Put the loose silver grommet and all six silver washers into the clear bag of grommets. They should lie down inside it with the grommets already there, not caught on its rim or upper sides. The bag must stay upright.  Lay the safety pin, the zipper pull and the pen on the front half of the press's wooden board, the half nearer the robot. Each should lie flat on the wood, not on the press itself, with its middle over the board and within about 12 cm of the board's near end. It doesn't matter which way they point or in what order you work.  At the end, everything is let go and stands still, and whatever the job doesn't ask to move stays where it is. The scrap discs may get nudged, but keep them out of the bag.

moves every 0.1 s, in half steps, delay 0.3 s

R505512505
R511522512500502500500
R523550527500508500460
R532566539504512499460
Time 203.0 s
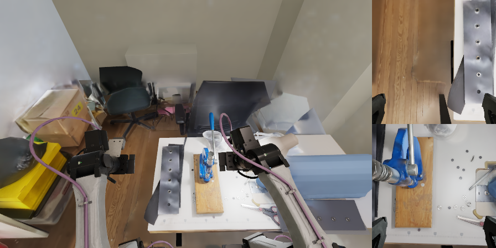C546 R546652335498588548600501502090 L433647331497587549600502502090

R543590557508522498460
R549600573512530497473
R556604585517538496482
R563608596521546493495
R566610599523550492500
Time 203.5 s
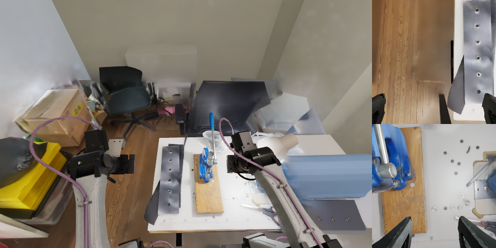C546 R552667339503591542600500493036 L433647331497587549600502502090

R568608601527552491500
R570606600531552492500
R570606600533552492500
R569600598535548491500
R569594596535546491500
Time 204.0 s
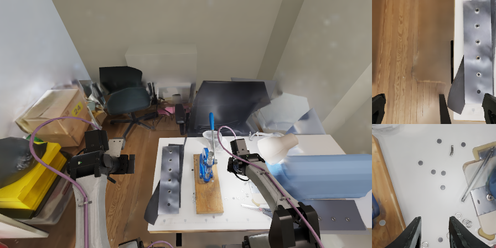C546 R563694351518589541595495468025 L433647331497587549600502502090

R560574584533536492500
R553560573529528493500
R541536558523520494500
R534524545519514495500
R524508531514510497500
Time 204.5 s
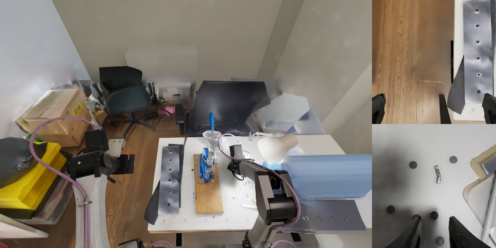C546 R574718365532585543583496445025 L433647331497587549600502502090

R518496522511508495500
R514492515509506496500
R513494511507506496500
R513496509505506497500
R512496507503506497500
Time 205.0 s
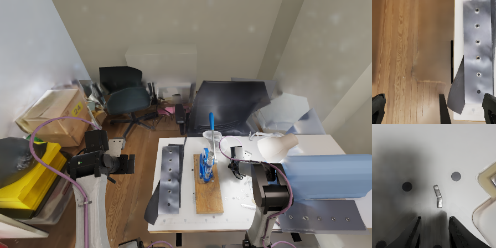C546 R578723370535581546581499441025 L433647331497587549600502502090

R512498505503506497500
R507498504
R505498505
R501498504
hold
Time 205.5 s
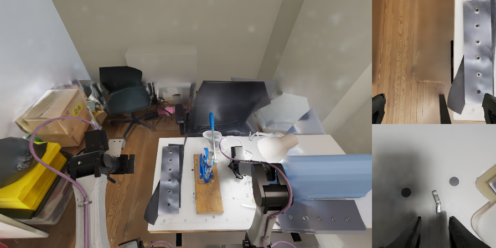C546 R579723371537580547579500439025 L433647331497587549600502502090

hold
hold
R503508505498502499500
R511516510498504499500
R513522509498506499500
R512522505498506499500
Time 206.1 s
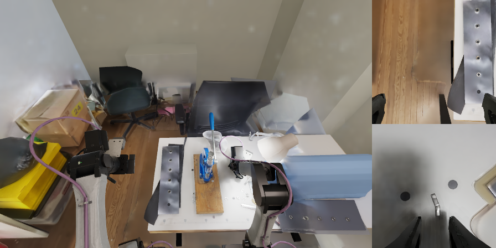C546 R579723371538579548579500438025 L433647331497587549600502502090

R509514502
R504506501
R502502500
R501504498
R501508498
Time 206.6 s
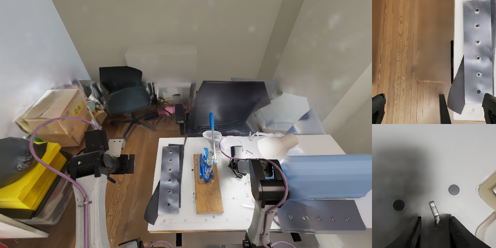C546 R581726373540580545577498436025 L433647331497587549600502502090

R501512496
R501514496
R501516494
R500516492
R500516490
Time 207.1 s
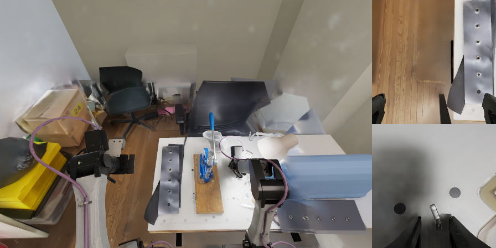C546 R581726374540579546576499436025 L433647331497587549600502502090

R499516488494500501495
R499516486494500501495
R499516486494498501495
R498516484492498502495
R498516484492498502495
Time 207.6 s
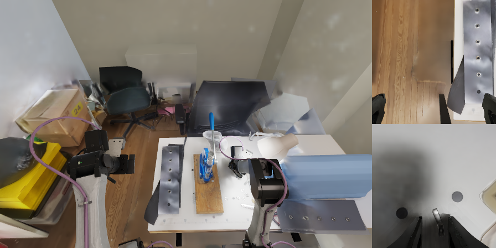C546 R581726375541578548576500435022 L433647331497587549600502502090

R498516484492498502495
R498516484492498502495
R498516484492498502495
R498514484492500500495
R500514484492500500495
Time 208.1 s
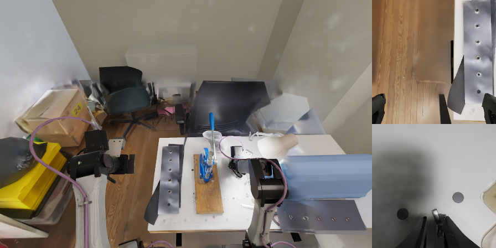C546 R581726375541578548576500435014 L433647331497587549600502502090

R500514482492500500495
R502514481492500500495
R500514482492500500495
R500514482492500500495
R500514482492500500508
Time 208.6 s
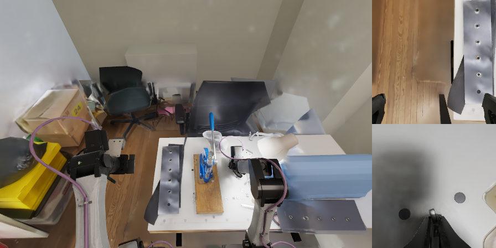C546 R581726375540578549576501435006 L433647331497587549600502502090

R500514482492500500500
R500514482492500500500
R500514482492500500500
R500514484492500500500
R500514482492500500500
R500514484492500500500
R500514482492500500500
R494496485496498499500
R488478486500498500500
R473454465500494500500
R457428451500492502500
R438404433505484503500
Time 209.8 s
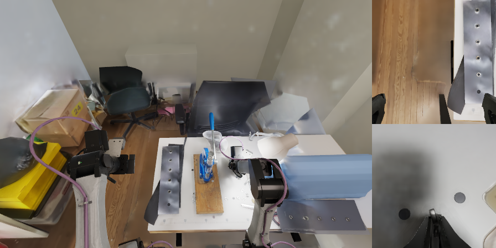C546 R581726375540578549576501435006 L433647331497587549600502502090

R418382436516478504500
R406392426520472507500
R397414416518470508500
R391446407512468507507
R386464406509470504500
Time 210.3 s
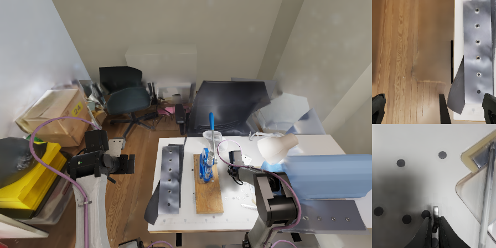C546 R573717359536581547581498442005 L433647331497587549600502502090

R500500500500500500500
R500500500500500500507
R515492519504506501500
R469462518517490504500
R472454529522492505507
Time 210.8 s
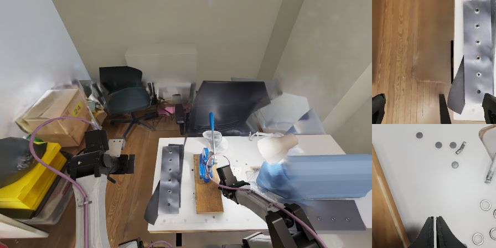C546 R559715341526583549590497457001 L433647331497587549600502502090

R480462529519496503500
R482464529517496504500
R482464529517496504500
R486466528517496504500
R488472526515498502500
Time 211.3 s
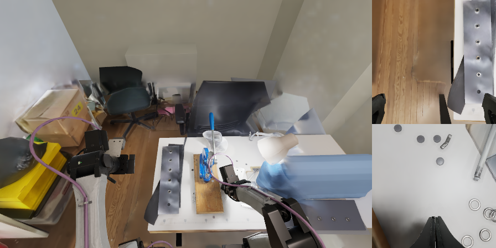C546 R560717340527584546590495456000 L433647331497587549600502502090

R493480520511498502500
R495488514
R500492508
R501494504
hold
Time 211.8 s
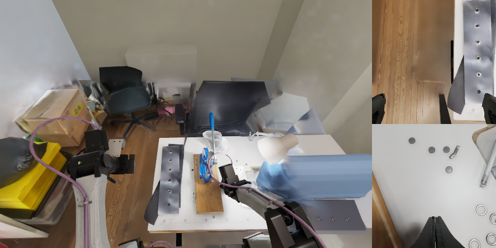C546 R558713342525582552590500457000 L433647331497587549600502502090

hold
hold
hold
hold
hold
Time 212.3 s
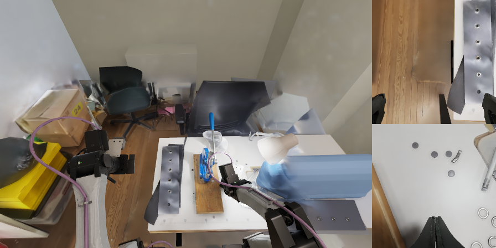C546 R558712343525581553591501458000 L433647331497587549600502502090

R510498506499504504500
R518494514498506509500
R533488535494518518521
R545490551486528526521
R547504567477540530513
R543524568467548533500
R532548554466544531500
R526560539467540527500
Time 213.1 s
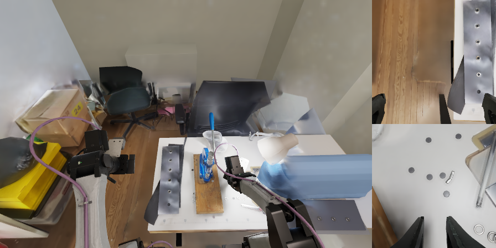C546 R564707352525582552585507448020 L433647331497587549600502502090

R517562512472530521500
R511556502477522516500
R505542488484514512500
R502532485488510509500
R500526484490508509500
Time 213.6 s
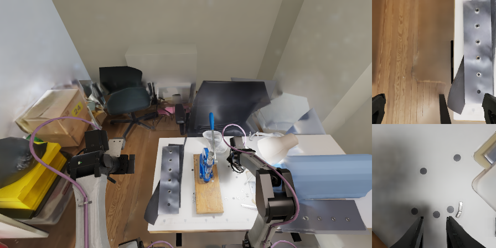C546 R571711367525590536570509429020 L433647331497587549600502502090

R501524485492506508500
R501524487492506508500
R501524487491506506500
R501522487491504506500
R500516490495502503500
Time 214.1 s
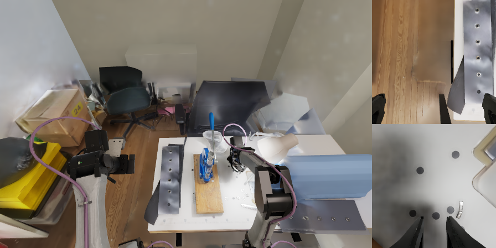C546 R571712367524591533567509427020 L433647331497587549600502502090

R499506496
hold
hold
R512510489495500497500
R524516480492502492500
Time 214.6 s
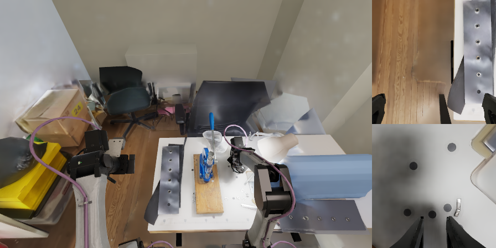C546 R571715366522593529566508425020 L433647331497587549600502502090

R533526473489502488500
R535536465486502487500
R531544466486500487500
R527542475488500486500
R519538487493498489500
R515536494498496490500
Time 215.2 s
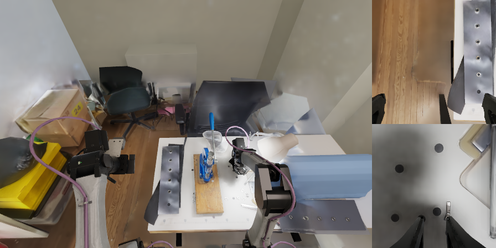C546 R575718363525594525564504423020 L433647331497587549600502502090

R511534495500496492500
R509534496500496492500
R510528498501496494500
R510522498501496494500
R508512498501496494495
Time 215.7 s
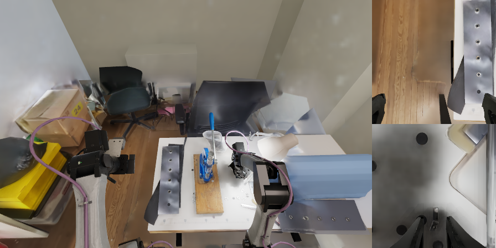C546 R576725361527594522563500422020 L433647331497587549600502502090

R508512498501498494495
R510512498499498494495
R509512494498498492495
R508512492496498493495
R508512490496498493495
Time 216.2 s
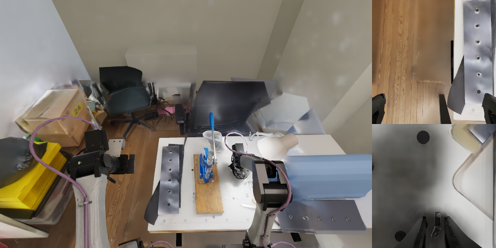C546 R576727361527594523563501423016 L433647331497587549600502502090

R507512488494498493495
R509512485495500495495
R508512484493500496495
R506512484493500496495
R506512484493500496495
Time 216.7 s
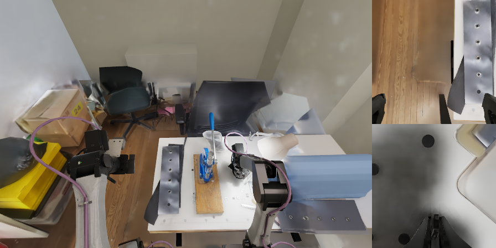C546 R577727362527593525564502423006 L433647331497587549600502502090

R506512484493500496496
R506512484493500496508
R506512484493500496500
R506512484493500496500
R506512484493500496500
R506512484493500496500
R506512484493500496500
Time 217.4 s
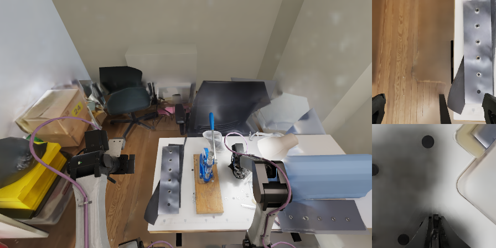C546 R577727362528593525565501424006 L433647331497587549600502502090

R506512484493502496500
R506512484493502496500
R498498484496500499500
R490484484500498500500
R477464464500496502500
R464444445500494502500
R446420423503490503500
R429402419512484505500
R416410407514480507500
R409430399514478507500
R406460402509480504500
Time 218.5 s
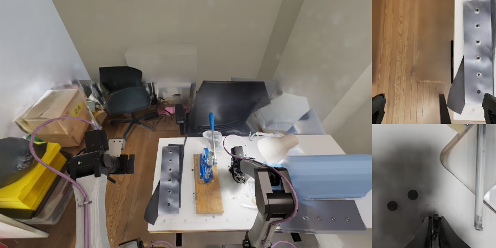C546 R572721353526593526568501426006 L433647331497587549600502502090

R407478407506482501500
R412494427501488496500
R417502440498492492500
R432514459494500493500
R446524472491504496500
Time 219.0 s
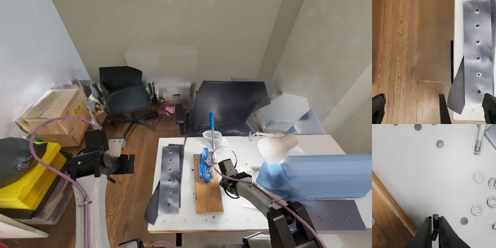C546 R553712335520591536580506441006 L433647331497587549600502502090

R460524487491508498500
R461514501495506503500
R469506508499504504500
R475506508503504505500
R479498507504502507500
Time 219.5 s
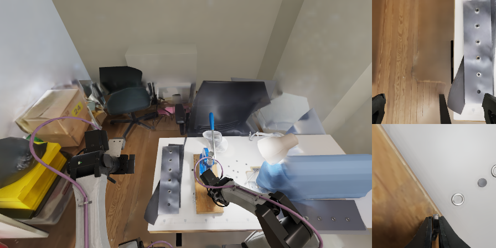C546 R542719327523593530584496445006 L433647331497587549600502502090

R481494507504502507500
R483494504504502507500
R484494504501502506500
R484494502501500506500
R486494501
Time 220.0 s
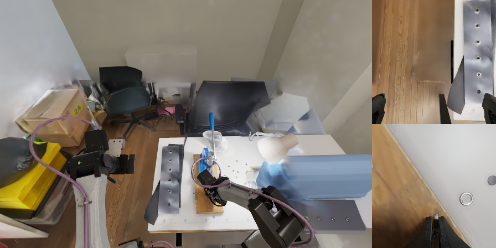C546 R540721328524593529583496444006 L433647331497587549600502502090

R486494501
R488494501
R490494500
R494494501
R498494500
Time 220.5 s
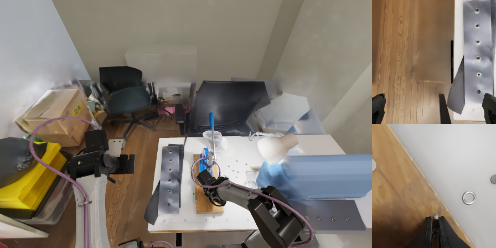C546 R539721328523593530583497444006 L433647331497587549600502502090

R502496500
R502496500
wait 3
R500496502502500500514
R500496502502500500512
R511488502504502501507
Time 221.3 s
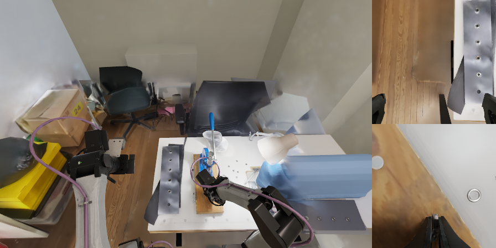C546 R538720328522593530583499444006 L433647331497587549600502502090

R521480501
R548462503508504500507
R574456498507504496507
R604458503504510491500
R619466508501514485500
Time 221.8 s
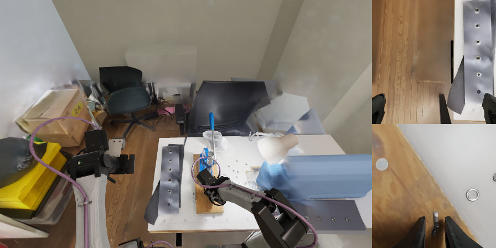C546 R538717329520593532582502443019 L433647331497587549600502502090

R632486525497520478500
R635500539495524472500
R620514553497524470500
R606524565498522467500
R584538566501518469500
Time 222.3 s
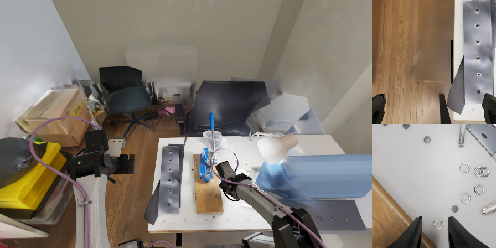C546 R558708332527590533573503432023 L433647331497587549600502502090

R571544563503514468500
R552538551506510474500
R541528541507506478500
R530512530507504486500
R524504523506502490500
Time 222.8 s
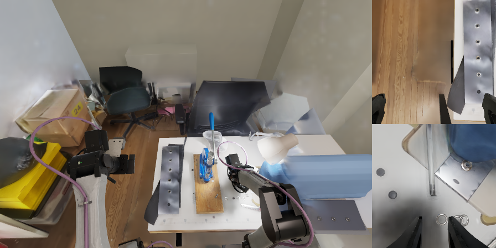C546 R575716341545586524562489422023 L433647331497587549600502502090

R518502514504502493500
R515504509502502493500
R514504505501500494500
R513506503499500494500
R513506501
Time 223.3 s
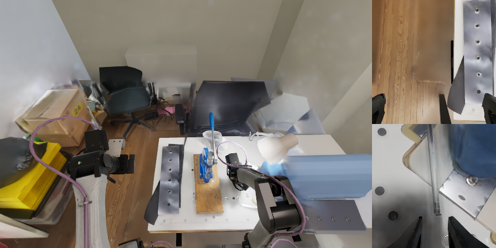C546 R578718345550583526560488421023 L433647331497587549600502502090

R508504500
R504502501
hold
hold
hold
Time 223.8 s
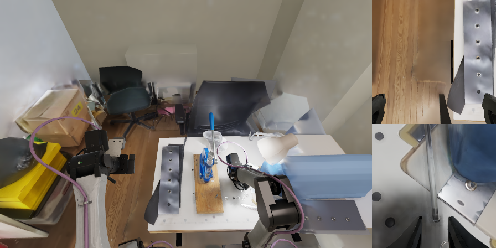C546 R579718346552582525560487421023 L433647331497587549600502502090

R509510504
R519522510
R523532511
R519536512
R508532508
R500530502
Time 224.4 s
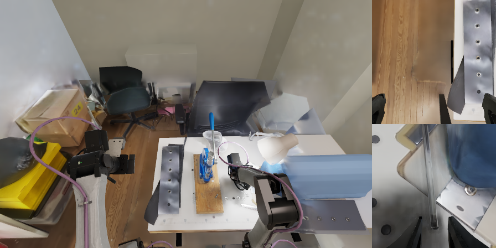C546 R582720347553581525559486421023 L433647331497587549600502502090

R495524497
R494520493
R494516491500498502495
R495514489499498502495
R495514489497498503492
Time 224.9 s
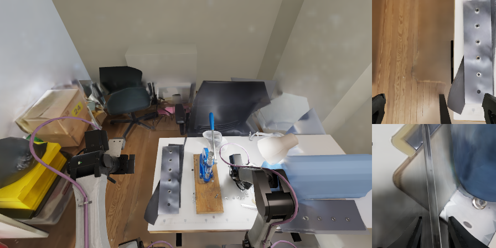C546 R584724349554580526559486421023 L433647331497587549600502502090

R496512491497498503492
R495512489497498503492
R495510489497498503494
R494508493499498502495
R495504497499500502495
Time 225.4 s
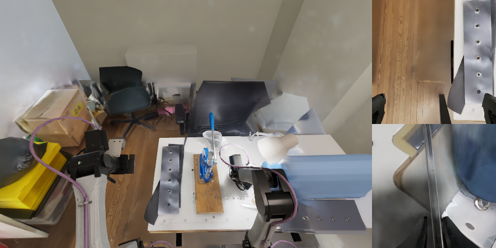C546 R584725349554580526559486421012 L433647331497587549600502502090

R495502497499500502495
R495502497499500502495
R495502497499500502495
R495502497499500502506
R497502497
R497502497
R497502497
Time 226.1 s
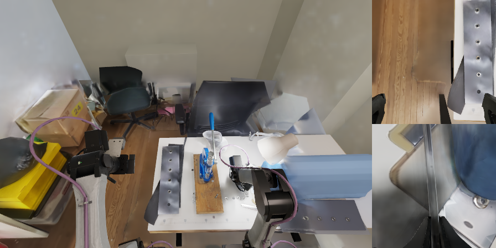C546 R584726348553580526560486421007 L433647331497587549600502502090

R497502497
R497502497
hold
R494490491500498500500
R488480486
R474456469502492501500
R461432458507488502500
R449414451511478503500
R442412448514472505500
R428434433506460507500
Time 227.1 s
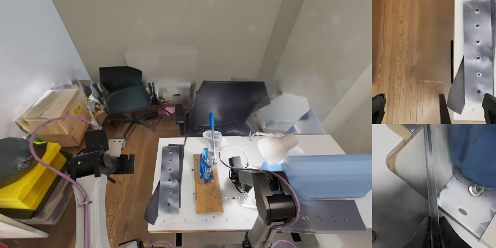C546 R581724344550583525562486423007 L433647331497587549600502502090

R416454420499450506500
R407474416497440505500
R403484415499436502500
R400496419502434500500
R398502422504434499500
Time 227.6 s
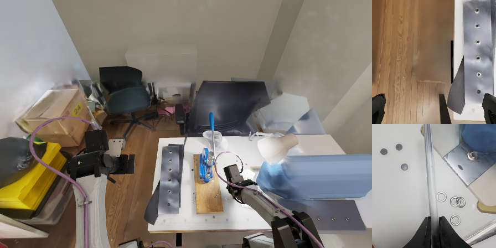C546 R566710332535584542580496440007 L433647331497587549600502502090

R401512434507442496500
R402516446512452497500
R416520469514468497500
R428520491516480500500
R445512511519492503500
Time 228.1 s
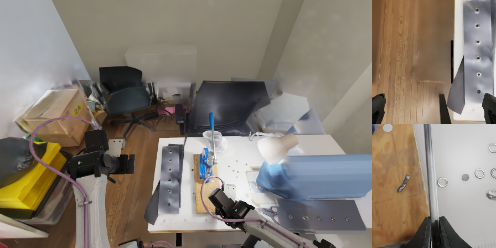C546 R542712313510586551599497486007 L433647331497587549600502502090

R454508522518496506500
R463500526518500508500
R471502526518502508500
R479498522516502508500
R484496518514502507500
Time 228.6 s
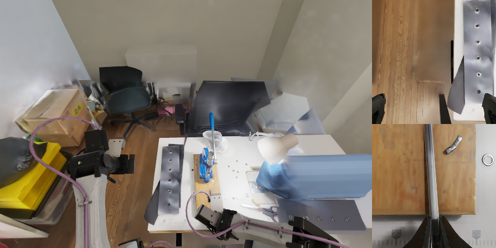C546 R532719307505586550600492504007 L433647331497587549600502502090

R489496515512502505500
R493496512509502504500
R494496510509502504500
R494496510507502504500
R496496509507500502500
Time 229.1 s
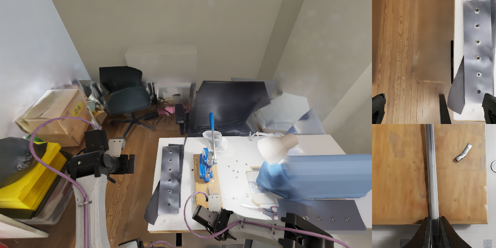C546 R529720309504584554600493503007 L433647331497587549600502502090

R496496507507500502500
R498496507
R499496504
R499496504
hold
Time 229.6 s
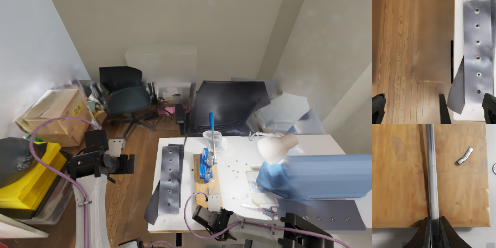C546 R529720310503583556600495503007 L433647331497587549600502502090

hold
R500496502502500500514
R500492502502500500513
R500486502502500500509
R500478502
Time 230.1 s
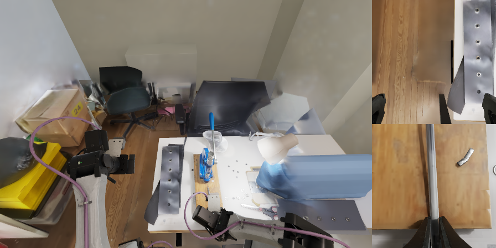C546 R529720310502583556600495503009 L433647331497587549600502502090

R493468506498500500500
R484460512496502501500
R465452525486502503500
R454452532476502504500
R445464538459502502500
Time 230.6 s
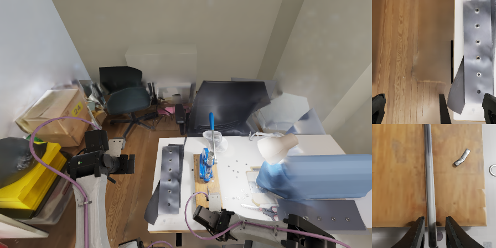C546 R529718310503583556600495503019 L433647331497587549600502502090

R437478536445500501500
R434498533435500502500
R436512526429498503500
R444532516433498504500
R451542510437498505500
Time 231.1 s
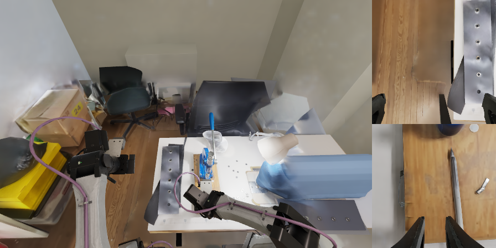C546 R518710320503591542600497497019 L433647331497587549600502502090

R461544501450498504500
R467540502460498506500
R475528498472498505500
R482518500481498505500
R487506499487500505500
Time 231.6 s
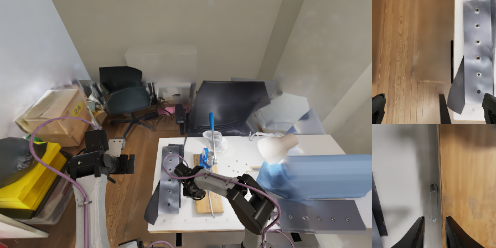C546 R507718328503599510600497495019 L433647331497587549600502502090

R493500498491500504500
R496496499493500504500
R498496499493500504500
R498496500493500504500
R498496500493500504500
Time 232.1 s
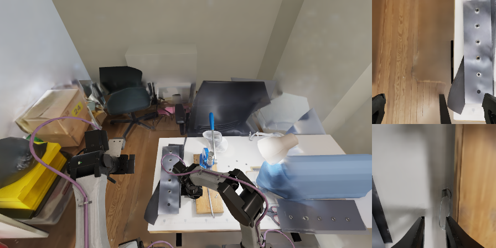C546 R504722328502600503600498496019 L433647331497587549600502502090

R498496500494500501500
hold
R501500496
R501500496
hold
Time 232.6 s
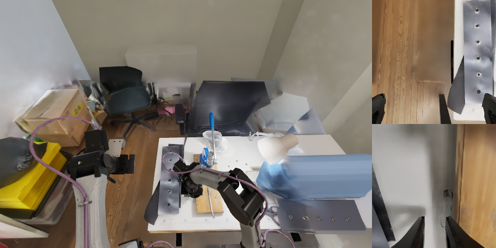C546 R504722328500600501600500495019 L433647331497587549600502502090

hold
hold
hold
R500510500
R502518500
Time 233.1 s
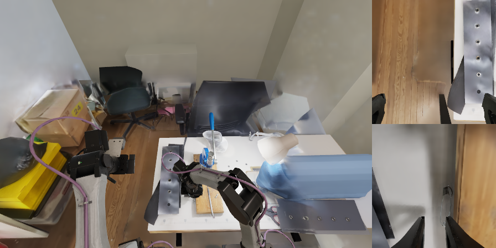C546 R504722327501600499600499496019 L433647331497587549600502502090

R504528499
R505536497
R507536494
R505532497
R504522499
R502518500
R501514498
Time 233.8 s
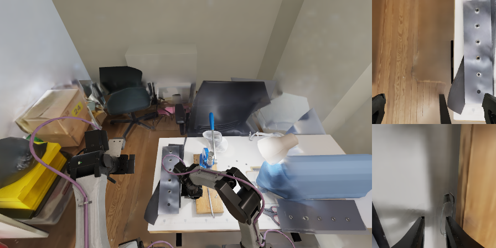C546 R504726327501600499600499496019 L433647331497587549600502502090

R503512495
R499510494
R493510496
R486510495
R481510498
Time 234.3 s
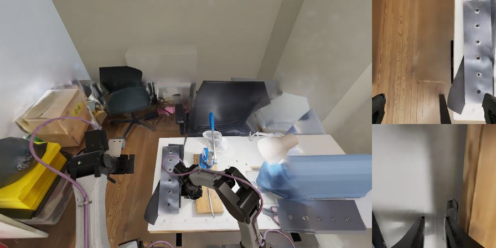C546 R504727328500600500600500496019 L433647331497587549600502502090

R481508497
R483508496
R490500494
R493492496
R499486494
R505480495
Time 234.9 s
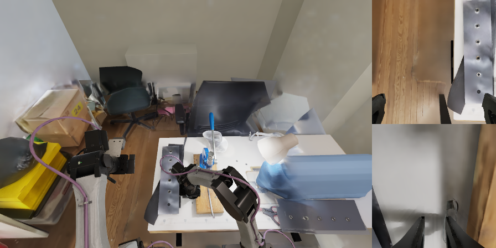C546 R502727328501600499600499496019 L433647331497587549600502502090

R511482493
R516482496
R514482497
R514484497
R512488497
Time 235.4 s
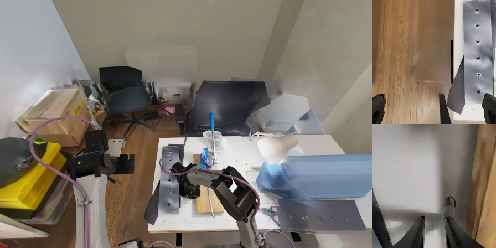C546 R502727328502600498600498496019 L433647331497587549600502502090

R510490498
R507488496
R507488496
R507488496
R504488499
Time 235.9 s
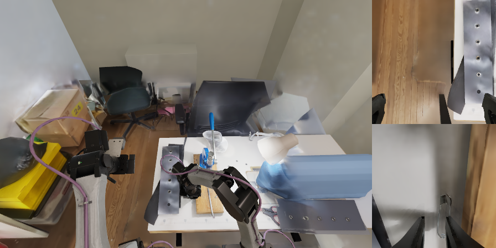C546 R503726327502600498600498496019 L433647331497587549600502502090

R501492504
hold
hold
hold
hold
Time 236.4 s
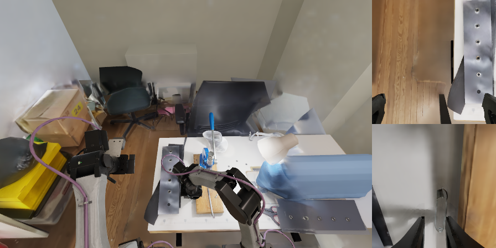C546 R504725327501600499600499496019 L433647331497587549600502502090

hold
R501506498
R505512495
R507516494
R503516497501502498500
R499512502
R500512502
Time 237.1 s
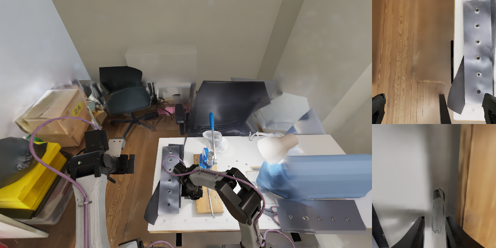C546 R505726326501600499600499496019 L433647331497587549600502502090

R502514500
R501514498
R501512498500502498495
R501510498500502498495
R501510498500502498495
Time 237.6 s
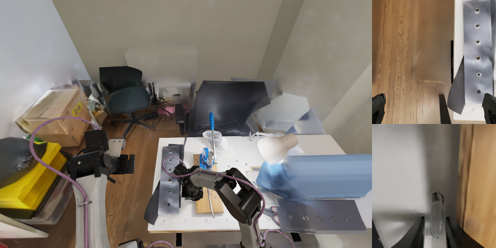C546 R505727326501600500600499496019 L433647331497587549600502502090

R501508498500502498495
R501508498500502498495
R501508498499502496495
R501508498
R501506498
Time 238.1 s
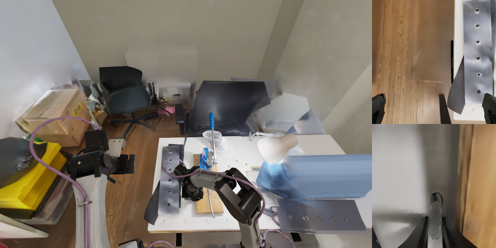C546 R505728326501600500600499496011 L433647331497587549600502502090

R502506500
R502506501
R502506501
R502506501
R502506501
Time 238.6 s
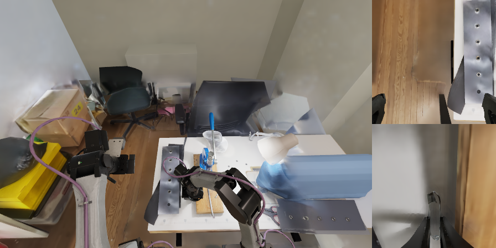C546 R505728326501600500600499495009 L433647331497587549600502502090

R502506501
R502506501
R502506501
R502506501
R502506501
R500492500500500500495
R500478500500500500495
R502462500500496500495
R503446497500492500507
R507432496501486504500
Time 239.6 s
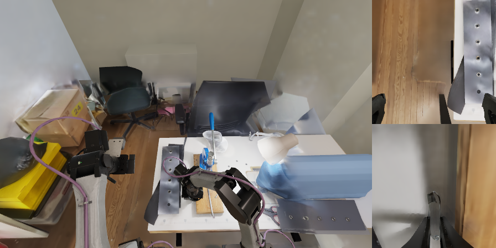C546 R505728326501600500600499494009 L433647331497587549600502502090

R513420493503478505500
R521422487503472505500
R531434482503468505500
R541464474501466504500
R552490467499466502500
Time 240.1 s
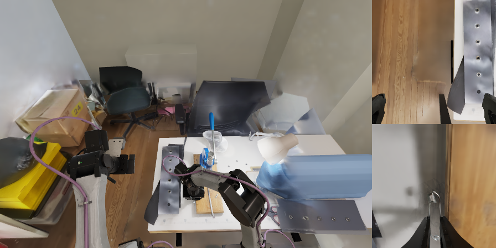C546 R507722325503600499600497499009 L433647331497587549600502502090

R544506471497470503500
R531508482499474506500
R511508495502480510500
R500506500505484511500
R493496504507490511500
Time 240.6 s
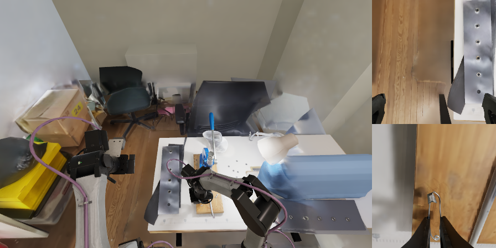C546 R516719319505600498599496515009 L433647331497587549600502502090

R493494504504492509500
R494492501502494508500
R494492501502494508500
R494492501502496508500
R494494501502496508500
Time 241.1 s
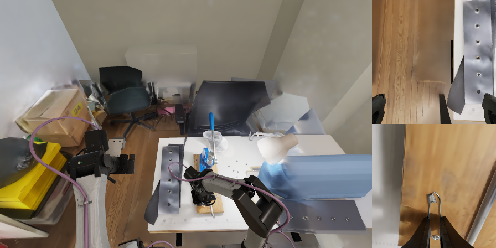C546 R518722318504600498598496520009 L433647331497587549600502502090

R494494501501496506500
R494492501501498506500
R494494501
R498494499
R500496498
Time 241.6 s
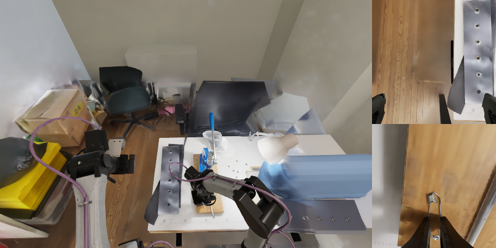C546 R518722319503600499597498522009 L433647331497587549600502502090

hold
hold
hold
R500498498500500498514
R500498498500500498513
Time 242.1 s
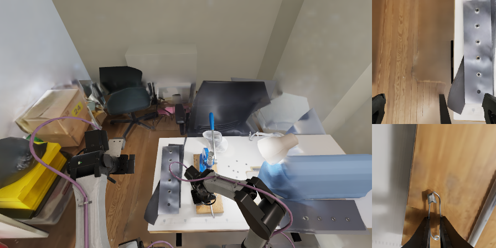C546 R517721319500600501597499523009 L433647331497587549600502502090

R501490498500500498508
R500484500
R503476497502498500513
R505468497504496501513
R520458489510490500508
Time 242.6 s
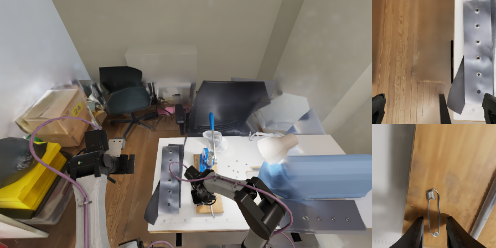C546 R517721319501600500597499523021 L433647331497587549600502502090

R536454479512484499500
R558460477515486494500
R574468482517488492500
R592478504517496494500
R605486517515502494500
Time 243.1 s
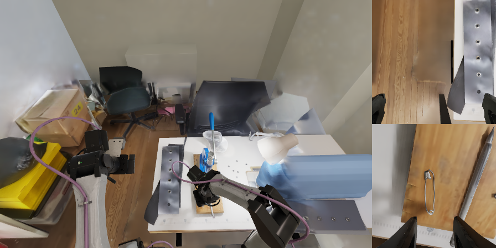C546 R520713316498600505596501526033 L433647331497587549600502502090

R621496540514508497500
R628502553512508499500
R630516567511508502500
R621526575511504503500
R605542577512496505500
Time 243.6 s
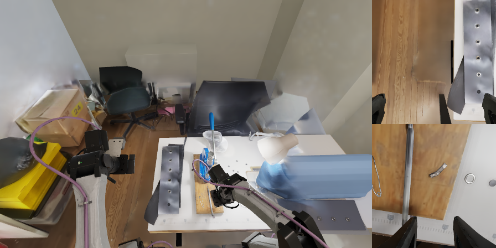C546 R541709318499599514598498520033 L433647331497587549600502502090

R595556576510492506500
R572560567509488504500
R556556562511488503500
R536542553513488503500
R524530546511490502500
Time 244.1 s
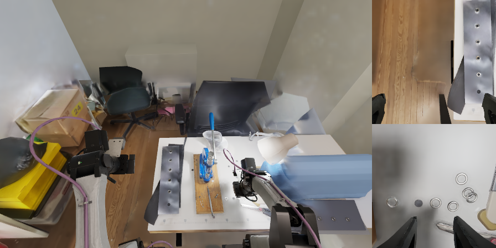C546 R567715329500599517600499507033 L433647331497587549600502502090

R512516534511492502500
R502510526507494502500
R499504521507496502500
R498506517
R499506513
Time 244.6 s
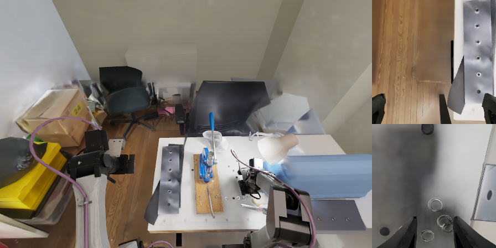C546 R574722334498598520599500510033 L433647331497587549600502502090

R498506511
R500506508
R500502508
R499500506
R501498504
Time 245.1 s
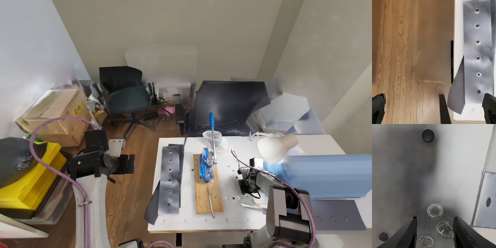C546 R574723336497598521599500512033 L433647331497587549600502502090

R501496504
R501498504
R501498504
hold
hold
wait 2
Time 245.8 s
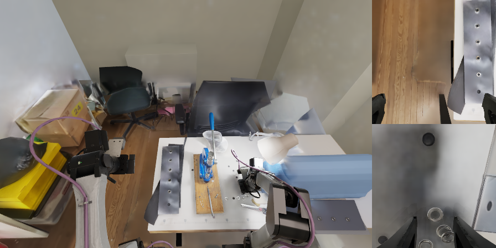C546 R574723336497597522599501512033 L433647331497587549600502502090

hold
R500508498
R500516498
R500522498
R499526494
R498522490
R497518486
R497514486
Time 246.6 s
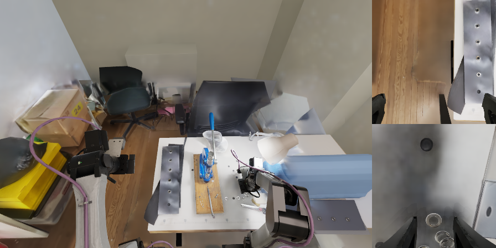C546 R574724338497597523599500512033 L433647331497587549600502502090

R497514486
R496518484
R496520483494500501500
R496522483494500501500
R496522483
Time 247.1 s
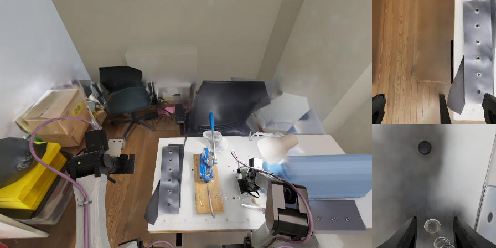C546 R574726339497597524599500512033 L433647331497587549600502502090

R496518484
R496514484
R496514484496500501495
R496514484496500501495
R496514483496500501495
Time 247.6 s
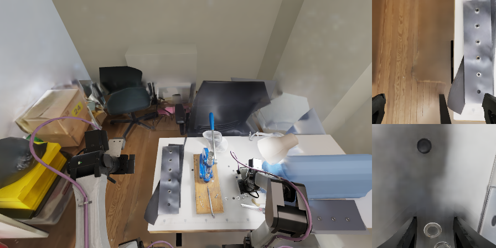C546 R574727338497597523599500512033 L433647331497587549600502502090

R494514483494500501495
R495514481494500501495
R495514481494500499495
R495514479494500499495
R495514481494500499495
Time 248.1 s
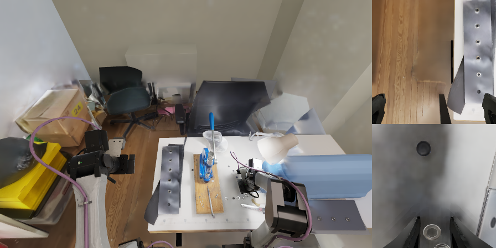C546 R574727339497597524599500512026 L433647331497587549600502502090

R497514480492500500495
R499514478492500500495
R499512478492500500495
R497514478492500500495
R497512478490500500495
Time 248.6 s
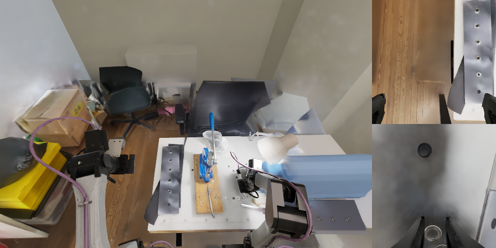C546 R574727339497597525599500512018 L433647331497587549600502502090

R497512478490500500495
R499512478490500500500
R499512480492500500500
R499512480492500500500
R497512480489500498500
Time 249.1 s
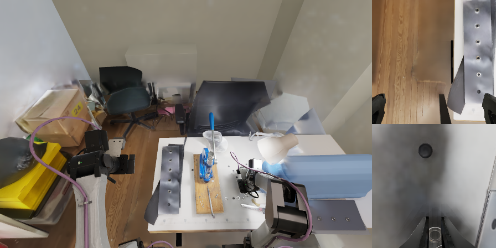C546 R574727339497597526599500512010 L433647331497587549600502502090

R497512480489500498500
R499512480490500500500
R499512480492502500500
R500512482492502500500
R497512480492500500500
R499512480490500500500
R499512480490500500500
R499512480490500500500
R497512480492500500500
R500500490491500498500
R500488498491500498500
R502482500491500498500
R502478500494502499500
R501472494498502499525
R502464489501500498525
R502456493503500497515
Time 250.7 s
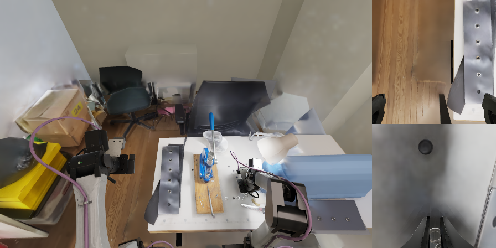C546 R574727338496597522599501512009 L433647331497587549600502502090

R505448503505500497500
R504462509508500498500
R506476515508500498500
R505482521510500498500
R506484523510500498500
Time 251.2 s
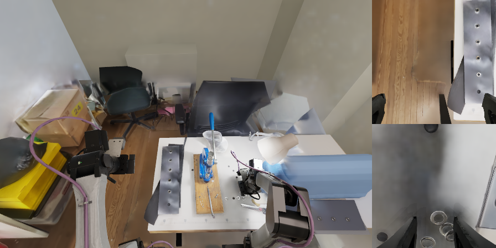C546 R573725334496598518599502512034 L433647331497587549600502502090

R506484523510500498500
R506484523510500498500
R505484521510500498500
R505484521510500498500
R505486521510500498500
R504486517508500498500
R504486516508500498500
R503486514
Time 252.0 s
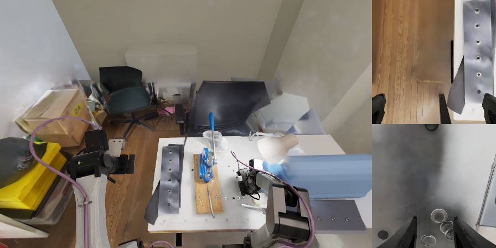C546 R574725334496598518599502512034 L433647331497587549600502502090

R503488512
R502492508
R501496504
hold
hold
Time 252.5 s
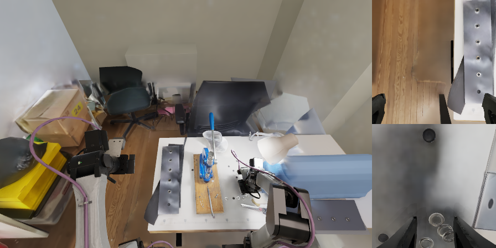C546 R574723336497598521599501512034 L433647331497587549600502502090

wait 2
R501504494
R501508487
R502512483
R501518479
R500524475
R501526477
R500526484
R501526485
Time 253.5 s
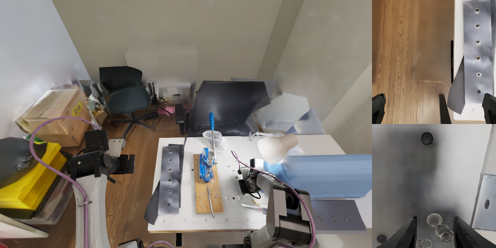C546 R574723336497597523599500512034 L433647331497587549600502502090

R499528486
R498530484494500501500
R498532482492500502500
R498530482490500502500
R497526480490500502495
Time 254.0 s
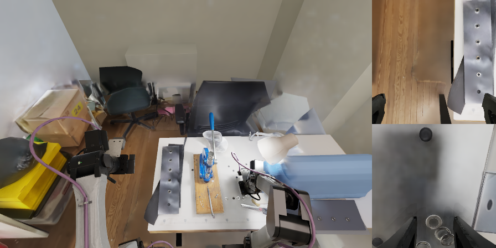C546 R575725336498597525599499512034 L433647331497587549600502502090

R497524480492500502495
R497522480492500502495
R497522480492500502500
R498518482492500502500
R499512488
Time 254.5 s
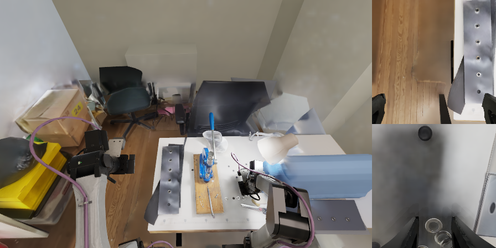C546 R575726336498597524599499512029 L433647331497587549600502502090

R500510490
R500510490
R500510490
R499510488
R500510490
R500510490
R500510490
R500510490
R500510490496500501495
R500510490496500501495
R499510488496500501495
R497510488494500501495
R497510488494500501495
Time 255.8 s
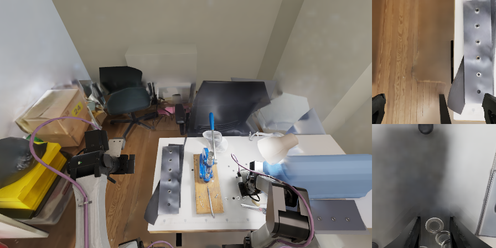C546 R575727335497597523599500512025 L433647331497587549600502502090

R497510488494500501495
R497510486494500501495
R497510486494500501495
R497508486494500499495
R497508486494500499495
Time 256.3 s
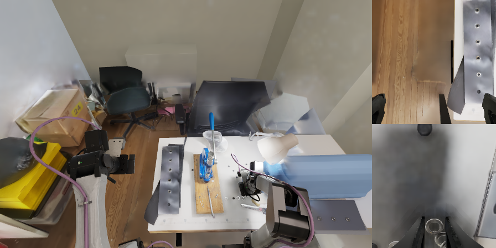C546 R575727335497597524599500512018 L433647331497587549600502502090

R496508484494500501495
R497508486494500501508
R497508486494500501500
R496508484494500501500
R496508484494500501500
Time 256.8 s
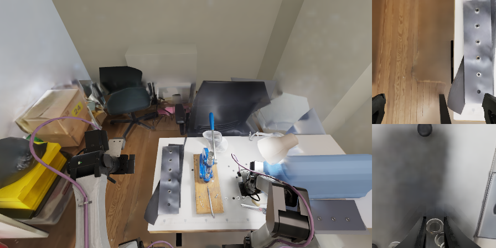C546 R575727335497597524599500512016 L433647331497587549600502502090

R496508484494500499500
R496508484494500499500
R496508484494500501500
R496508484494500501500
R496508484494500501500
R493494498498502500500
R490480511502504500500
R475458525504514501500
R462436540509524502500
R448410564516542506500
R442392582525562510500
R447392587525576519500
R452400582523584525500
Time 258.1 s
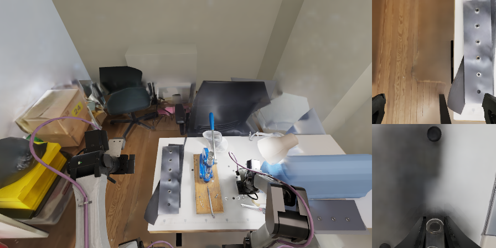C546 R571725337498597523600500508016 L433647331497587549600502502090

R462404579515588535500
R464408581510588543500
R464414581504586549500
R461418575501584553500
R456420571497580556500
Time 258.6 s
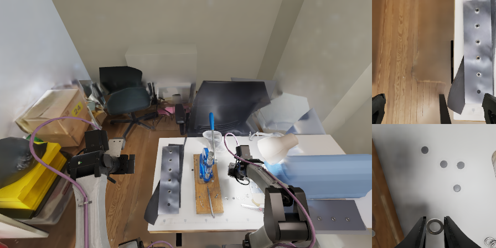C546 R562708353499593536594513469016 L433647331497587549600502502090

R453418569494578559500
R454418571492576562500
R452418574489576563500
R455422575487572563500
R455422579483570564500
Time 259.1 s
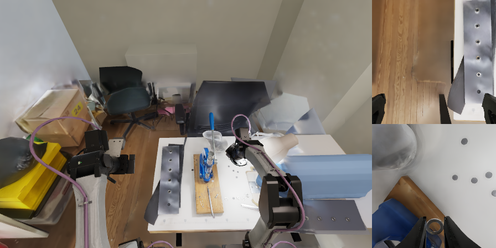C546 R558695370491592539561536429016 L433647331497587549600502502090

R460434572484558553500
R464444562484546545500
R473460540487532532500
R478468526489524523500
R483476508493514514500
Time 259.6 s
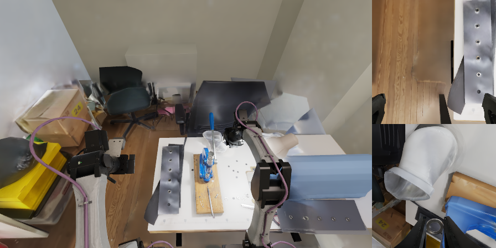C546 R551684389476588540515544412016 L433647331497587549600502502090

R486476501496510509500
R487476497499504506500
R488476501501504506500
R488474503503502505500
R489474505505502505500
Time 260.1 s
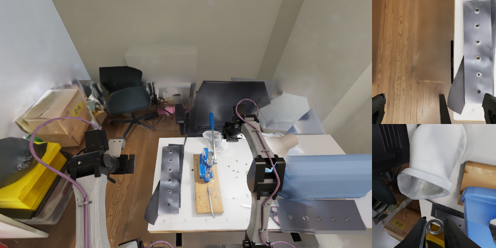C546 R549682393472588538500539408016 L433647331497587549600502502090

R493478504
R496484501
R496486501
R498486500
R498488500
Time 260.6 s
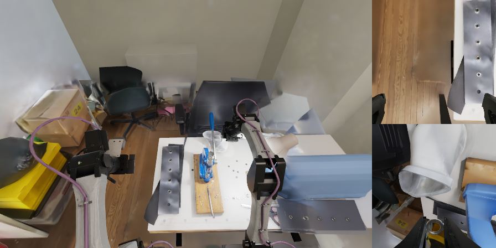C546 R549681393471588538498539408016 L433647331497587549600502502090

R498490500
R498490500
R498490500
R498490500
R500490500
R498492500
R498492500
R500494500
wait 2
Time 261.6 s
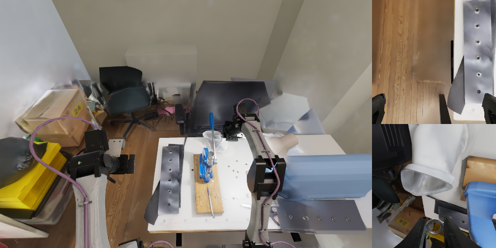C546 R549680393471587539497540408016 L433647331497587549600502502090

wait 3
R498508511
R497514523498502499500
R493530547496506499500
R491560566491508498500
R489594563483510496500
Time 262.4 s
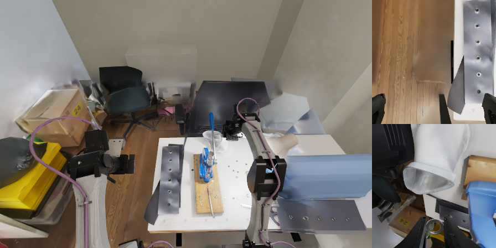C546 R549678394471587540497541409016 L433647331497587549600502502090

R488610550478510495500
R485602532479510497500
R483588523481508498500
R483582514482508500500
R484582512482508500500
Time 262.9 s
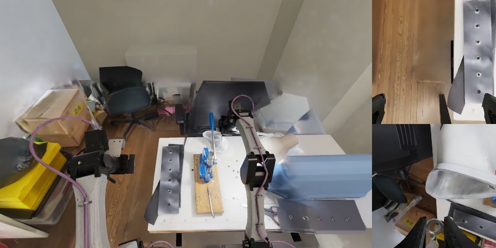C546 R545682407471586543495543410016 L433647331497587549600502502090

R484586504480510501500
R486588501477512499500
R490586500477516499500
R494582499479518499500
R501582496479520497500
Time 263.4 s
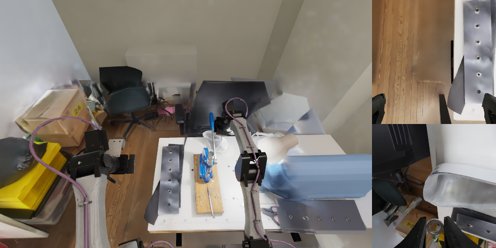C546 R540689410471587540491539408016 L433647331497587549600502502090

R505580497479520497500
R510584498478518495500
R510586500480518495500
R513578495480516495500
R513570495482516494500
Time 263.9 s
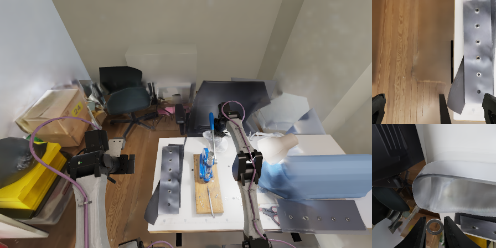C546 R537694411473588538482534408016 L433647331497587549600502502090

R511566493484512494500
R511564493484508494500
R508558492486506493500
R508558492486504495500
R508558490486504495500
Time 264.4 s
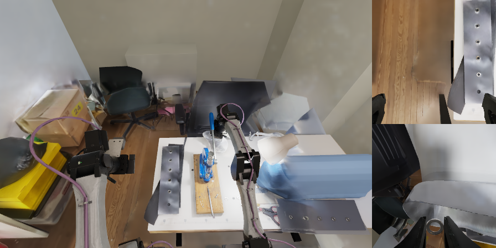C546 R538698412476590537475531408016 L433647331497587549600502502090

R508558490486502495500
R508554490486502495500
R506544490489502497500
R502524493493500498500
R504508493
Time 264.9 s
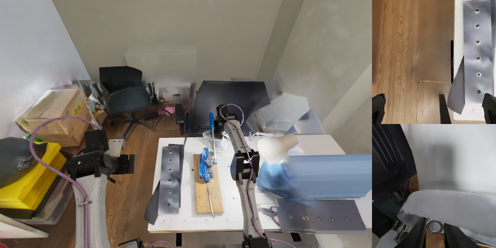C546 R539701412477591535474529408016 L433647331497587549600502502090

R504508493
R504506493
R506506492
R504506493
R505508495
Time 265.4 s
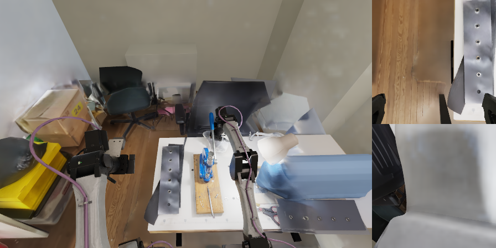C546 R538704412478592533474528407016 L433647331497587549600502502090

R503512495
R503512495
R503510495
R504506493496500499514
R502504493496500499505
R502506493
R502504493
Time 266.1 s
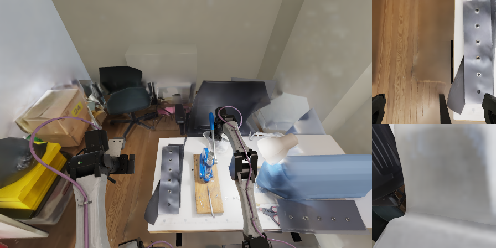C546 R538705412478592534475528407018 L433647331497587549600502502090

hold
hold
hold
R497496503502496501500
R496490501505492503500
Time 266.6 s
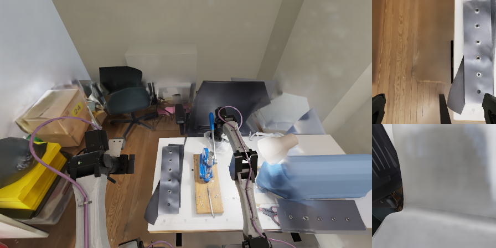C546 R538706411479592532475526407021 L433647331497587549600502502090

R496482499507488502500
R495476497507486504500
R497468497509484504500
R500462498511484503500
R506454499513482503500
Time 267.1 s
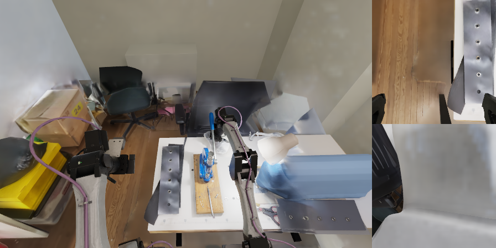C546 R538706410478592531477526406021 L433647331497587549600502502090

R510446500515482502500
R516438500517484502500
R521430503519486502500
R524420504521488501500
R526410506523490501500
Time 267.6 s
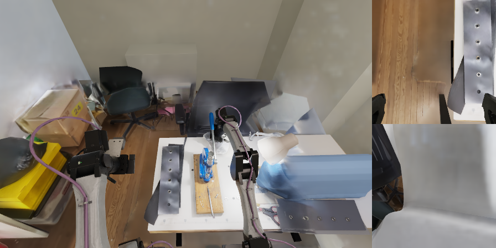C546 R537706409475592529485526405021 L433647331497587549600502502090

R530400503524492498500
R533394500524494498500
R529392499524496498513
R522394497525496500513
R515402492523496501508
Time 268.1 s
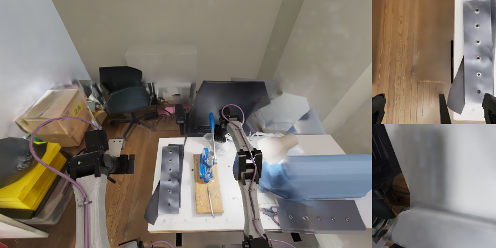C546 R541703406474592528491527404021 L433647331497587549600502502090

R512408489521498501500
R511408487521498503500
R510406483521498503500
R513408476519500503500
R514412472517500502500
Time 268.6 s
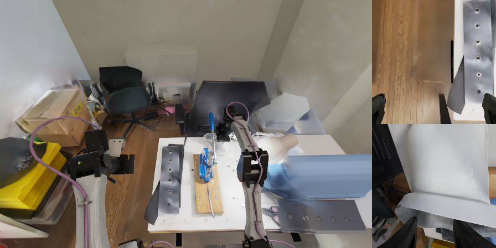C546 R545697402475592529491527404033 L433647331497587549600502502090

R515422459515500501500
R513428452514502499500
R517438434512502497500
R520442431511504495500
R525464418508506490500
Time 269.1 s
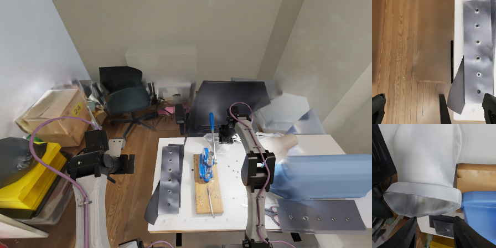C546 R547692393475593526491524403033 L433647331497587549600502502090

R530484410505508486500
R533508401500512484500
R536522403500514484500
R537532407502514481500
R537538408502514481500
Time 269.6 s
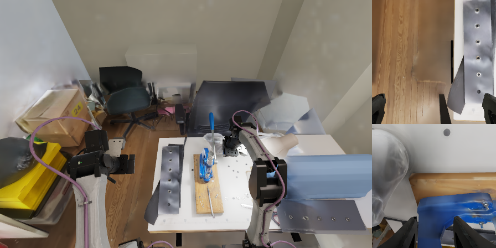C546 R551695371482597515490513401033 L433647331497587549600502502090

R538542412502514481500
R539546416503514481500
R541548424504514483500
R543550432507514486500
R542542455513512493500
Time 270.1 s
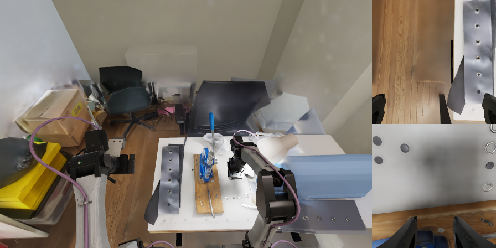C546 R557709344494600499485498401033 L433647331497587549600502502090

R538536470516510496500
R530520495520506499500
R521508509522502499500
R512496524522498499500
R507488529522498499500
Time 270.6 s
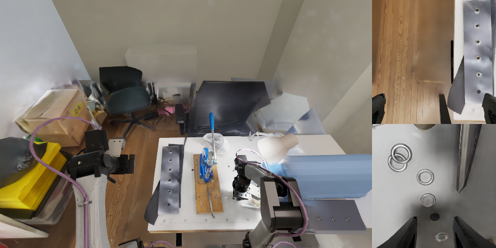C546 R564723324500599489477489403033 L433647331497587549600502502090

R505484530520498499500
R506482523518498498500
R505482521516498498500
R505482521516500498500
R504486517514500499500
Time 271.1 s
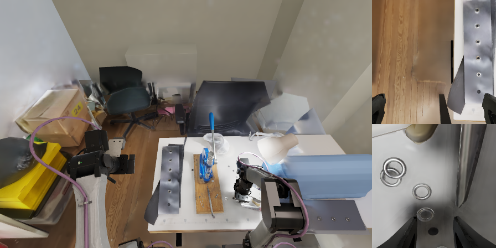C546 R566725324500600491477491403033 L433647331497587549600502502090

R503492512508500500500
R501498504
hold
hold
hold
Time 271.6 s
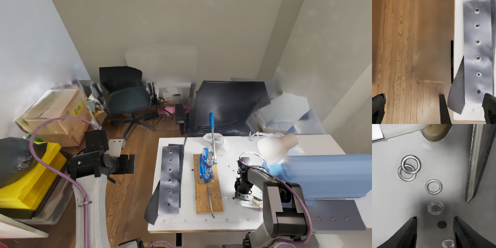C546 R566723326500600498477498403033 L433647331497587549600502502090

R497508497
R497516495
R496524493
R494528493
R495528497
R496528499
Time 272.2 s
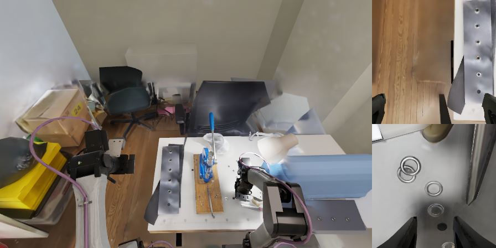C546 R566724326500600499477499403033 L433647331497587549600502502090

R496522501
R496518499
R496512499496500501495
R495512497496500501495
R495512497494500501495
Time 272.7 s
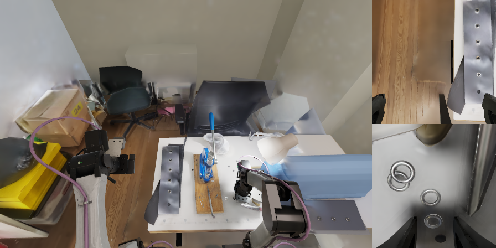C546 R566728326500600499477499403033 L433647331497587549600502502090

R495512495494500501495
R497510495494500501495
R496510493496500501495
R496510493494502501495
R496510493494502501495
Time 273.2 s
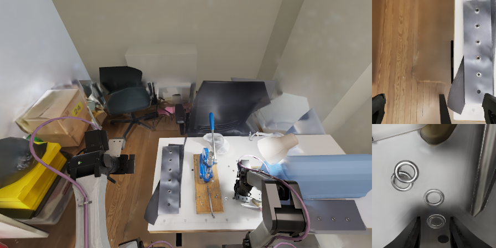C546 R567728326501600500477500403026 L433647331497587549600502502090

R496510493494500501495
R496510491496500501495
R495510489496500501495
R495510489494500501495
R495510489494500501495
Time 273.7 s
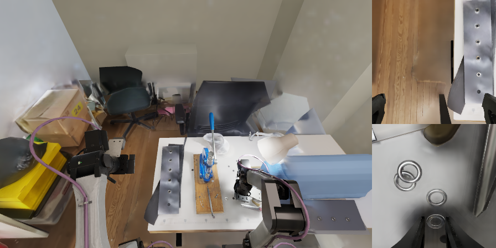C546 R567728327501600500477500403018 L433647331497587549600502502090

R495510489494500501495
R495510489494500501508
R495510489
R495510489
R495510489
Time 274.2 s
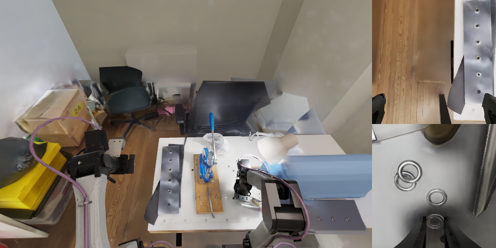C546 R567728327501600500477500403016 L433647331497587549600502502090

R495510489
R495510489
R495510489
R495510489
R495510489
R495498503498500500500
R496484516502498500500
R489462540506496501500
R482442560510494500500
R474426589520492499500
R468424598527490500500
R465432609535486500500
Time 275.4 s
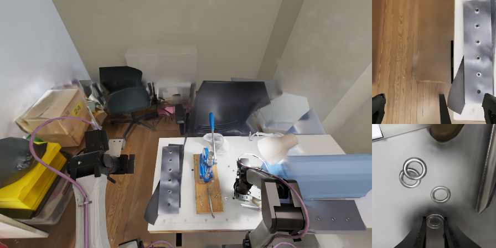C546 R566726329501600501478501402016 L433647331497587549600502502090

R462440623543484498500
R458446638551482498500
R456448657559480496500
R459448660560480493500
R463446661560482492500
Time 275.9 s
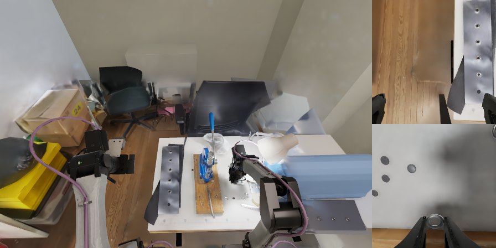C546 R560715349500598519487519403016 L433647331497587549600502502090

R467446644552486493500
R472446628544488493500
R477450600534492496500
R480454579526494496500
R486462553520494497500
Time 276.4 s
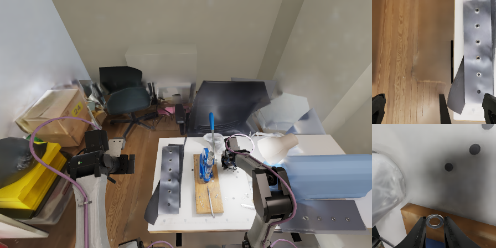C546 R553712372499590544497544410016 L433647331497587549600502502090

R489466538516496498500
R493470529514496499500
R492470527512496499500
R492470527512496499500
R492470527512498499500
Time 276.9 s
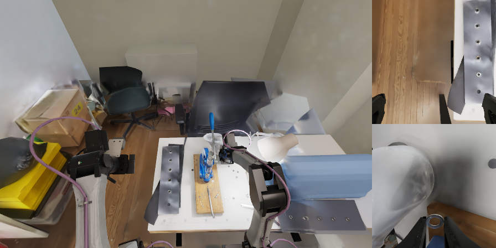C546 R552709381499586551499551414016 L433647331497587549600502502090

R493474522512498499500
R496482516508498498500
R498490507
R501492504
R500496502
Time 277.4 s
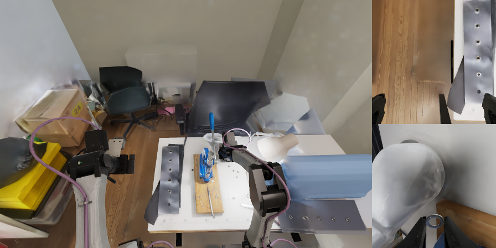C546 R551707384499584554500554416016 L433647331497587549600502502090

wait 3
R499498506
R499498513
R499500521
R499508521
R502516516
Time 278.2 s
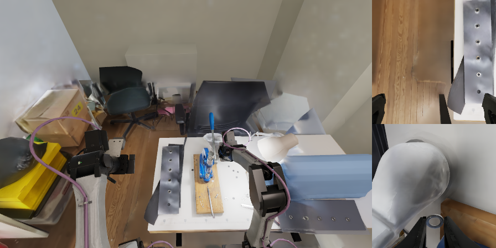C546 R551705385499583556501556417016 L433647331497587549600502502090

R501518512494500499500
R503516512494500499500
R504510516
R504506516
R503508514
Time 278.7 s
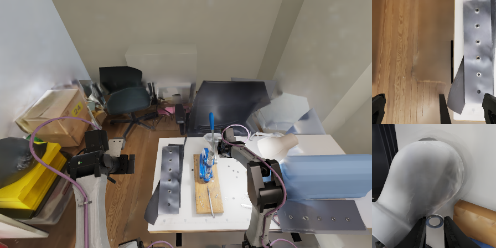C546 R550705390499582557501557418016 L433647331497587549600502502090

R504508509
R504508507
R506504499
R506502490
R507496480
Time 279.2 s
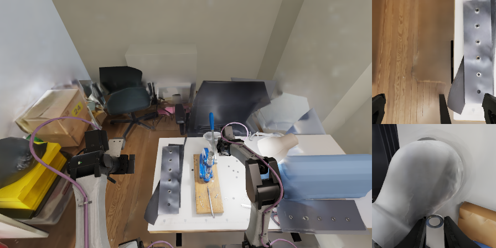C546 R550705393499583556502556417016 L433647331497587549600502502090

R507490471
R509474454495500503500
R509456444495498505500
R510438440494496508500
R509434434490494511500
R509432442483494516500
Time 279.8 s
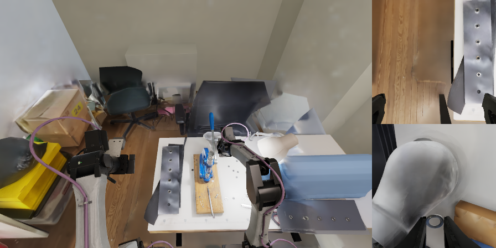C546 R550703390499583556502556417016 L433647331497587549600502502090

R509430453478494520500
R503426487475494525500
R496428507476494527500
R492456527473494525500
R491496531466494523500
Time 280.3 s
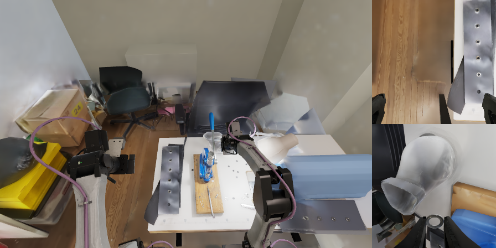C546 R551688385493584554501554416016 L433647331497587549600502502090

R494522518465494519500
R495526505471496515500
R499524486476498510500
R501518479483498508500
R503518481487500507500
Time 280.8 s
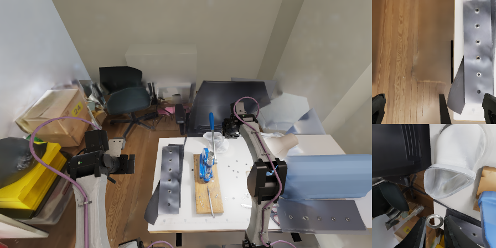C546 R550675397482585549497549413016 L433647331497587549600502502090

R504518483489500505500
R506516484489500505500
R507516486489500505500
R505514488491500504500
R503512495495500503500
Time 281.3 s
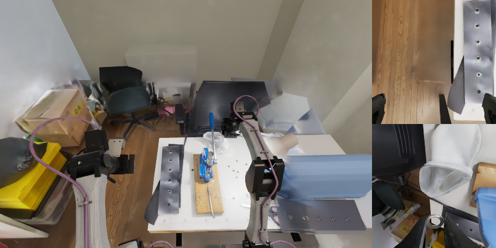C546 R549676396480587545497545411016 L433647331497587549600502502090

R500506498
hold
hold
hold
hold
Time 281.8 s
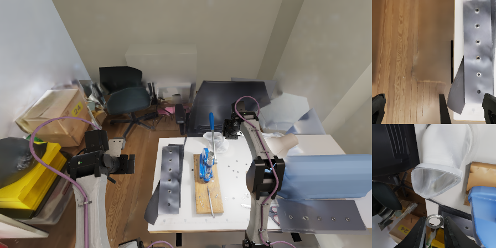C546 R550678394478588541496541409016 L433647331497587549600502502090

R497504513500500502500
R492508525501500506500
R482516552503500514500
R473520568505500521500
R471524573505502521500
R471526565503502522500
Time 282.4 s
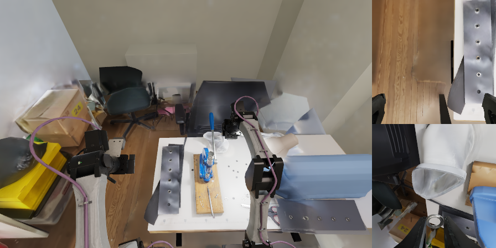C546 R549679397476588541497541409016 L433647331497587549600502502090

R472528546500504516500
R470530530497504513500
R468534514494504508500
R469534508493504504500
R468534506492504502500
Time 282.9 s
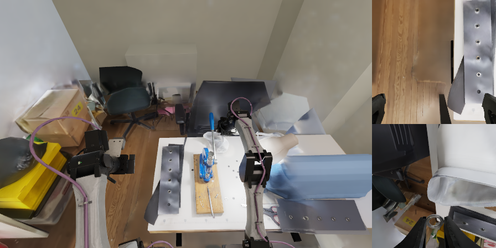C546 R545688408468585540493541409016 L433647331497587549600502502090

R466530504494504499500
R470528503493506496500
R478528501492510494500
R486528503494512491500
R492528500493514489500
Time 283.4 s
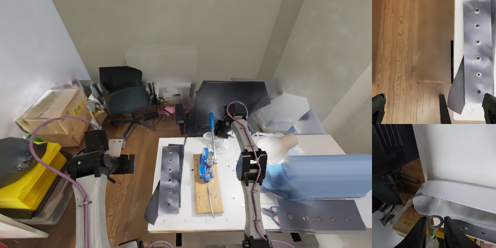C546 R541696409466587535491535407016 L433647331497587549600502502090

R498528500493514489500
R500532500493514487500
R500532500493514487500
R500528500495514487500
R498516500496510491500
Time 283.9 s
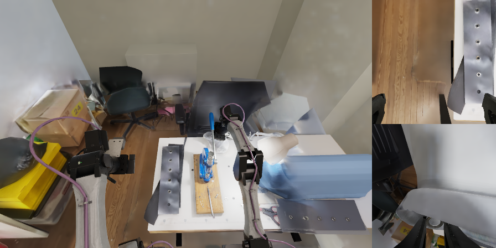C546 R540701409472590533489531406016 L433647331497587549600502502090

R496506501499508494500
R496506501499506496500
R495504497499506496500
R495504497499504496500
R495504497
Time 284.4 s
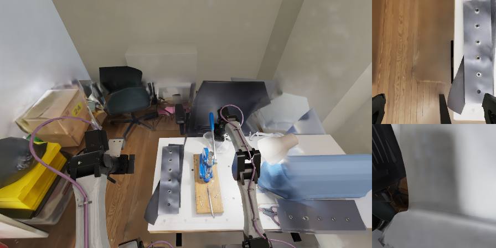C546 R540704409477592532486530406016 L433647331497587549600502502090

R495504497
R497502497
hold
hold
hold
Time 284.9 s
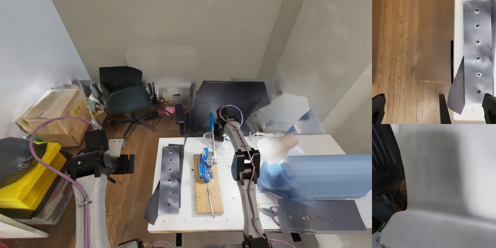C546 R540705410479592532485530406016 L433647331497587549600502502090

hold
R501500498
R501500496
R501500498
R501500498
R503498495
R503498495
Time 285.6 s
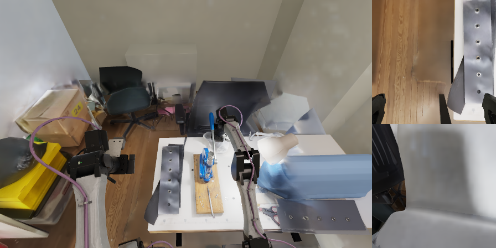C546 R540705410479592533485530406016 L433647331497587549600502502090

R501498496498500500514
R501498496498500500505
hold
R501502498498502500495
hold
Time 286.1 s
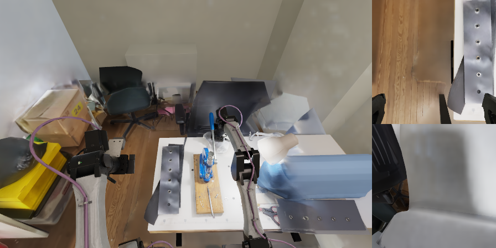C546 R539705410479592533485530406023 L433647331497587549600502502090

hold
hold
R499494502502498501500
R499490502503496503500
R496484501503494505500
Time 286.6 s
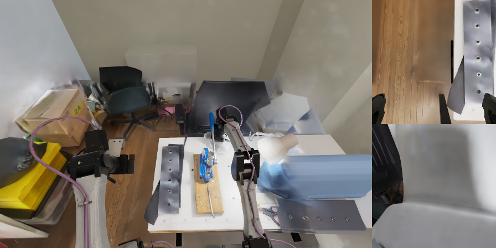C546 R539705409479592532484529406021 L433647331497587549600502502090

R492478502504492509500
R492472502506490509500
R492466502509488510500
R495458505511488512500
R495452505511488512500
R498444509515488511500
R502436510517488510500
R509422512521488511500
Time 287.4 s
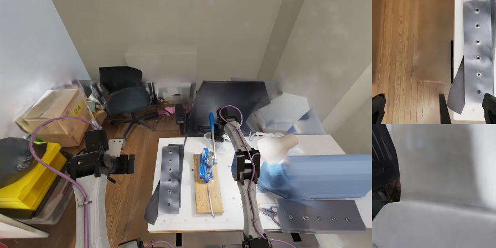C546 R539705408475592530486528405021 L433647331497587549600502502090

R512412516525488510500
R520398516529490509514
R525390517531490509514
R524386513531492507508
R521386511530494505500
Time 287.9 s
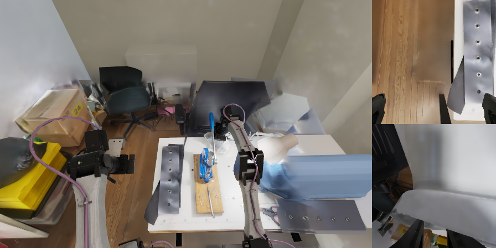C546 R541699408470590532488530405023 L433647331497587549600502502090

R510394500526494504500
R502400489521494503500
R493412473516492500500
R492428459512492499500
R490448433505492497500
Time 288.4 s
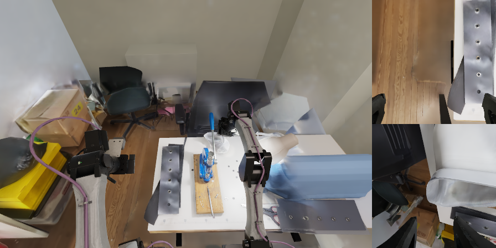C546 R545686408468586540487538408033 L433647331497587549600502502090

R492458416502490493500
R495472394500488490500
R492482385499486488500
R497510379497486486500
R503530386496488484500
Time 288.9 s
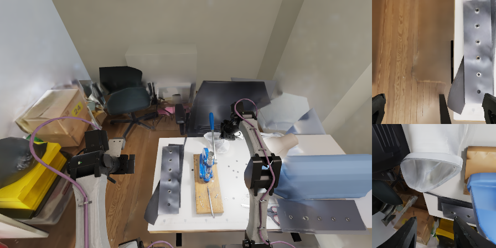C546 R546681392469589534489532406033 L433647331497587549600502502090

R510550399494490485500
R514562408494492485500
R514570416493492487500
R513576417493492487500
R510578421495492487500
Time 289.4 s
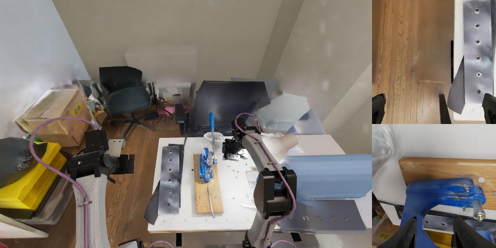C546 R547689363475595517495517402033 L433647331497587549600502502090

R508580422494492485500
R503580427497492486500
R503578435499494486500
R498568451503496489500
R496558468508498492500
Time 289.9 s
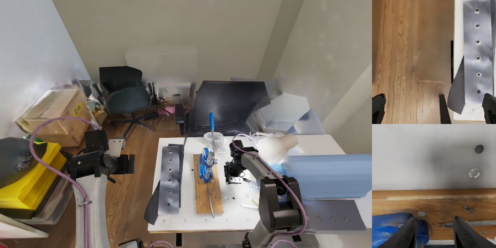C546 R550709339483599500498500400034 L433647331497587549600502502090

R496538491514498497500
R495524503516500498500
R494508518516500500500
R493500522515500501500
R494496524513498501500
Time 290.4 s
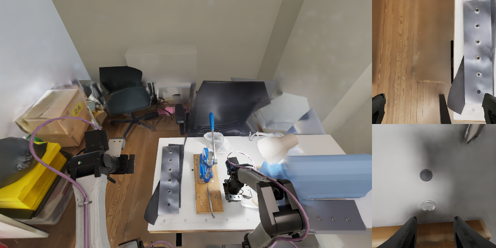C546 R551723323490599492501492400034 L433647331497587549600502502090

R495494520511498502500
R494494516508498500500
R496494516508498500500
R495494514508498500500
R497496511506500501500
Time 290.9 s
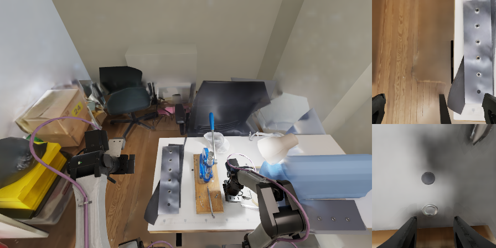C546 R551724324490599495500495400034 L433647331497587549600502502090

R498498507
hold
hold
hold
hold
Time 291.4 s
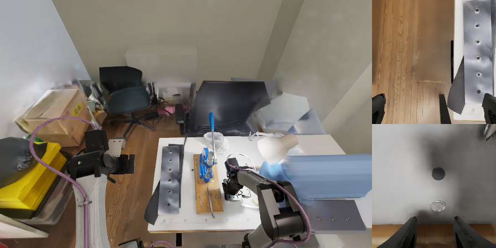C546 R550723326490599499501499400034 L433647331497587549600502502090

R501508494
R500516492496500501500
R502524489
R500528490
R500532490
R500530492
R499522496
R500516498
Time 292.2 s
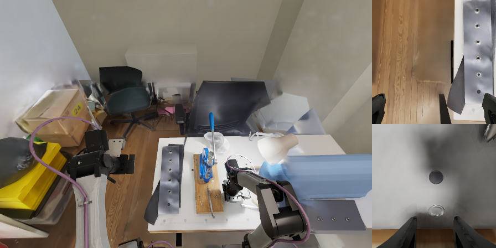C546 R550725325490599499501499400034 L433647331497587549600502502090

R499512496496500501495
R501512494494500499495
R500512492494500499495
R500512492494500499495
R500512492494500501495
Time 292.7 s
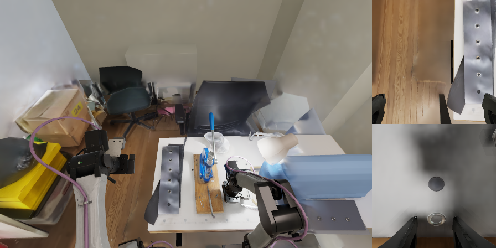C546 R550728325490599500501500400031 L433647331497587549600502502090

R500510492494500501495
R500510490494500501495
R500510490494500499495
R500510490494500499495
R500510490494500501495
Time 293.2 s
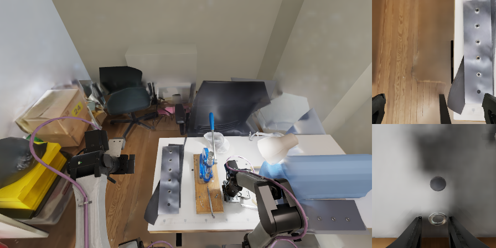C546 R550728326490599500501500400023 L433647331497587549600502502090

R501510487494500501495
R501510487494500501495
R501510487494500499495
R501510487494500499495
R501510487496500501495
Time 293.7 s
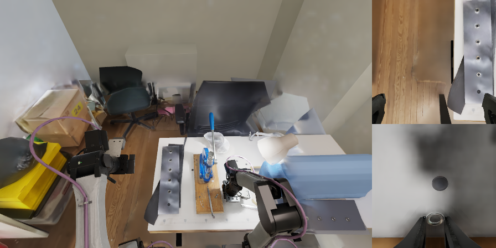C546 R550728326490599500501500400016 L433647331497587549600502502090

R501510487494500499508
R501510487
R501510487
R501510487
R501510487
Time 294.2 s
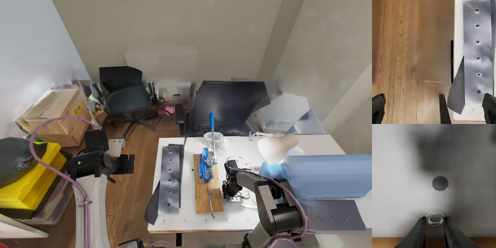C546 R550728326490599500501500400016 L433647331497587549600502502090

R501510487
R501510487
R501510487
R502496501498500500500
R504482516500500502500
R507458537503502503500
R508434560505502505500
R505408589513502509500
R502396600513500511500
R496394602514498515500
R492396601516498517500
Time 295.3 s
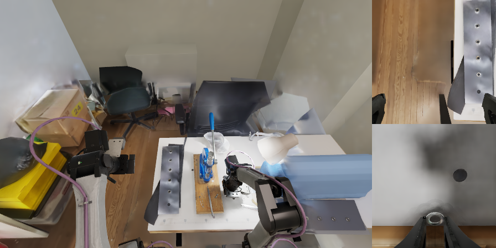C546 R550722333489599502499502400016 L433647331497587549600502502090

R487398600517498520500
R486400602517498520500
R482400610520498522500
R481402614524498521500
R480408612523498519500
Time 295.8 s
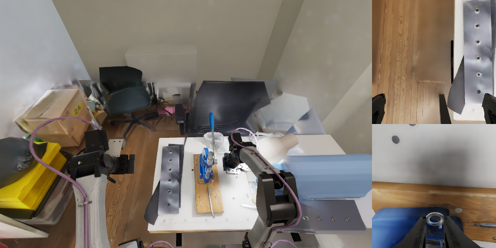C546 R549702357482597516497516401016 L433647331497587549600502502090

R482414611523500519500
R488430610521502518500
R495444606519504518500
R501466605516504517500
R506478608516504515500
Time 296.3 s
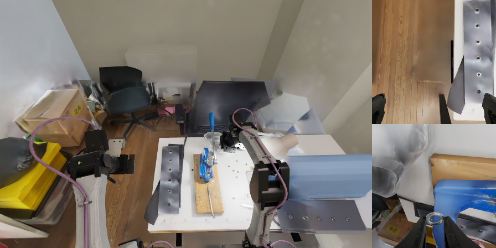C546 R545686381472591531495531405016 L433647331497587549600502502090

R505494596513504511500
R504502582510504508500
R498510552503504505500
R494514536
R488520519497502505500
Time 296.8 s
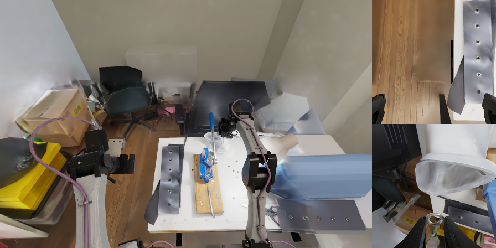C546 R544684403468586540491539408016 L433647331497587549600502502090

R484524512495502503500
R482524511494502501500
R479524505496502499500
R481520505496504499500
R487518505497506497500
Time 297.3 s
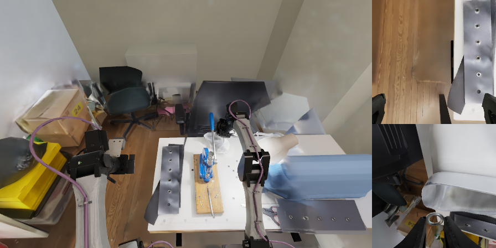C546 R544692408468587537488535407016 L433647331497587549600502502090

R493524506497508495500
R499526506496510493500
R501524506496510493500
R501526506496510491500
R503526505496510491500
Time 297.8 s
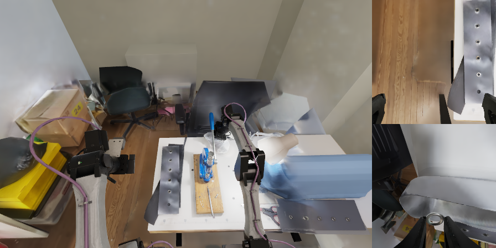C546 R540698408470589533486530406016 L433647331497587549600502502090

R504522507498510492500
R504506507501506494500
R504496507503504497500
R504494507
R504494507
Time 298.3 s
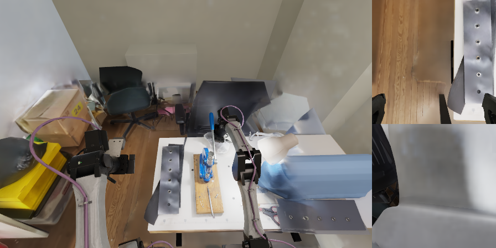C546 R540704407476592530482526405016 L433647331497587549600502502090

R502494508
R502494508
R502494508
R502494508
R501494506
R501494504
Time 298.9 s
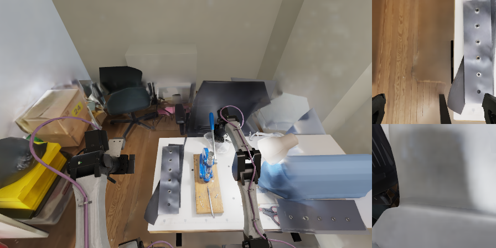C546 R540705408477593530482526405016 L433647331497587549600502502090

R499496504
R501496504
R500496502
hold
hold
hold
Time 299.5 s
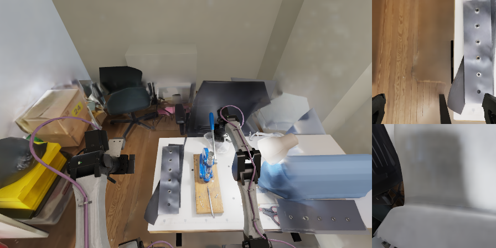C546 R540704408478592531481527406016 L433647331497587549600502502090

hold
hold
R500500498498500500514
R499500496498500500505
hold
R499500496498500500495
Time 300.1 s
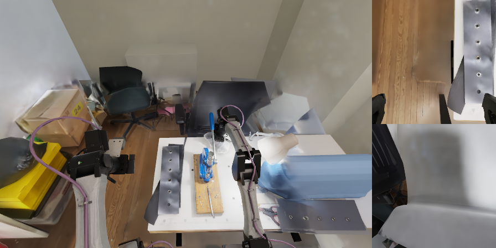C546 R540704409478592532481528406018 L433647331497587549600502502090

hold
hold
hold
R500494500
R500486502504500499500
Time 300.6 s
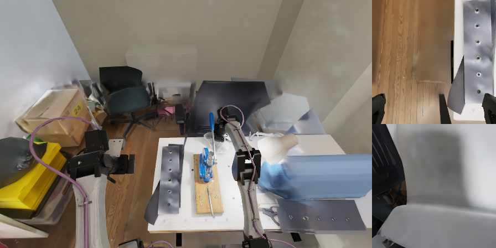C546 R540704409478592532481528406021 L433647331497587549600502502090

R501480504
R499476504507498502500
R497470505507496504500
R497464505510494506500
R495456505510490508500
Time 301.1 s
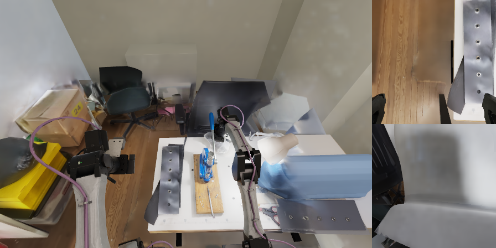C546 R540704408478593531481527406021 L433647331497587549600502502090

R495448505513488509500
R499436506517486510500
R506428507519486510500
R516410508523486511500
R520400507525488508500
R528390505528490505513
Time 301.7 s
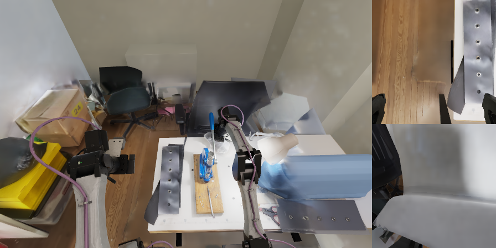C546 R539702408473591531484527405021 L433647331497587549600502502090

R532384505530492503513
R524390498525494502508
R518402491523494501500
R508418473516492498500
R500426457511490495500
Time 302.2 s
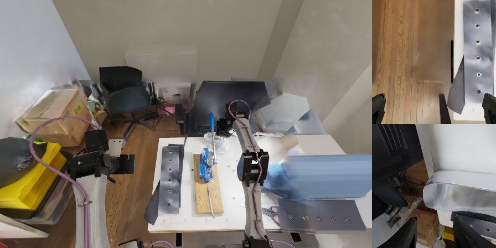C546 R544689409468586539486536408033 L433647331497587549600502502090

R499434436508486490500
R500442424508482484500
R507462395505472472500
R514474379506464464500
R520500372508454457500
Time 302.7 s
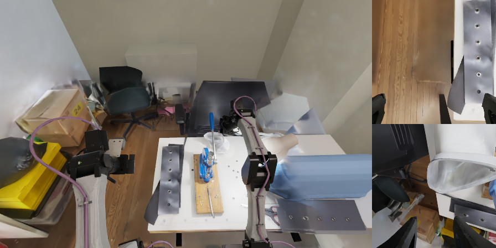C546 R546679402468586541489540409033 L433647331497587549600502502090

R525518374509446453500
R533542383509442453500
R540556395509440453500
R544566403507438453500
R545570407507436453500
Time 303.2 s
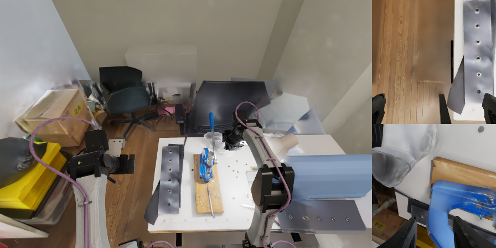C546 R549682374478593530517534407033 L433647331497587549600502502090

R548570412506436455500
R549572414504436458500
R552574419501438461500
R555578421497438464500
R559574430495444472500
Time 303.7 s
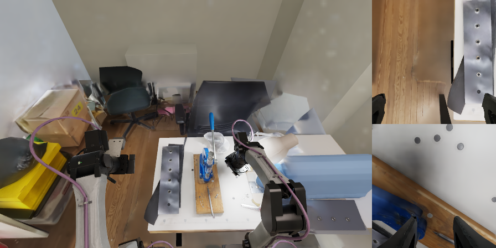C546 R556699349492598518555519419033 L433647331497587549600502502090

R565570439493450479500
R561560456495460489500
R554552468497466495500
R539538482499474496500
R526532489500480498500
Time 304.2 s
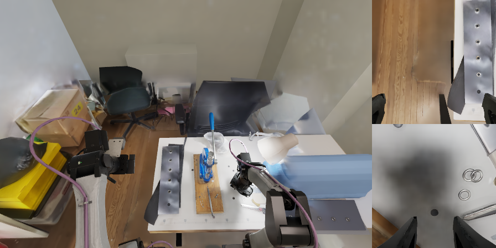C546 R566716330503600506580502440033 L433647331497587549600502502090

R514520497500484500500
R508512498502490500500
R504506499502492500500
R501506498
R501504498
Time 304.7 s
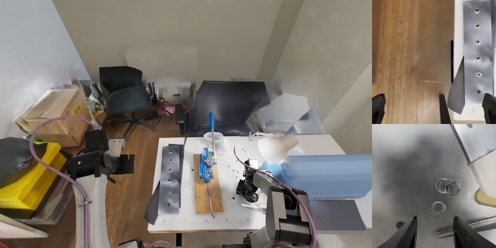C546 R572722326503600504586500449033 L433647331497587549600502502090

R501504496
R501504496
hold
hold
hold
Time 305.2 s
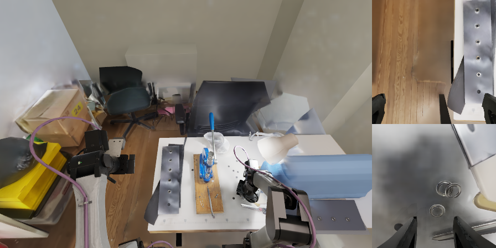C546 R572723326503600505587500451033 L433647331497587549600502502090

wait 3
R500506498
R501514494
R500522492
R501526494
R500524500
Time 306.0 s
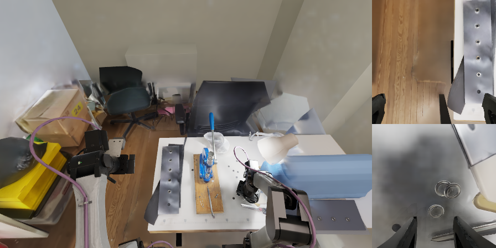C546 R573724325503600505587500452033 L433647331497587549600502502090

R501522504
R499516504
R499512504
R499510504500500500495
R499510504502500500495
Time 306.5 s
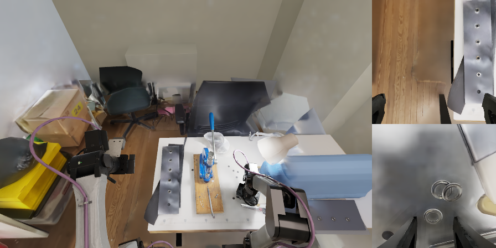C546 R573727324503600505587500451033 L433647331497587549600502502090

R499510502500500500495
R499510502500500500495
R499510502500500500495
R498510500500500500495
R500510500500500500495
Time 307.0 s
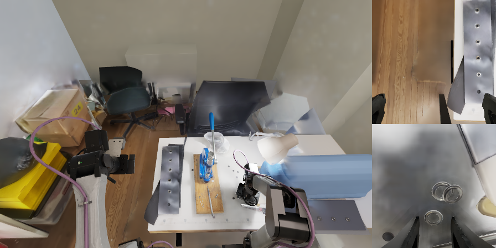C546 R573728324503600505587500451028 L433647331497587549600502502090

R500510498498500500495
R500510498498500500495
R500510498498500500495
R499510496498500499495
R499510496498500499495
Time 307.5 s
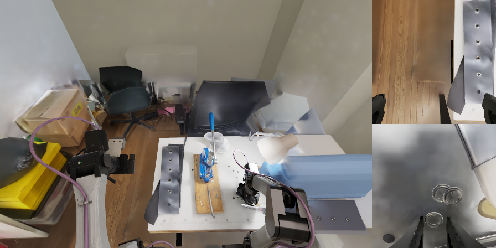C546 R573728325504600506587500451020 L433647331497587549600502502090

R499510496498500500495
R497510495496500501495
R497510495496500501495
R497510495498500500508
R497510495
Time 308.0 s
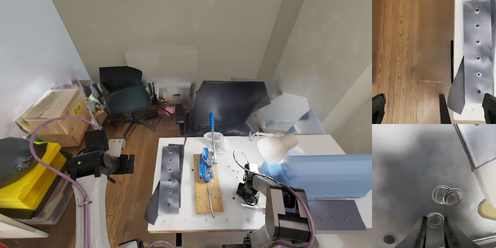C546 R573728325504600507587500451016 L433647331497587549600502502090

R497510495
R497510495
R497510495
R497510495
R497510495
R497510495
R493494506500502500500
R487480515502502500500
R476456535506508499500
R462432555508514498500
R452408580515526501500
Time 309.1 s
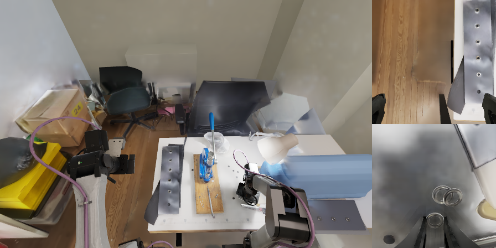C546 R573728325504600507587500451016 L433647331497587549600502502090

R448398589517536504500
R451396592516548515500
R453398594514556523500
R454404598510562533500
R450408599508562541500
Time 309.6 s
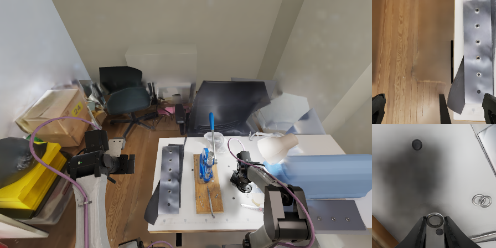C546 R565715339503599516583506444016 L433647331497587549600502502090

R445410602507562546500
R441408605506560550500
R440410609505560552500
R438410610503558553500
R443424605500554551500
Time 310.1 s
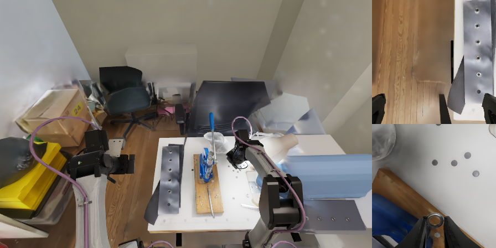C546 R558697363492596528556528422016 L433647331497587549600502502090

R448436597498550550500
R455460595495544547500
R462474598494542543500
R470490596494534536500
R475500591493530531500
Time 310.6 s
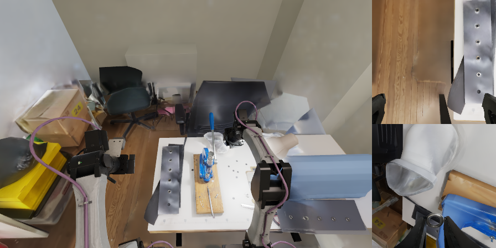C546 R551683388476589539517544412016 L433647331497587549600502502090

R477506567493522522500
R476510547492516516500
R474522521488510509500
R469532510487506507500
R465540498484504504500
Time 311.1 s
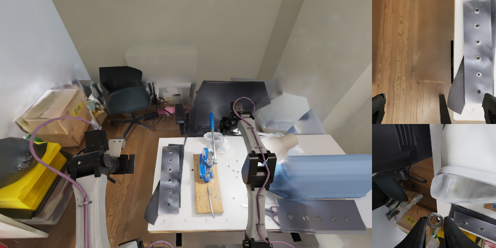C546 R547685408468584543493544410016 L433647331497587549600502502090

R461544493484504502500
R464538494487506499500
R472532496489508497500
R481526498490510494500
R487532499490512492500
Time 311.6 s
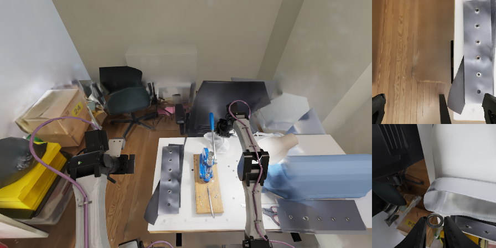C546 R543693409467587537488535407016 L433647331497587549600502502090

R491532498491512490500
R493524498493512489500
R494522499493512489500
R496526499493512489500
R496522499494510491500
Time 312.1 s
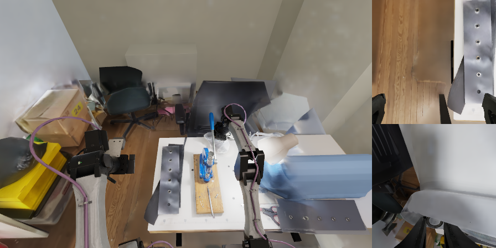C546 R541700409471590533485530406016 L433647331497587549600502502090

R496510499497506495500
R494500499499504496500
R494498499
R494498499
R494496499
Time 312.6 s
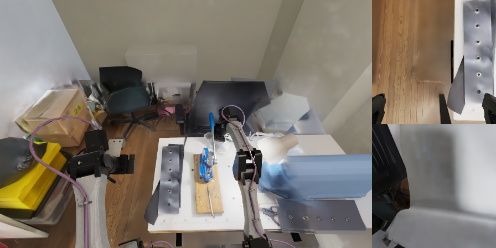C546 R541704409476592532482528406016 L433647331497587549600502502090

R492496500
R494496499
R496496501
R500500500
hold
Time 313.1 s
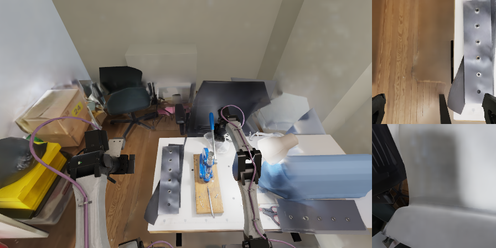C546 R541703409477592532482528406016 L433647331497587549600502502090

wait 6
R502504500
R502510500498500500500
R502510500
R502510500
R502504500498500500514
R500500500500500500505
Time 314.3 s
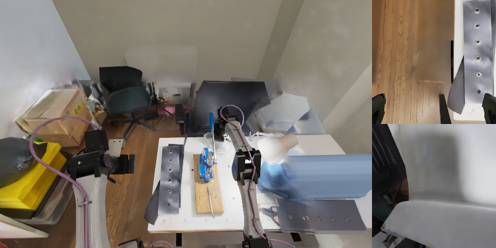C546 R540704409478592532481528406016 L433647331497587549600502502090

hold
R501504496498500500495
R501504496
R501504496
R501504496
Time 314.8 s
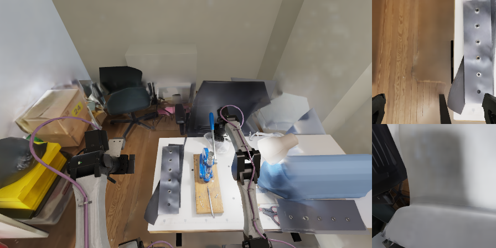C546 R540704409478592532481528406021 L433647331497587549600502502090

R501496498
R500488498502502500500
R498480500504500501500
R499474502507498502500
R500466500507496504500
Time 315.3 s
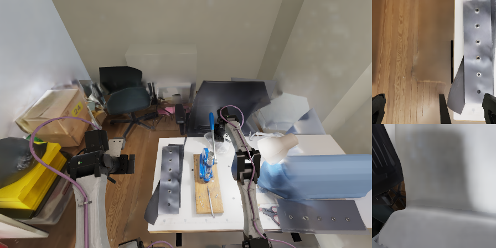C546 R540705409478593531481527405021 L433647331497587549600502502090

R498460499508494506500
R498454499508492506500
R498448499510490508500
R500438500513488509500
R505432503515488509500
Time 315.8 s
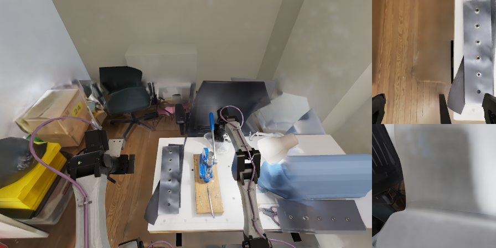C546 R540705409477592531482527406021 L433647331497587549600502502090

R509418504518488508500
R512408505521486509500
R520390507527488508500
R527380508529490507500
R531370507530494505520
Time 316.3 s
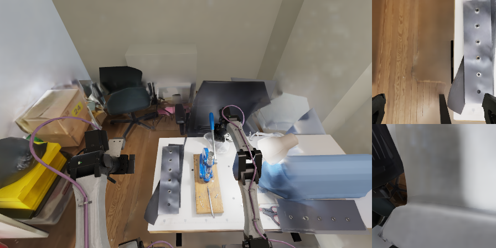C546 R540703408471591531485527405021 L433647331497587549600502502090

R527370502530496503520
R518378489525496500512
R507384478520494497500
R503398460515494492500
R503412446512492489500
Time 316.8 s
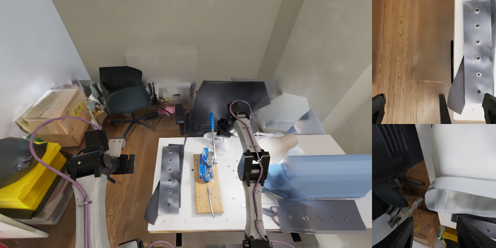C546 R545690409468587539485536408040 L433647331497587549600502502090

R513430417509488477500
R524440397511484469500
R536460380514476455500
R544474376520470446500
R552504384520464439500
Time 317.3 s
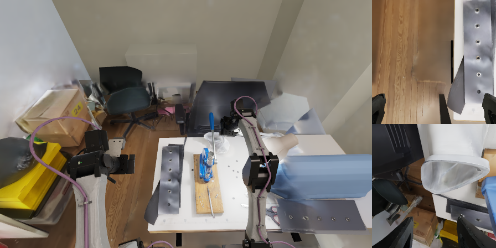C546 R547679398471588538490537408040 L433647331497587549600502502090

R557526397519460436500
R563546412519458434500
R565558420516458432500
R564562425514458433500
R563560431513458435500
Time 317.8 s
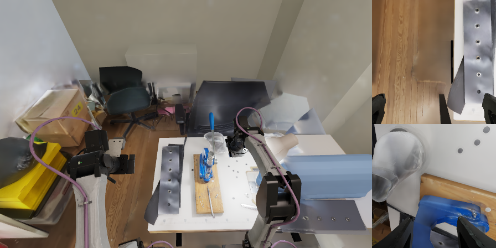C546 R556685368492594532517533407040 L433647331497587549600502502090

R564560435511458437500
R565562437510460438500
R562560444509464444500
R558558451508466449500
R550546467513474460500
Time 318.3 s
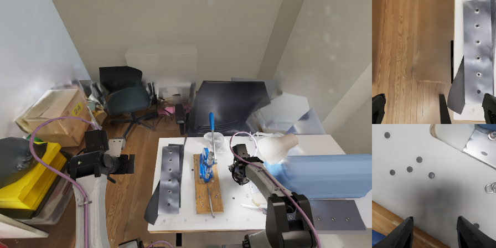C546 R567706343518594528549516414040 L433647331497587549600502502090

R543536481515480468500
R533516500517486477500
R524504515519490483500
R519488526520496489500
R515482527518498491500
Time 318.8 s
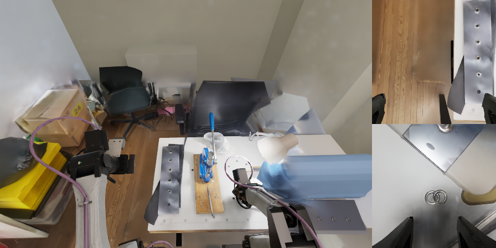C546 R575723326534590527566497425040 L433647331497587549600502502090

R511478526515500494500
R509480520513500495500
R511482518511500493500
R510482516511500493500
R509486512507500496500
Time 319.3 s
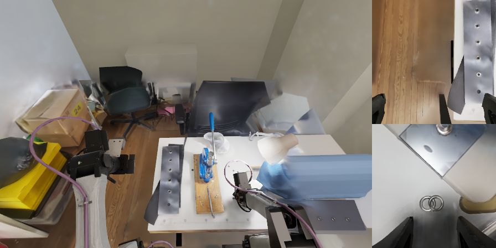C546 R576725326536588532568498427040 L433647331497587549600502502090

R506490509
R503496503
hold
hold
hold
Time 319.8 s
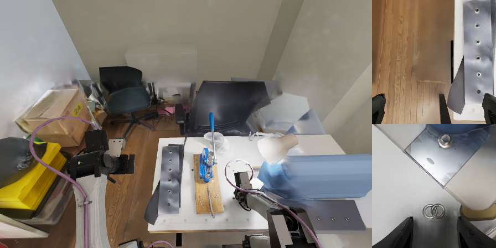C546 R578722328538585535568500427040 L433647331497587549600502502090

R501508504
R503516505500500498500
R503524505
R504532501
R504530499
R504526499
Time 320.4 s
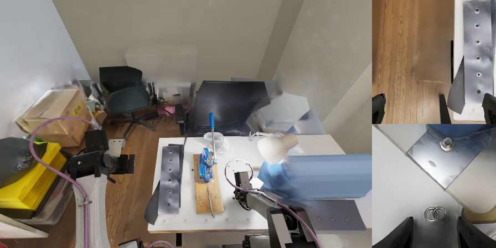C546 R578723329539585536568500427040 L433647331497587549600502502090

R502518500
R501514498
R501512494498500500495
R502512491496500501495
R502512491496500501495
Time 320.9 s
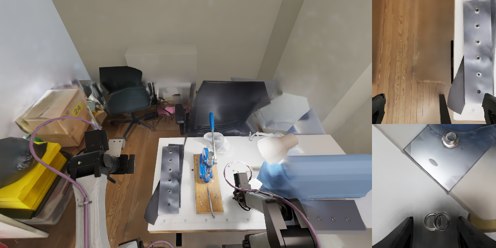C546 R578727330539585536568500427040 L433647331497587549600502502090

R502512489
R500512490
R499512488
R497512488494500501500
R497512486494500501500
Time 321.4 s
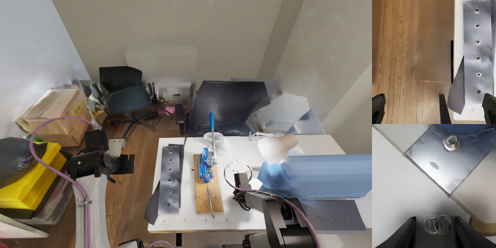C546 R579727331540584537568500427035 L433647331497587549600502502090

R497512486492500502500
R496512484492500502500
R496512484492500502500
R494512485492500502500
R494512485493500504500
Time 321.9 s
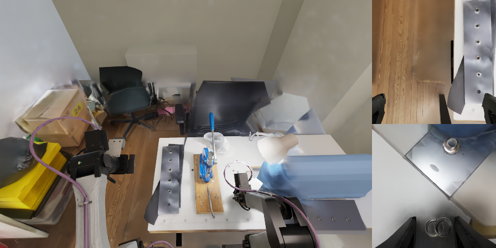C546 R579727331540583538568500427035 L433647331497587549600502502090

R494512485493500504500
R494512485493500504500
R494512485493500504500
R498512482492498502495
R499512478492498502495
R499512478493500504495
R497512478491500504495
R497512478491500504495
R495512479491498504495
R497512478491498504495
R497512478491498504495
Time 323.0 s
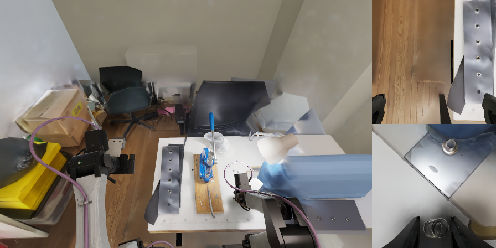C546 R579727331541583538568501427027 L433647331497587549600502502090

R495512479491498504495
R495512479491498504495
R495512479491498504495
R495512479491498504495
R495512481491498504495
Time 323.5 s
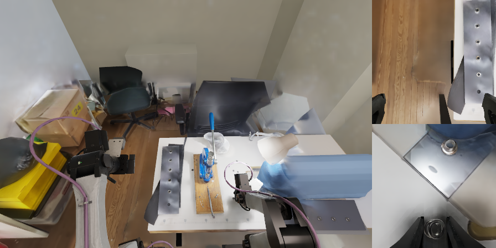C546 R580727331541583539568501427020 L433647331497587549600502502090

R495512479491498504495
R495512481491498504495
R496510483491498504495
R496510483493500504508
R496510483493500504500
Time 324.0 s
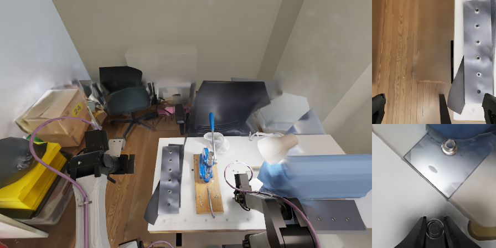C546 R580727331541583539568501427016 L433647331497587549600502502090

R496510483493500504500
R494510483493500504500
R494510483493498504500
R496510483493500504500
R496510483492500502500
R496510484492500502500
R498510484492500502500
R494494501497500503500
R492480516500500502500
R480456536502502508500
R471432559507506513500
R458402591516512523500
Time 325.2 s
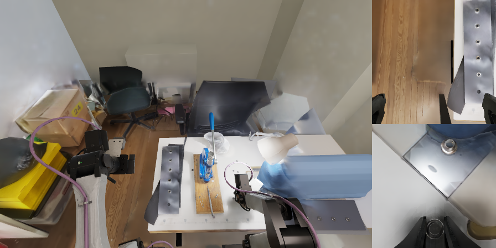C546 R579727331541583538568500427016 L433647331497587549600502502090

R449378620524516531500
R441372630527524543500
R436380625523528550500
R433392619516530558500
R430396618515532560500
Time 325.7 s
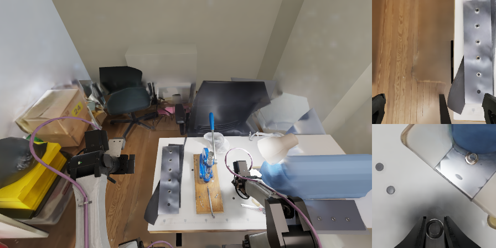C546 R574715341532588536563508423016 L433647331497587549600502502090

R429394620513534563500
R427392623514534565500
R432398624512534565500
R435404621509534564500
R442420617507532560500
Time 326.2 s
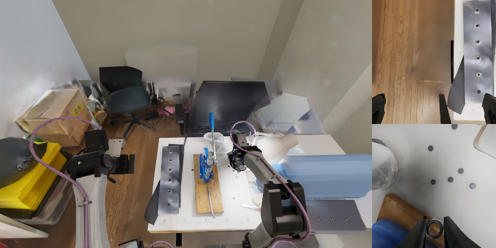C546 R562696364507592538542532415016 L433647331497587549600502502090

R448432614506530556500
R454450616504528550500
R459464619503526547500
R465478618505522538500
R469486610505518530500
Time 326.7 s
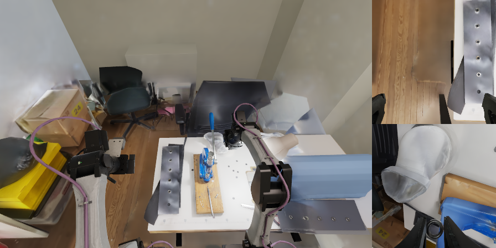C546 R551684386481590539511541409016 L433647331497587549600502502090

R474494587505514521500
R478496569508510515500
R476508545504506507500
R470516538503504505500
R469522532502502501500
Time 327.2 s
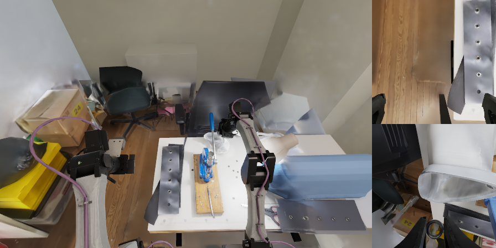C546 R545687404468587538492537408016 L433647331497587549600502502090

R467524527502502500500
R467518527503504497500
R472510528507506494500
R481506531508508492500
R487506532510510489500
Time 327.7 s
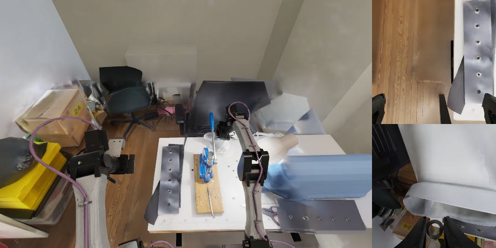C546 R543696405467589531488528405016 L433647331497587549600502502090

R492510533509512487500
R494510532509512487500
R495510532509512487500
R495510532509510487500
R497504532510508489500
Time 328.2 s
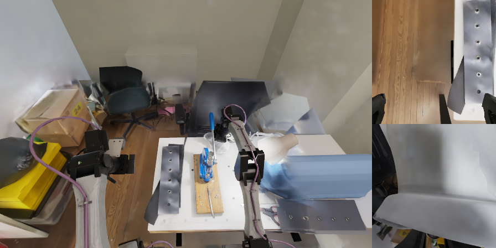C546 R541702405471592527485523404016 L433647331497587549600502502090

R499502529510506491500
R500500527510504491500
R500498525510504491500
R500498525510502491500
R500498525511502493500
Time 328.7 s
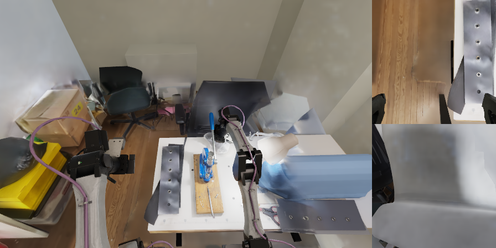C546 R540703406474593527482523404016 L433647331497587549600502502090

R497496523509502496500
R498494519510502498500
R497492513508500498500
R496490509
R495490503
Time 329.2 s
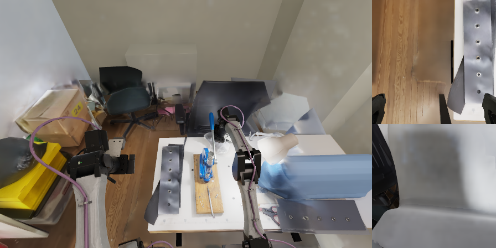C546 R541705407478593529481525405016 L433647331497587549600502502090

R494492501
R496492501
R498492499
R498494499
R498494499
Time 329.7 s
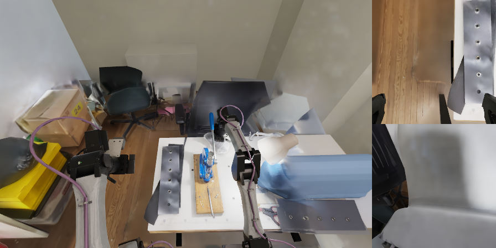C546 R540704409479592532481528406016 L433647331497587549600502502090

R498494499
R500492498
R500492498
R500492498
R500494498
R500494500
R500492500
R500490502
R500490502
R500490502500500502514
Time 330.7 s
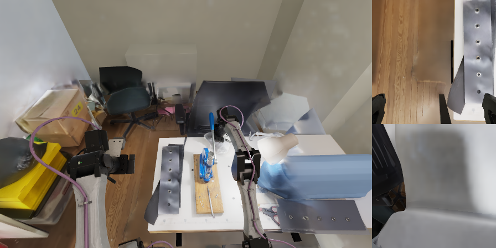C546 R540705409479593531481528406016 L433647331497587549600502502090

R500490502500500502505
R500490502
R501500498500500500495
R501504498
R501504498
hold
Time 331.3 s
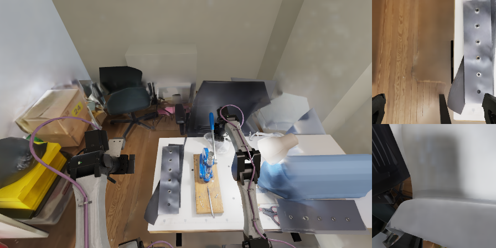C546 R540703409478592532481528406021 L433647331497587549600502502090

R502496501
R500490502502502500500
R501480504504500501500
R501474504507498502500
R499466504507496504500
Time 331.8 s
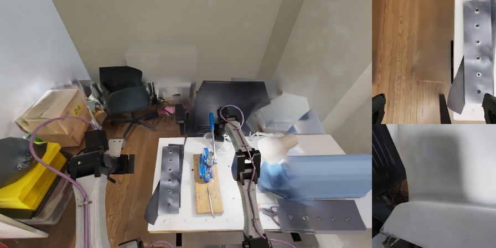C546 R540704408478592531481528406021 L433647331497587549600502502090

R499464502508492506500
R499466502508490508500
R499466502508488508500
R507456504513486509500
R516450504515486509500
R526436506516488508511
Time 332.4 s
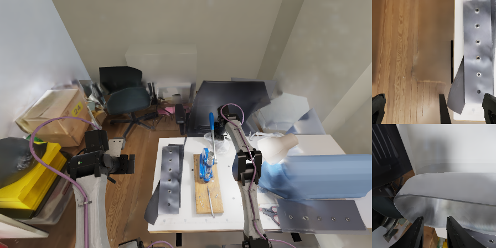C546 R538699408474591533483530406021 L433647331497587549600502502090

R534428506520490505511
R536424504519494503506
R535418502521496501500
R534426489516498496500
R536438479511498493500
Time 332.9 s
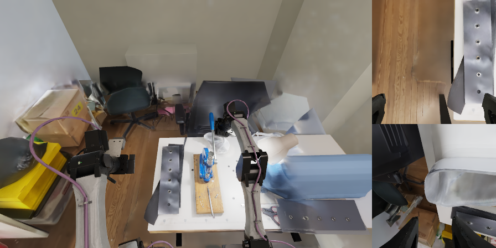C546 R542689409468586539487537408031 L433647331497587549600502502090

R544456462504496484500
R554470450500496475500
R565490430501496461500
R577504417504496448500
R582532406508496432500
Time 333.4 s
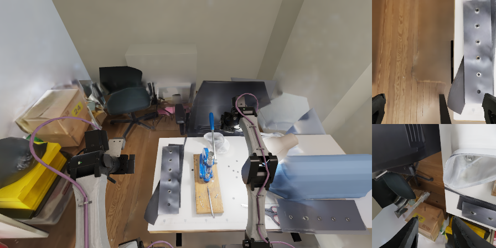C546 R547674406469583547489546412031 L433647331497587549600502502090

R586546415516494422500
R581562427519494419500
R574566439519494419500
R571562444519494419500
R574558439521494417500
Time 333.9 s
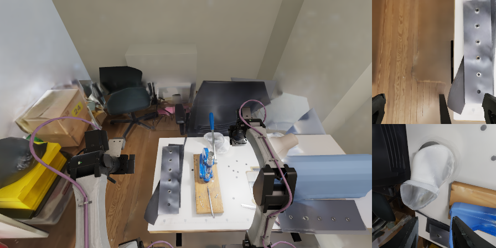C546 R560679382495590543506543410031 L433647331497587549600502502090

R580554431518496413500
R581550429517498411500
R580544433514502414500
R581542435513504417500
R577536446511510425500
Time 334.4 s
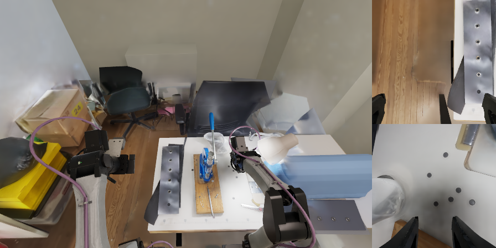C546 R570697360532583546531537412031 L433647331497587549600502502090

R574534451508514430500
R565532470502518440500
R558540477495522446500
R549546488491524453500
R543548490490526457500
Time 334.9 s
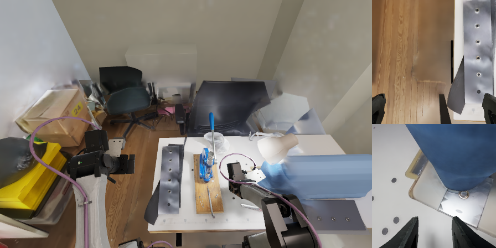C546 R583710343563563545544519412031 L433647331497587549600502502090

R533538494494522467500
R526522504502518473500
R518504506506512482500
R513498503507508486500
R512496499503506489500
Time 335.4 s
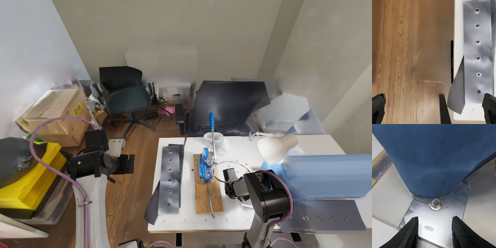C546 R590722339580551531536499407031 L433647331497587549600502502090

R512498497502506489500
R511500495500506490500
R509500496500506490500
R508500498500504492500
R506500499501504494500
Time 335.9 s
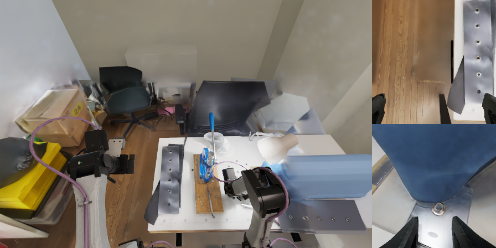C546 R591722340583547530534501406031 L433647331497587549600502502090

hold
hold
hold
hold
hold
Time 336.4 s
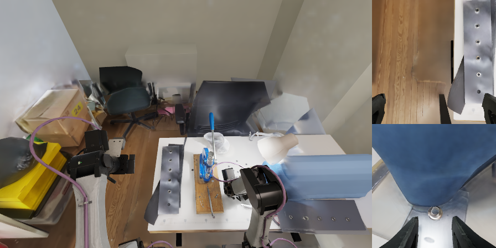C546 R592722340585544528532499405031 L433647331497587549600502502090

R508508500
R518516500
R523522501
R526526498
R516526500497496503500
R509522502497494505500
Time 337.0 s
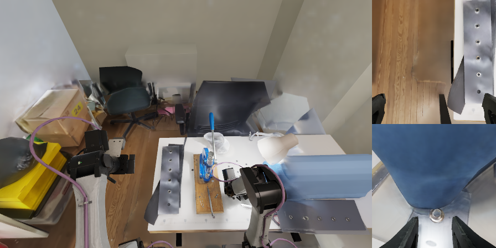C546 R593723340586543528531500405031 L433647331497587549600502502090

R501518504497494505500
R500516500497494505500
R499516496495494505495
R499516494493494506495
R499516494493496506495
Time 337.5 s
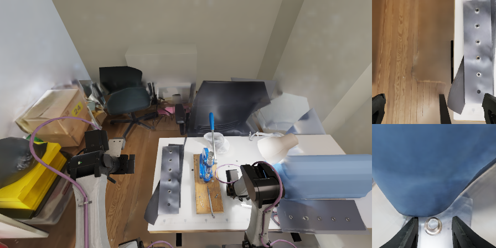C546 R597725341587541528530501405031 L433647331497587549600502502090

R498516492493496506495
R498516492493496506495
R498516492493496506495
R498516492493496506495
R498514492493498506495
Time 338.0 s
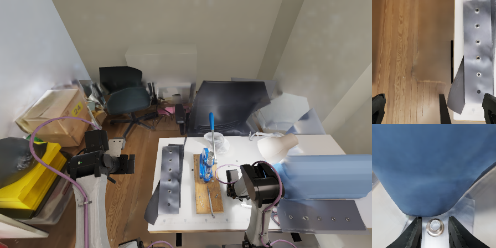C546 R597725341586541529531501405023 L433647331497587549600502502090

R496514493493498504495
R496514493493498504495
R496514493493498504495
R496514493493498504495
R496514493493498504495
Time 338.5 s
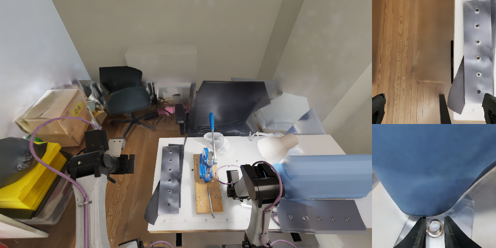C546 R597725341586541529531502405016 L433647331497587549600502502090

R496514493493498504508
R497512495493498504500
R497512495495498505500
R497512495495498505500
R497512495495498505500
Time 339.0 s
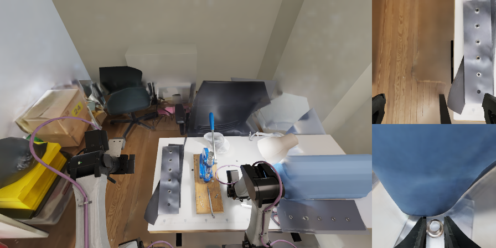C546 R597725341586541529531502405016 L433647331497587549600502502090

R497512495495498505500
R497512495495498505500
R497512495495498505500
R490502494497500503500
R482490492500500500500
R477486491
R475482492498498500500
R474476504497494503500
R475466516497490505500
R471450534496482509500
R469436549496474509500
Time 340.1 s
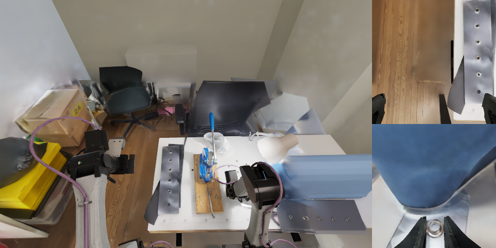C546 R595725339586543528532499405016 L433647331497587549600502502090

R464416571493468514500
R459408584490462517500
R446400600493466531500
R435398604494472541500
R425398607495484555500
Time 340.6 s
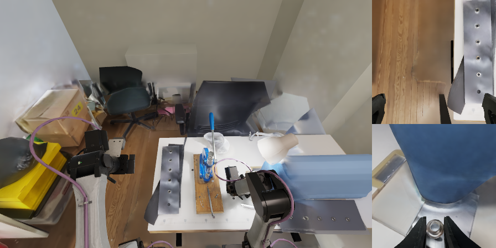C546 R590719344577554535544495410016 L433647331497587549600502502090

R420400602497492563500
R416404593497504573500
R413416583495510580500
R419420571494518584500
R425414564499524587500
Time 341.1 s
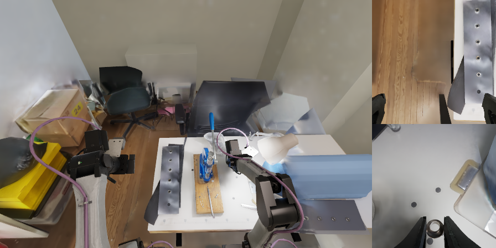C546 R576700369550574546557512419016 L433647331497587549600502502090

R431420556499528587500
R433426554500530584500
R430448558498532583500
R425462566497532581500
R425482572495530573500
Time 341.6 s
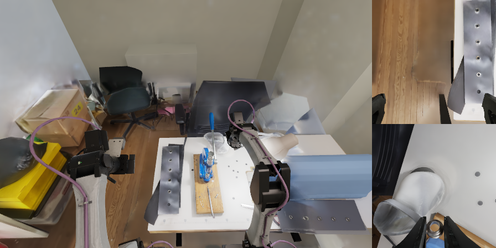C546 R562684388510590543535538414016 L433647331497587549600502502090

R428492577496528567500
R439500569498522552500
R447504562499518537500
R457510543497512523500
R461514534499508513500
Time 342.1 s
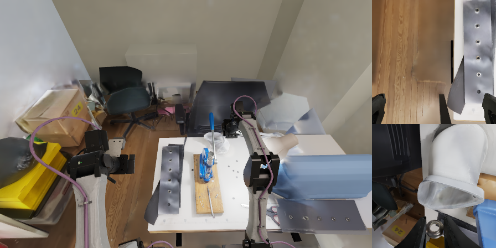C546 R550684402476588540501542409016 L433647331497587549600502502090

R465522517495506505500
R464524511496506501500
R466518511497506497500
R472514511499508494500
R481514513500510490500
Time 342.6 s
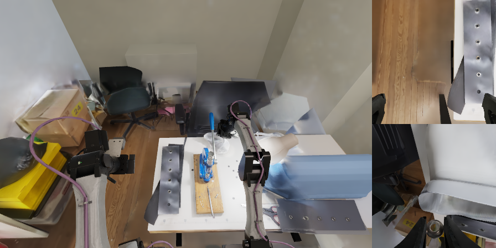C546 R544694407466587535489533406016 L433647331497587549600502502090

R489512515501512487500
R496508516502514485500
R500506516504514483500
R502504516504514483500
R502506516504514484500
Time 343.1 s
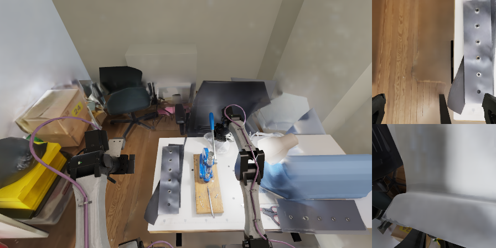C546 R540701406467590529486526404016 L433647331497587549600502502090

R500500516505510486500
R502498516505508488500
R501496514506506490500
R501494512506504490500
R502492510506504490500
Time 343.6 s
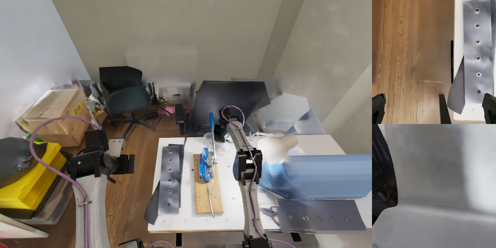C546 R540704407473592529483525405016 L433647331497587549600502502090

R500492510506504490500
R500492510506504492500
R500492510505502495500
R500490510
R500490508
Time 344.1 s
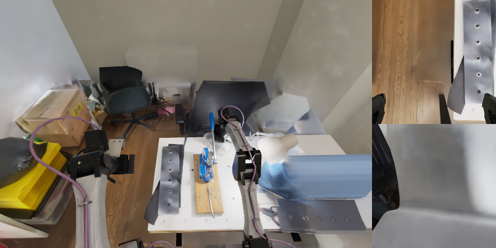C546 R540705407476593529482525405016 L433647331497587549600502502090

R499492502
R498494500
R498494500
R498494500
R498494500
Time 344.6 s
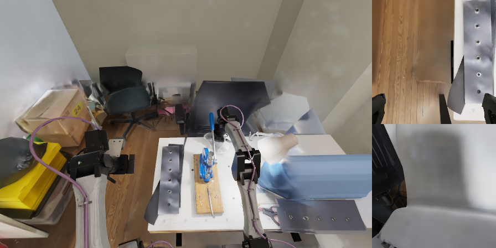C546 R540704408478593531482527406016 L433647331497587549600502502090

R498496500
R498496500
R498496500
R498496500
R498496500
R498496500
R498496500
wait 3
R500498500
R500500500
hold
hold
R501502498498500500514
R501502496
R501502496498500500496
R501502498498500500494
R501502498498500500495
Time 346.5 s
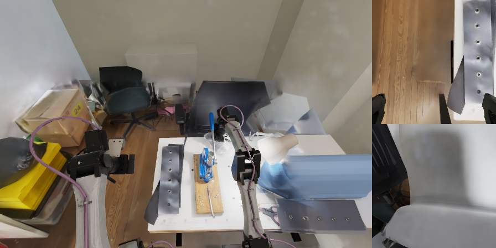C546 R540704409478592532482528406024 L433647331497587549600502502090

hold
R501502498
hold
hold
R502492500502502500500
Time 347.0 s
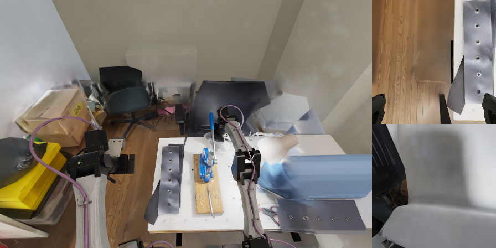C546 R540704409478592531482528406020 L433647331497587549600502502090

R500484502
R500474502507498502500
R499466502507494504500
R499454504510490508500
R499444504513488511500
R501430506517486510500
R512422505521486511500
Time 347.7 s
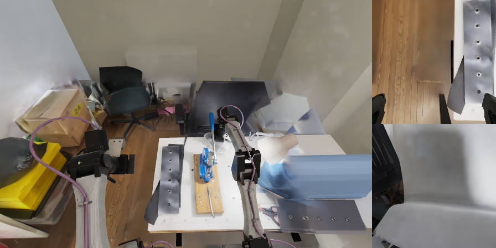C546 R539704408477592530482527405020 L433647331497587549600502502090

R525410508523488509500
R533406508524488506500
R537406507526492504500
R536404504525494502500
R530412495522496497500
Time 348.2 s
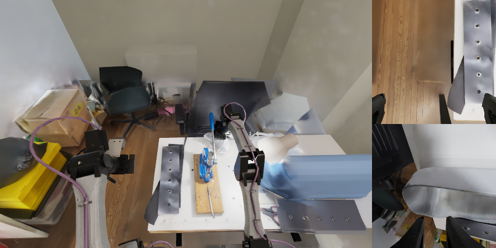C546 R540695408469588535486532406020 L433647331497587549600502502090

R522428490517498492500
R521452470509498477500
R526472455501500463500
R531480441496502450500
R528476438496500441500
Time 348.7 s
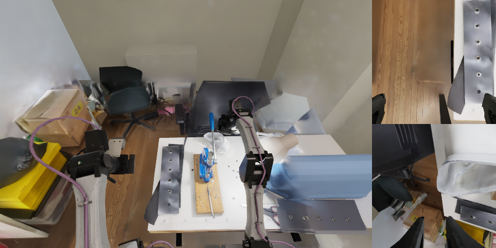C546 R545681408468584543487541410020 L433647331497587549600502502090

R524480447498500449500
R526486455498500457500
R529490474499502469500
R526492488501502479500
R517492494501500487500
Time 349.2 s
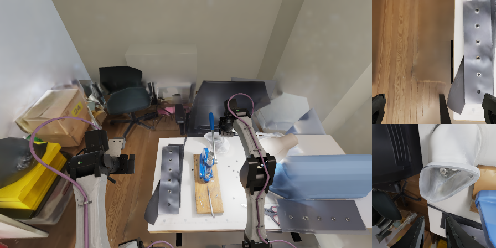C546 R547678398489591540497540408020 L433647331497587549600502502090

R510492498502498491500
R507490496502498491500
R508490498504498493500
R506490499502498493500
R502490500
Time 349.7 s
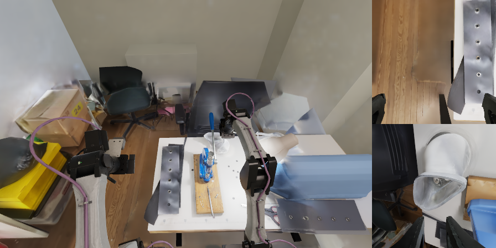C546 R550678396497592539499539408020 L433647331497587549600502502090

R500492502
R499492502
R499492502
R499492502
R499494502
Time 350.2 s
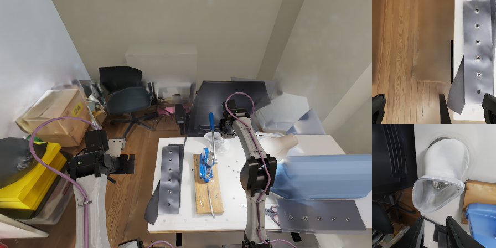C546 R551678395500592539501539408020 L433647331497587549600502502090

hold
hold
hold
hold
R501500496500500502516
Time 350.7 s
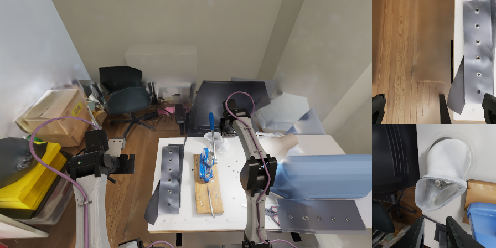C546 R551677395500592540501540408020 L433647331497587549600502502090

R502498489500500502516
R505492478500500502529
R505490472500500502521
R505492478500500502511
R506496482500500502521
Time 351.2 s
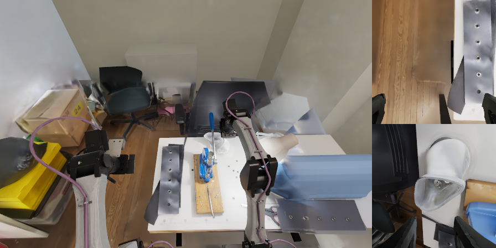C546 R551676394500592540501540408039 L433647331497587549600502502090

R507502486500500502520
R506508484498500500511
R507504486
R506502492
R508504490500500502516
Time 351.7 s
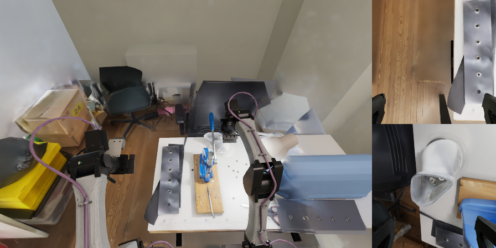C546 R551673390500592540501540408074 L433647331497587549600502502090

R509504487500500502516
R508506490500500502509
R505506497
R503508503
R503512503
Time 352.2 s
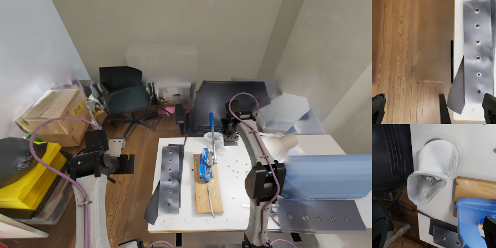C546 R552672387500592540502540408089 L433647331497587549600502502090

R503512503
R504512501
R502512501
R502506501
hold
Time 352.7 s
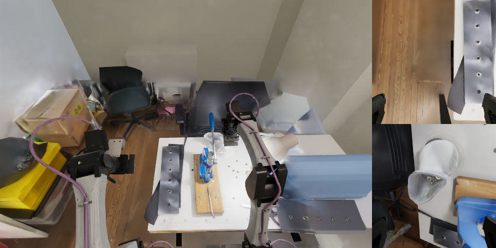C546 R552672387500591541502541409089 L433647331497587549600502502090

R504498501
hold
hold
hold
hold
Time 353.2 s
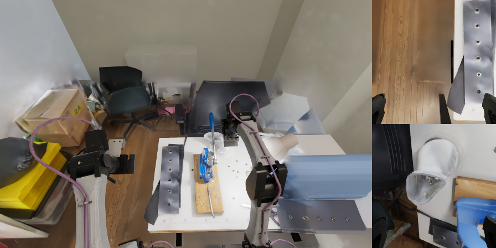C546 R552673387499591541502541409089 L433647331497587549600502502090

hold
hold
hold
hold
hold
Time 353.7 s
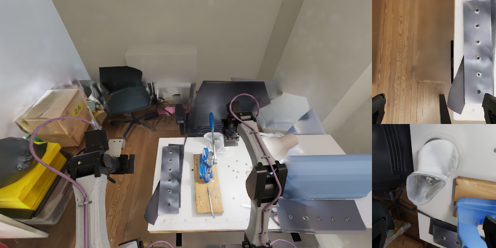C546 R552673387499591541501541409089 L433647331497587549600502502090

hold
hold
hold
hold
hold
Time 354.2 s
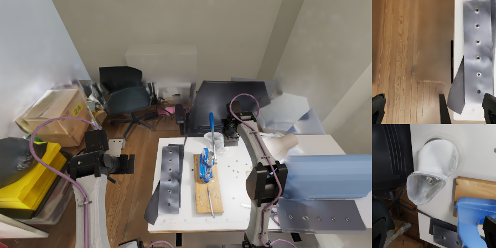C546 R552673387499591541501541409089 L433647331497587549600502502090

done
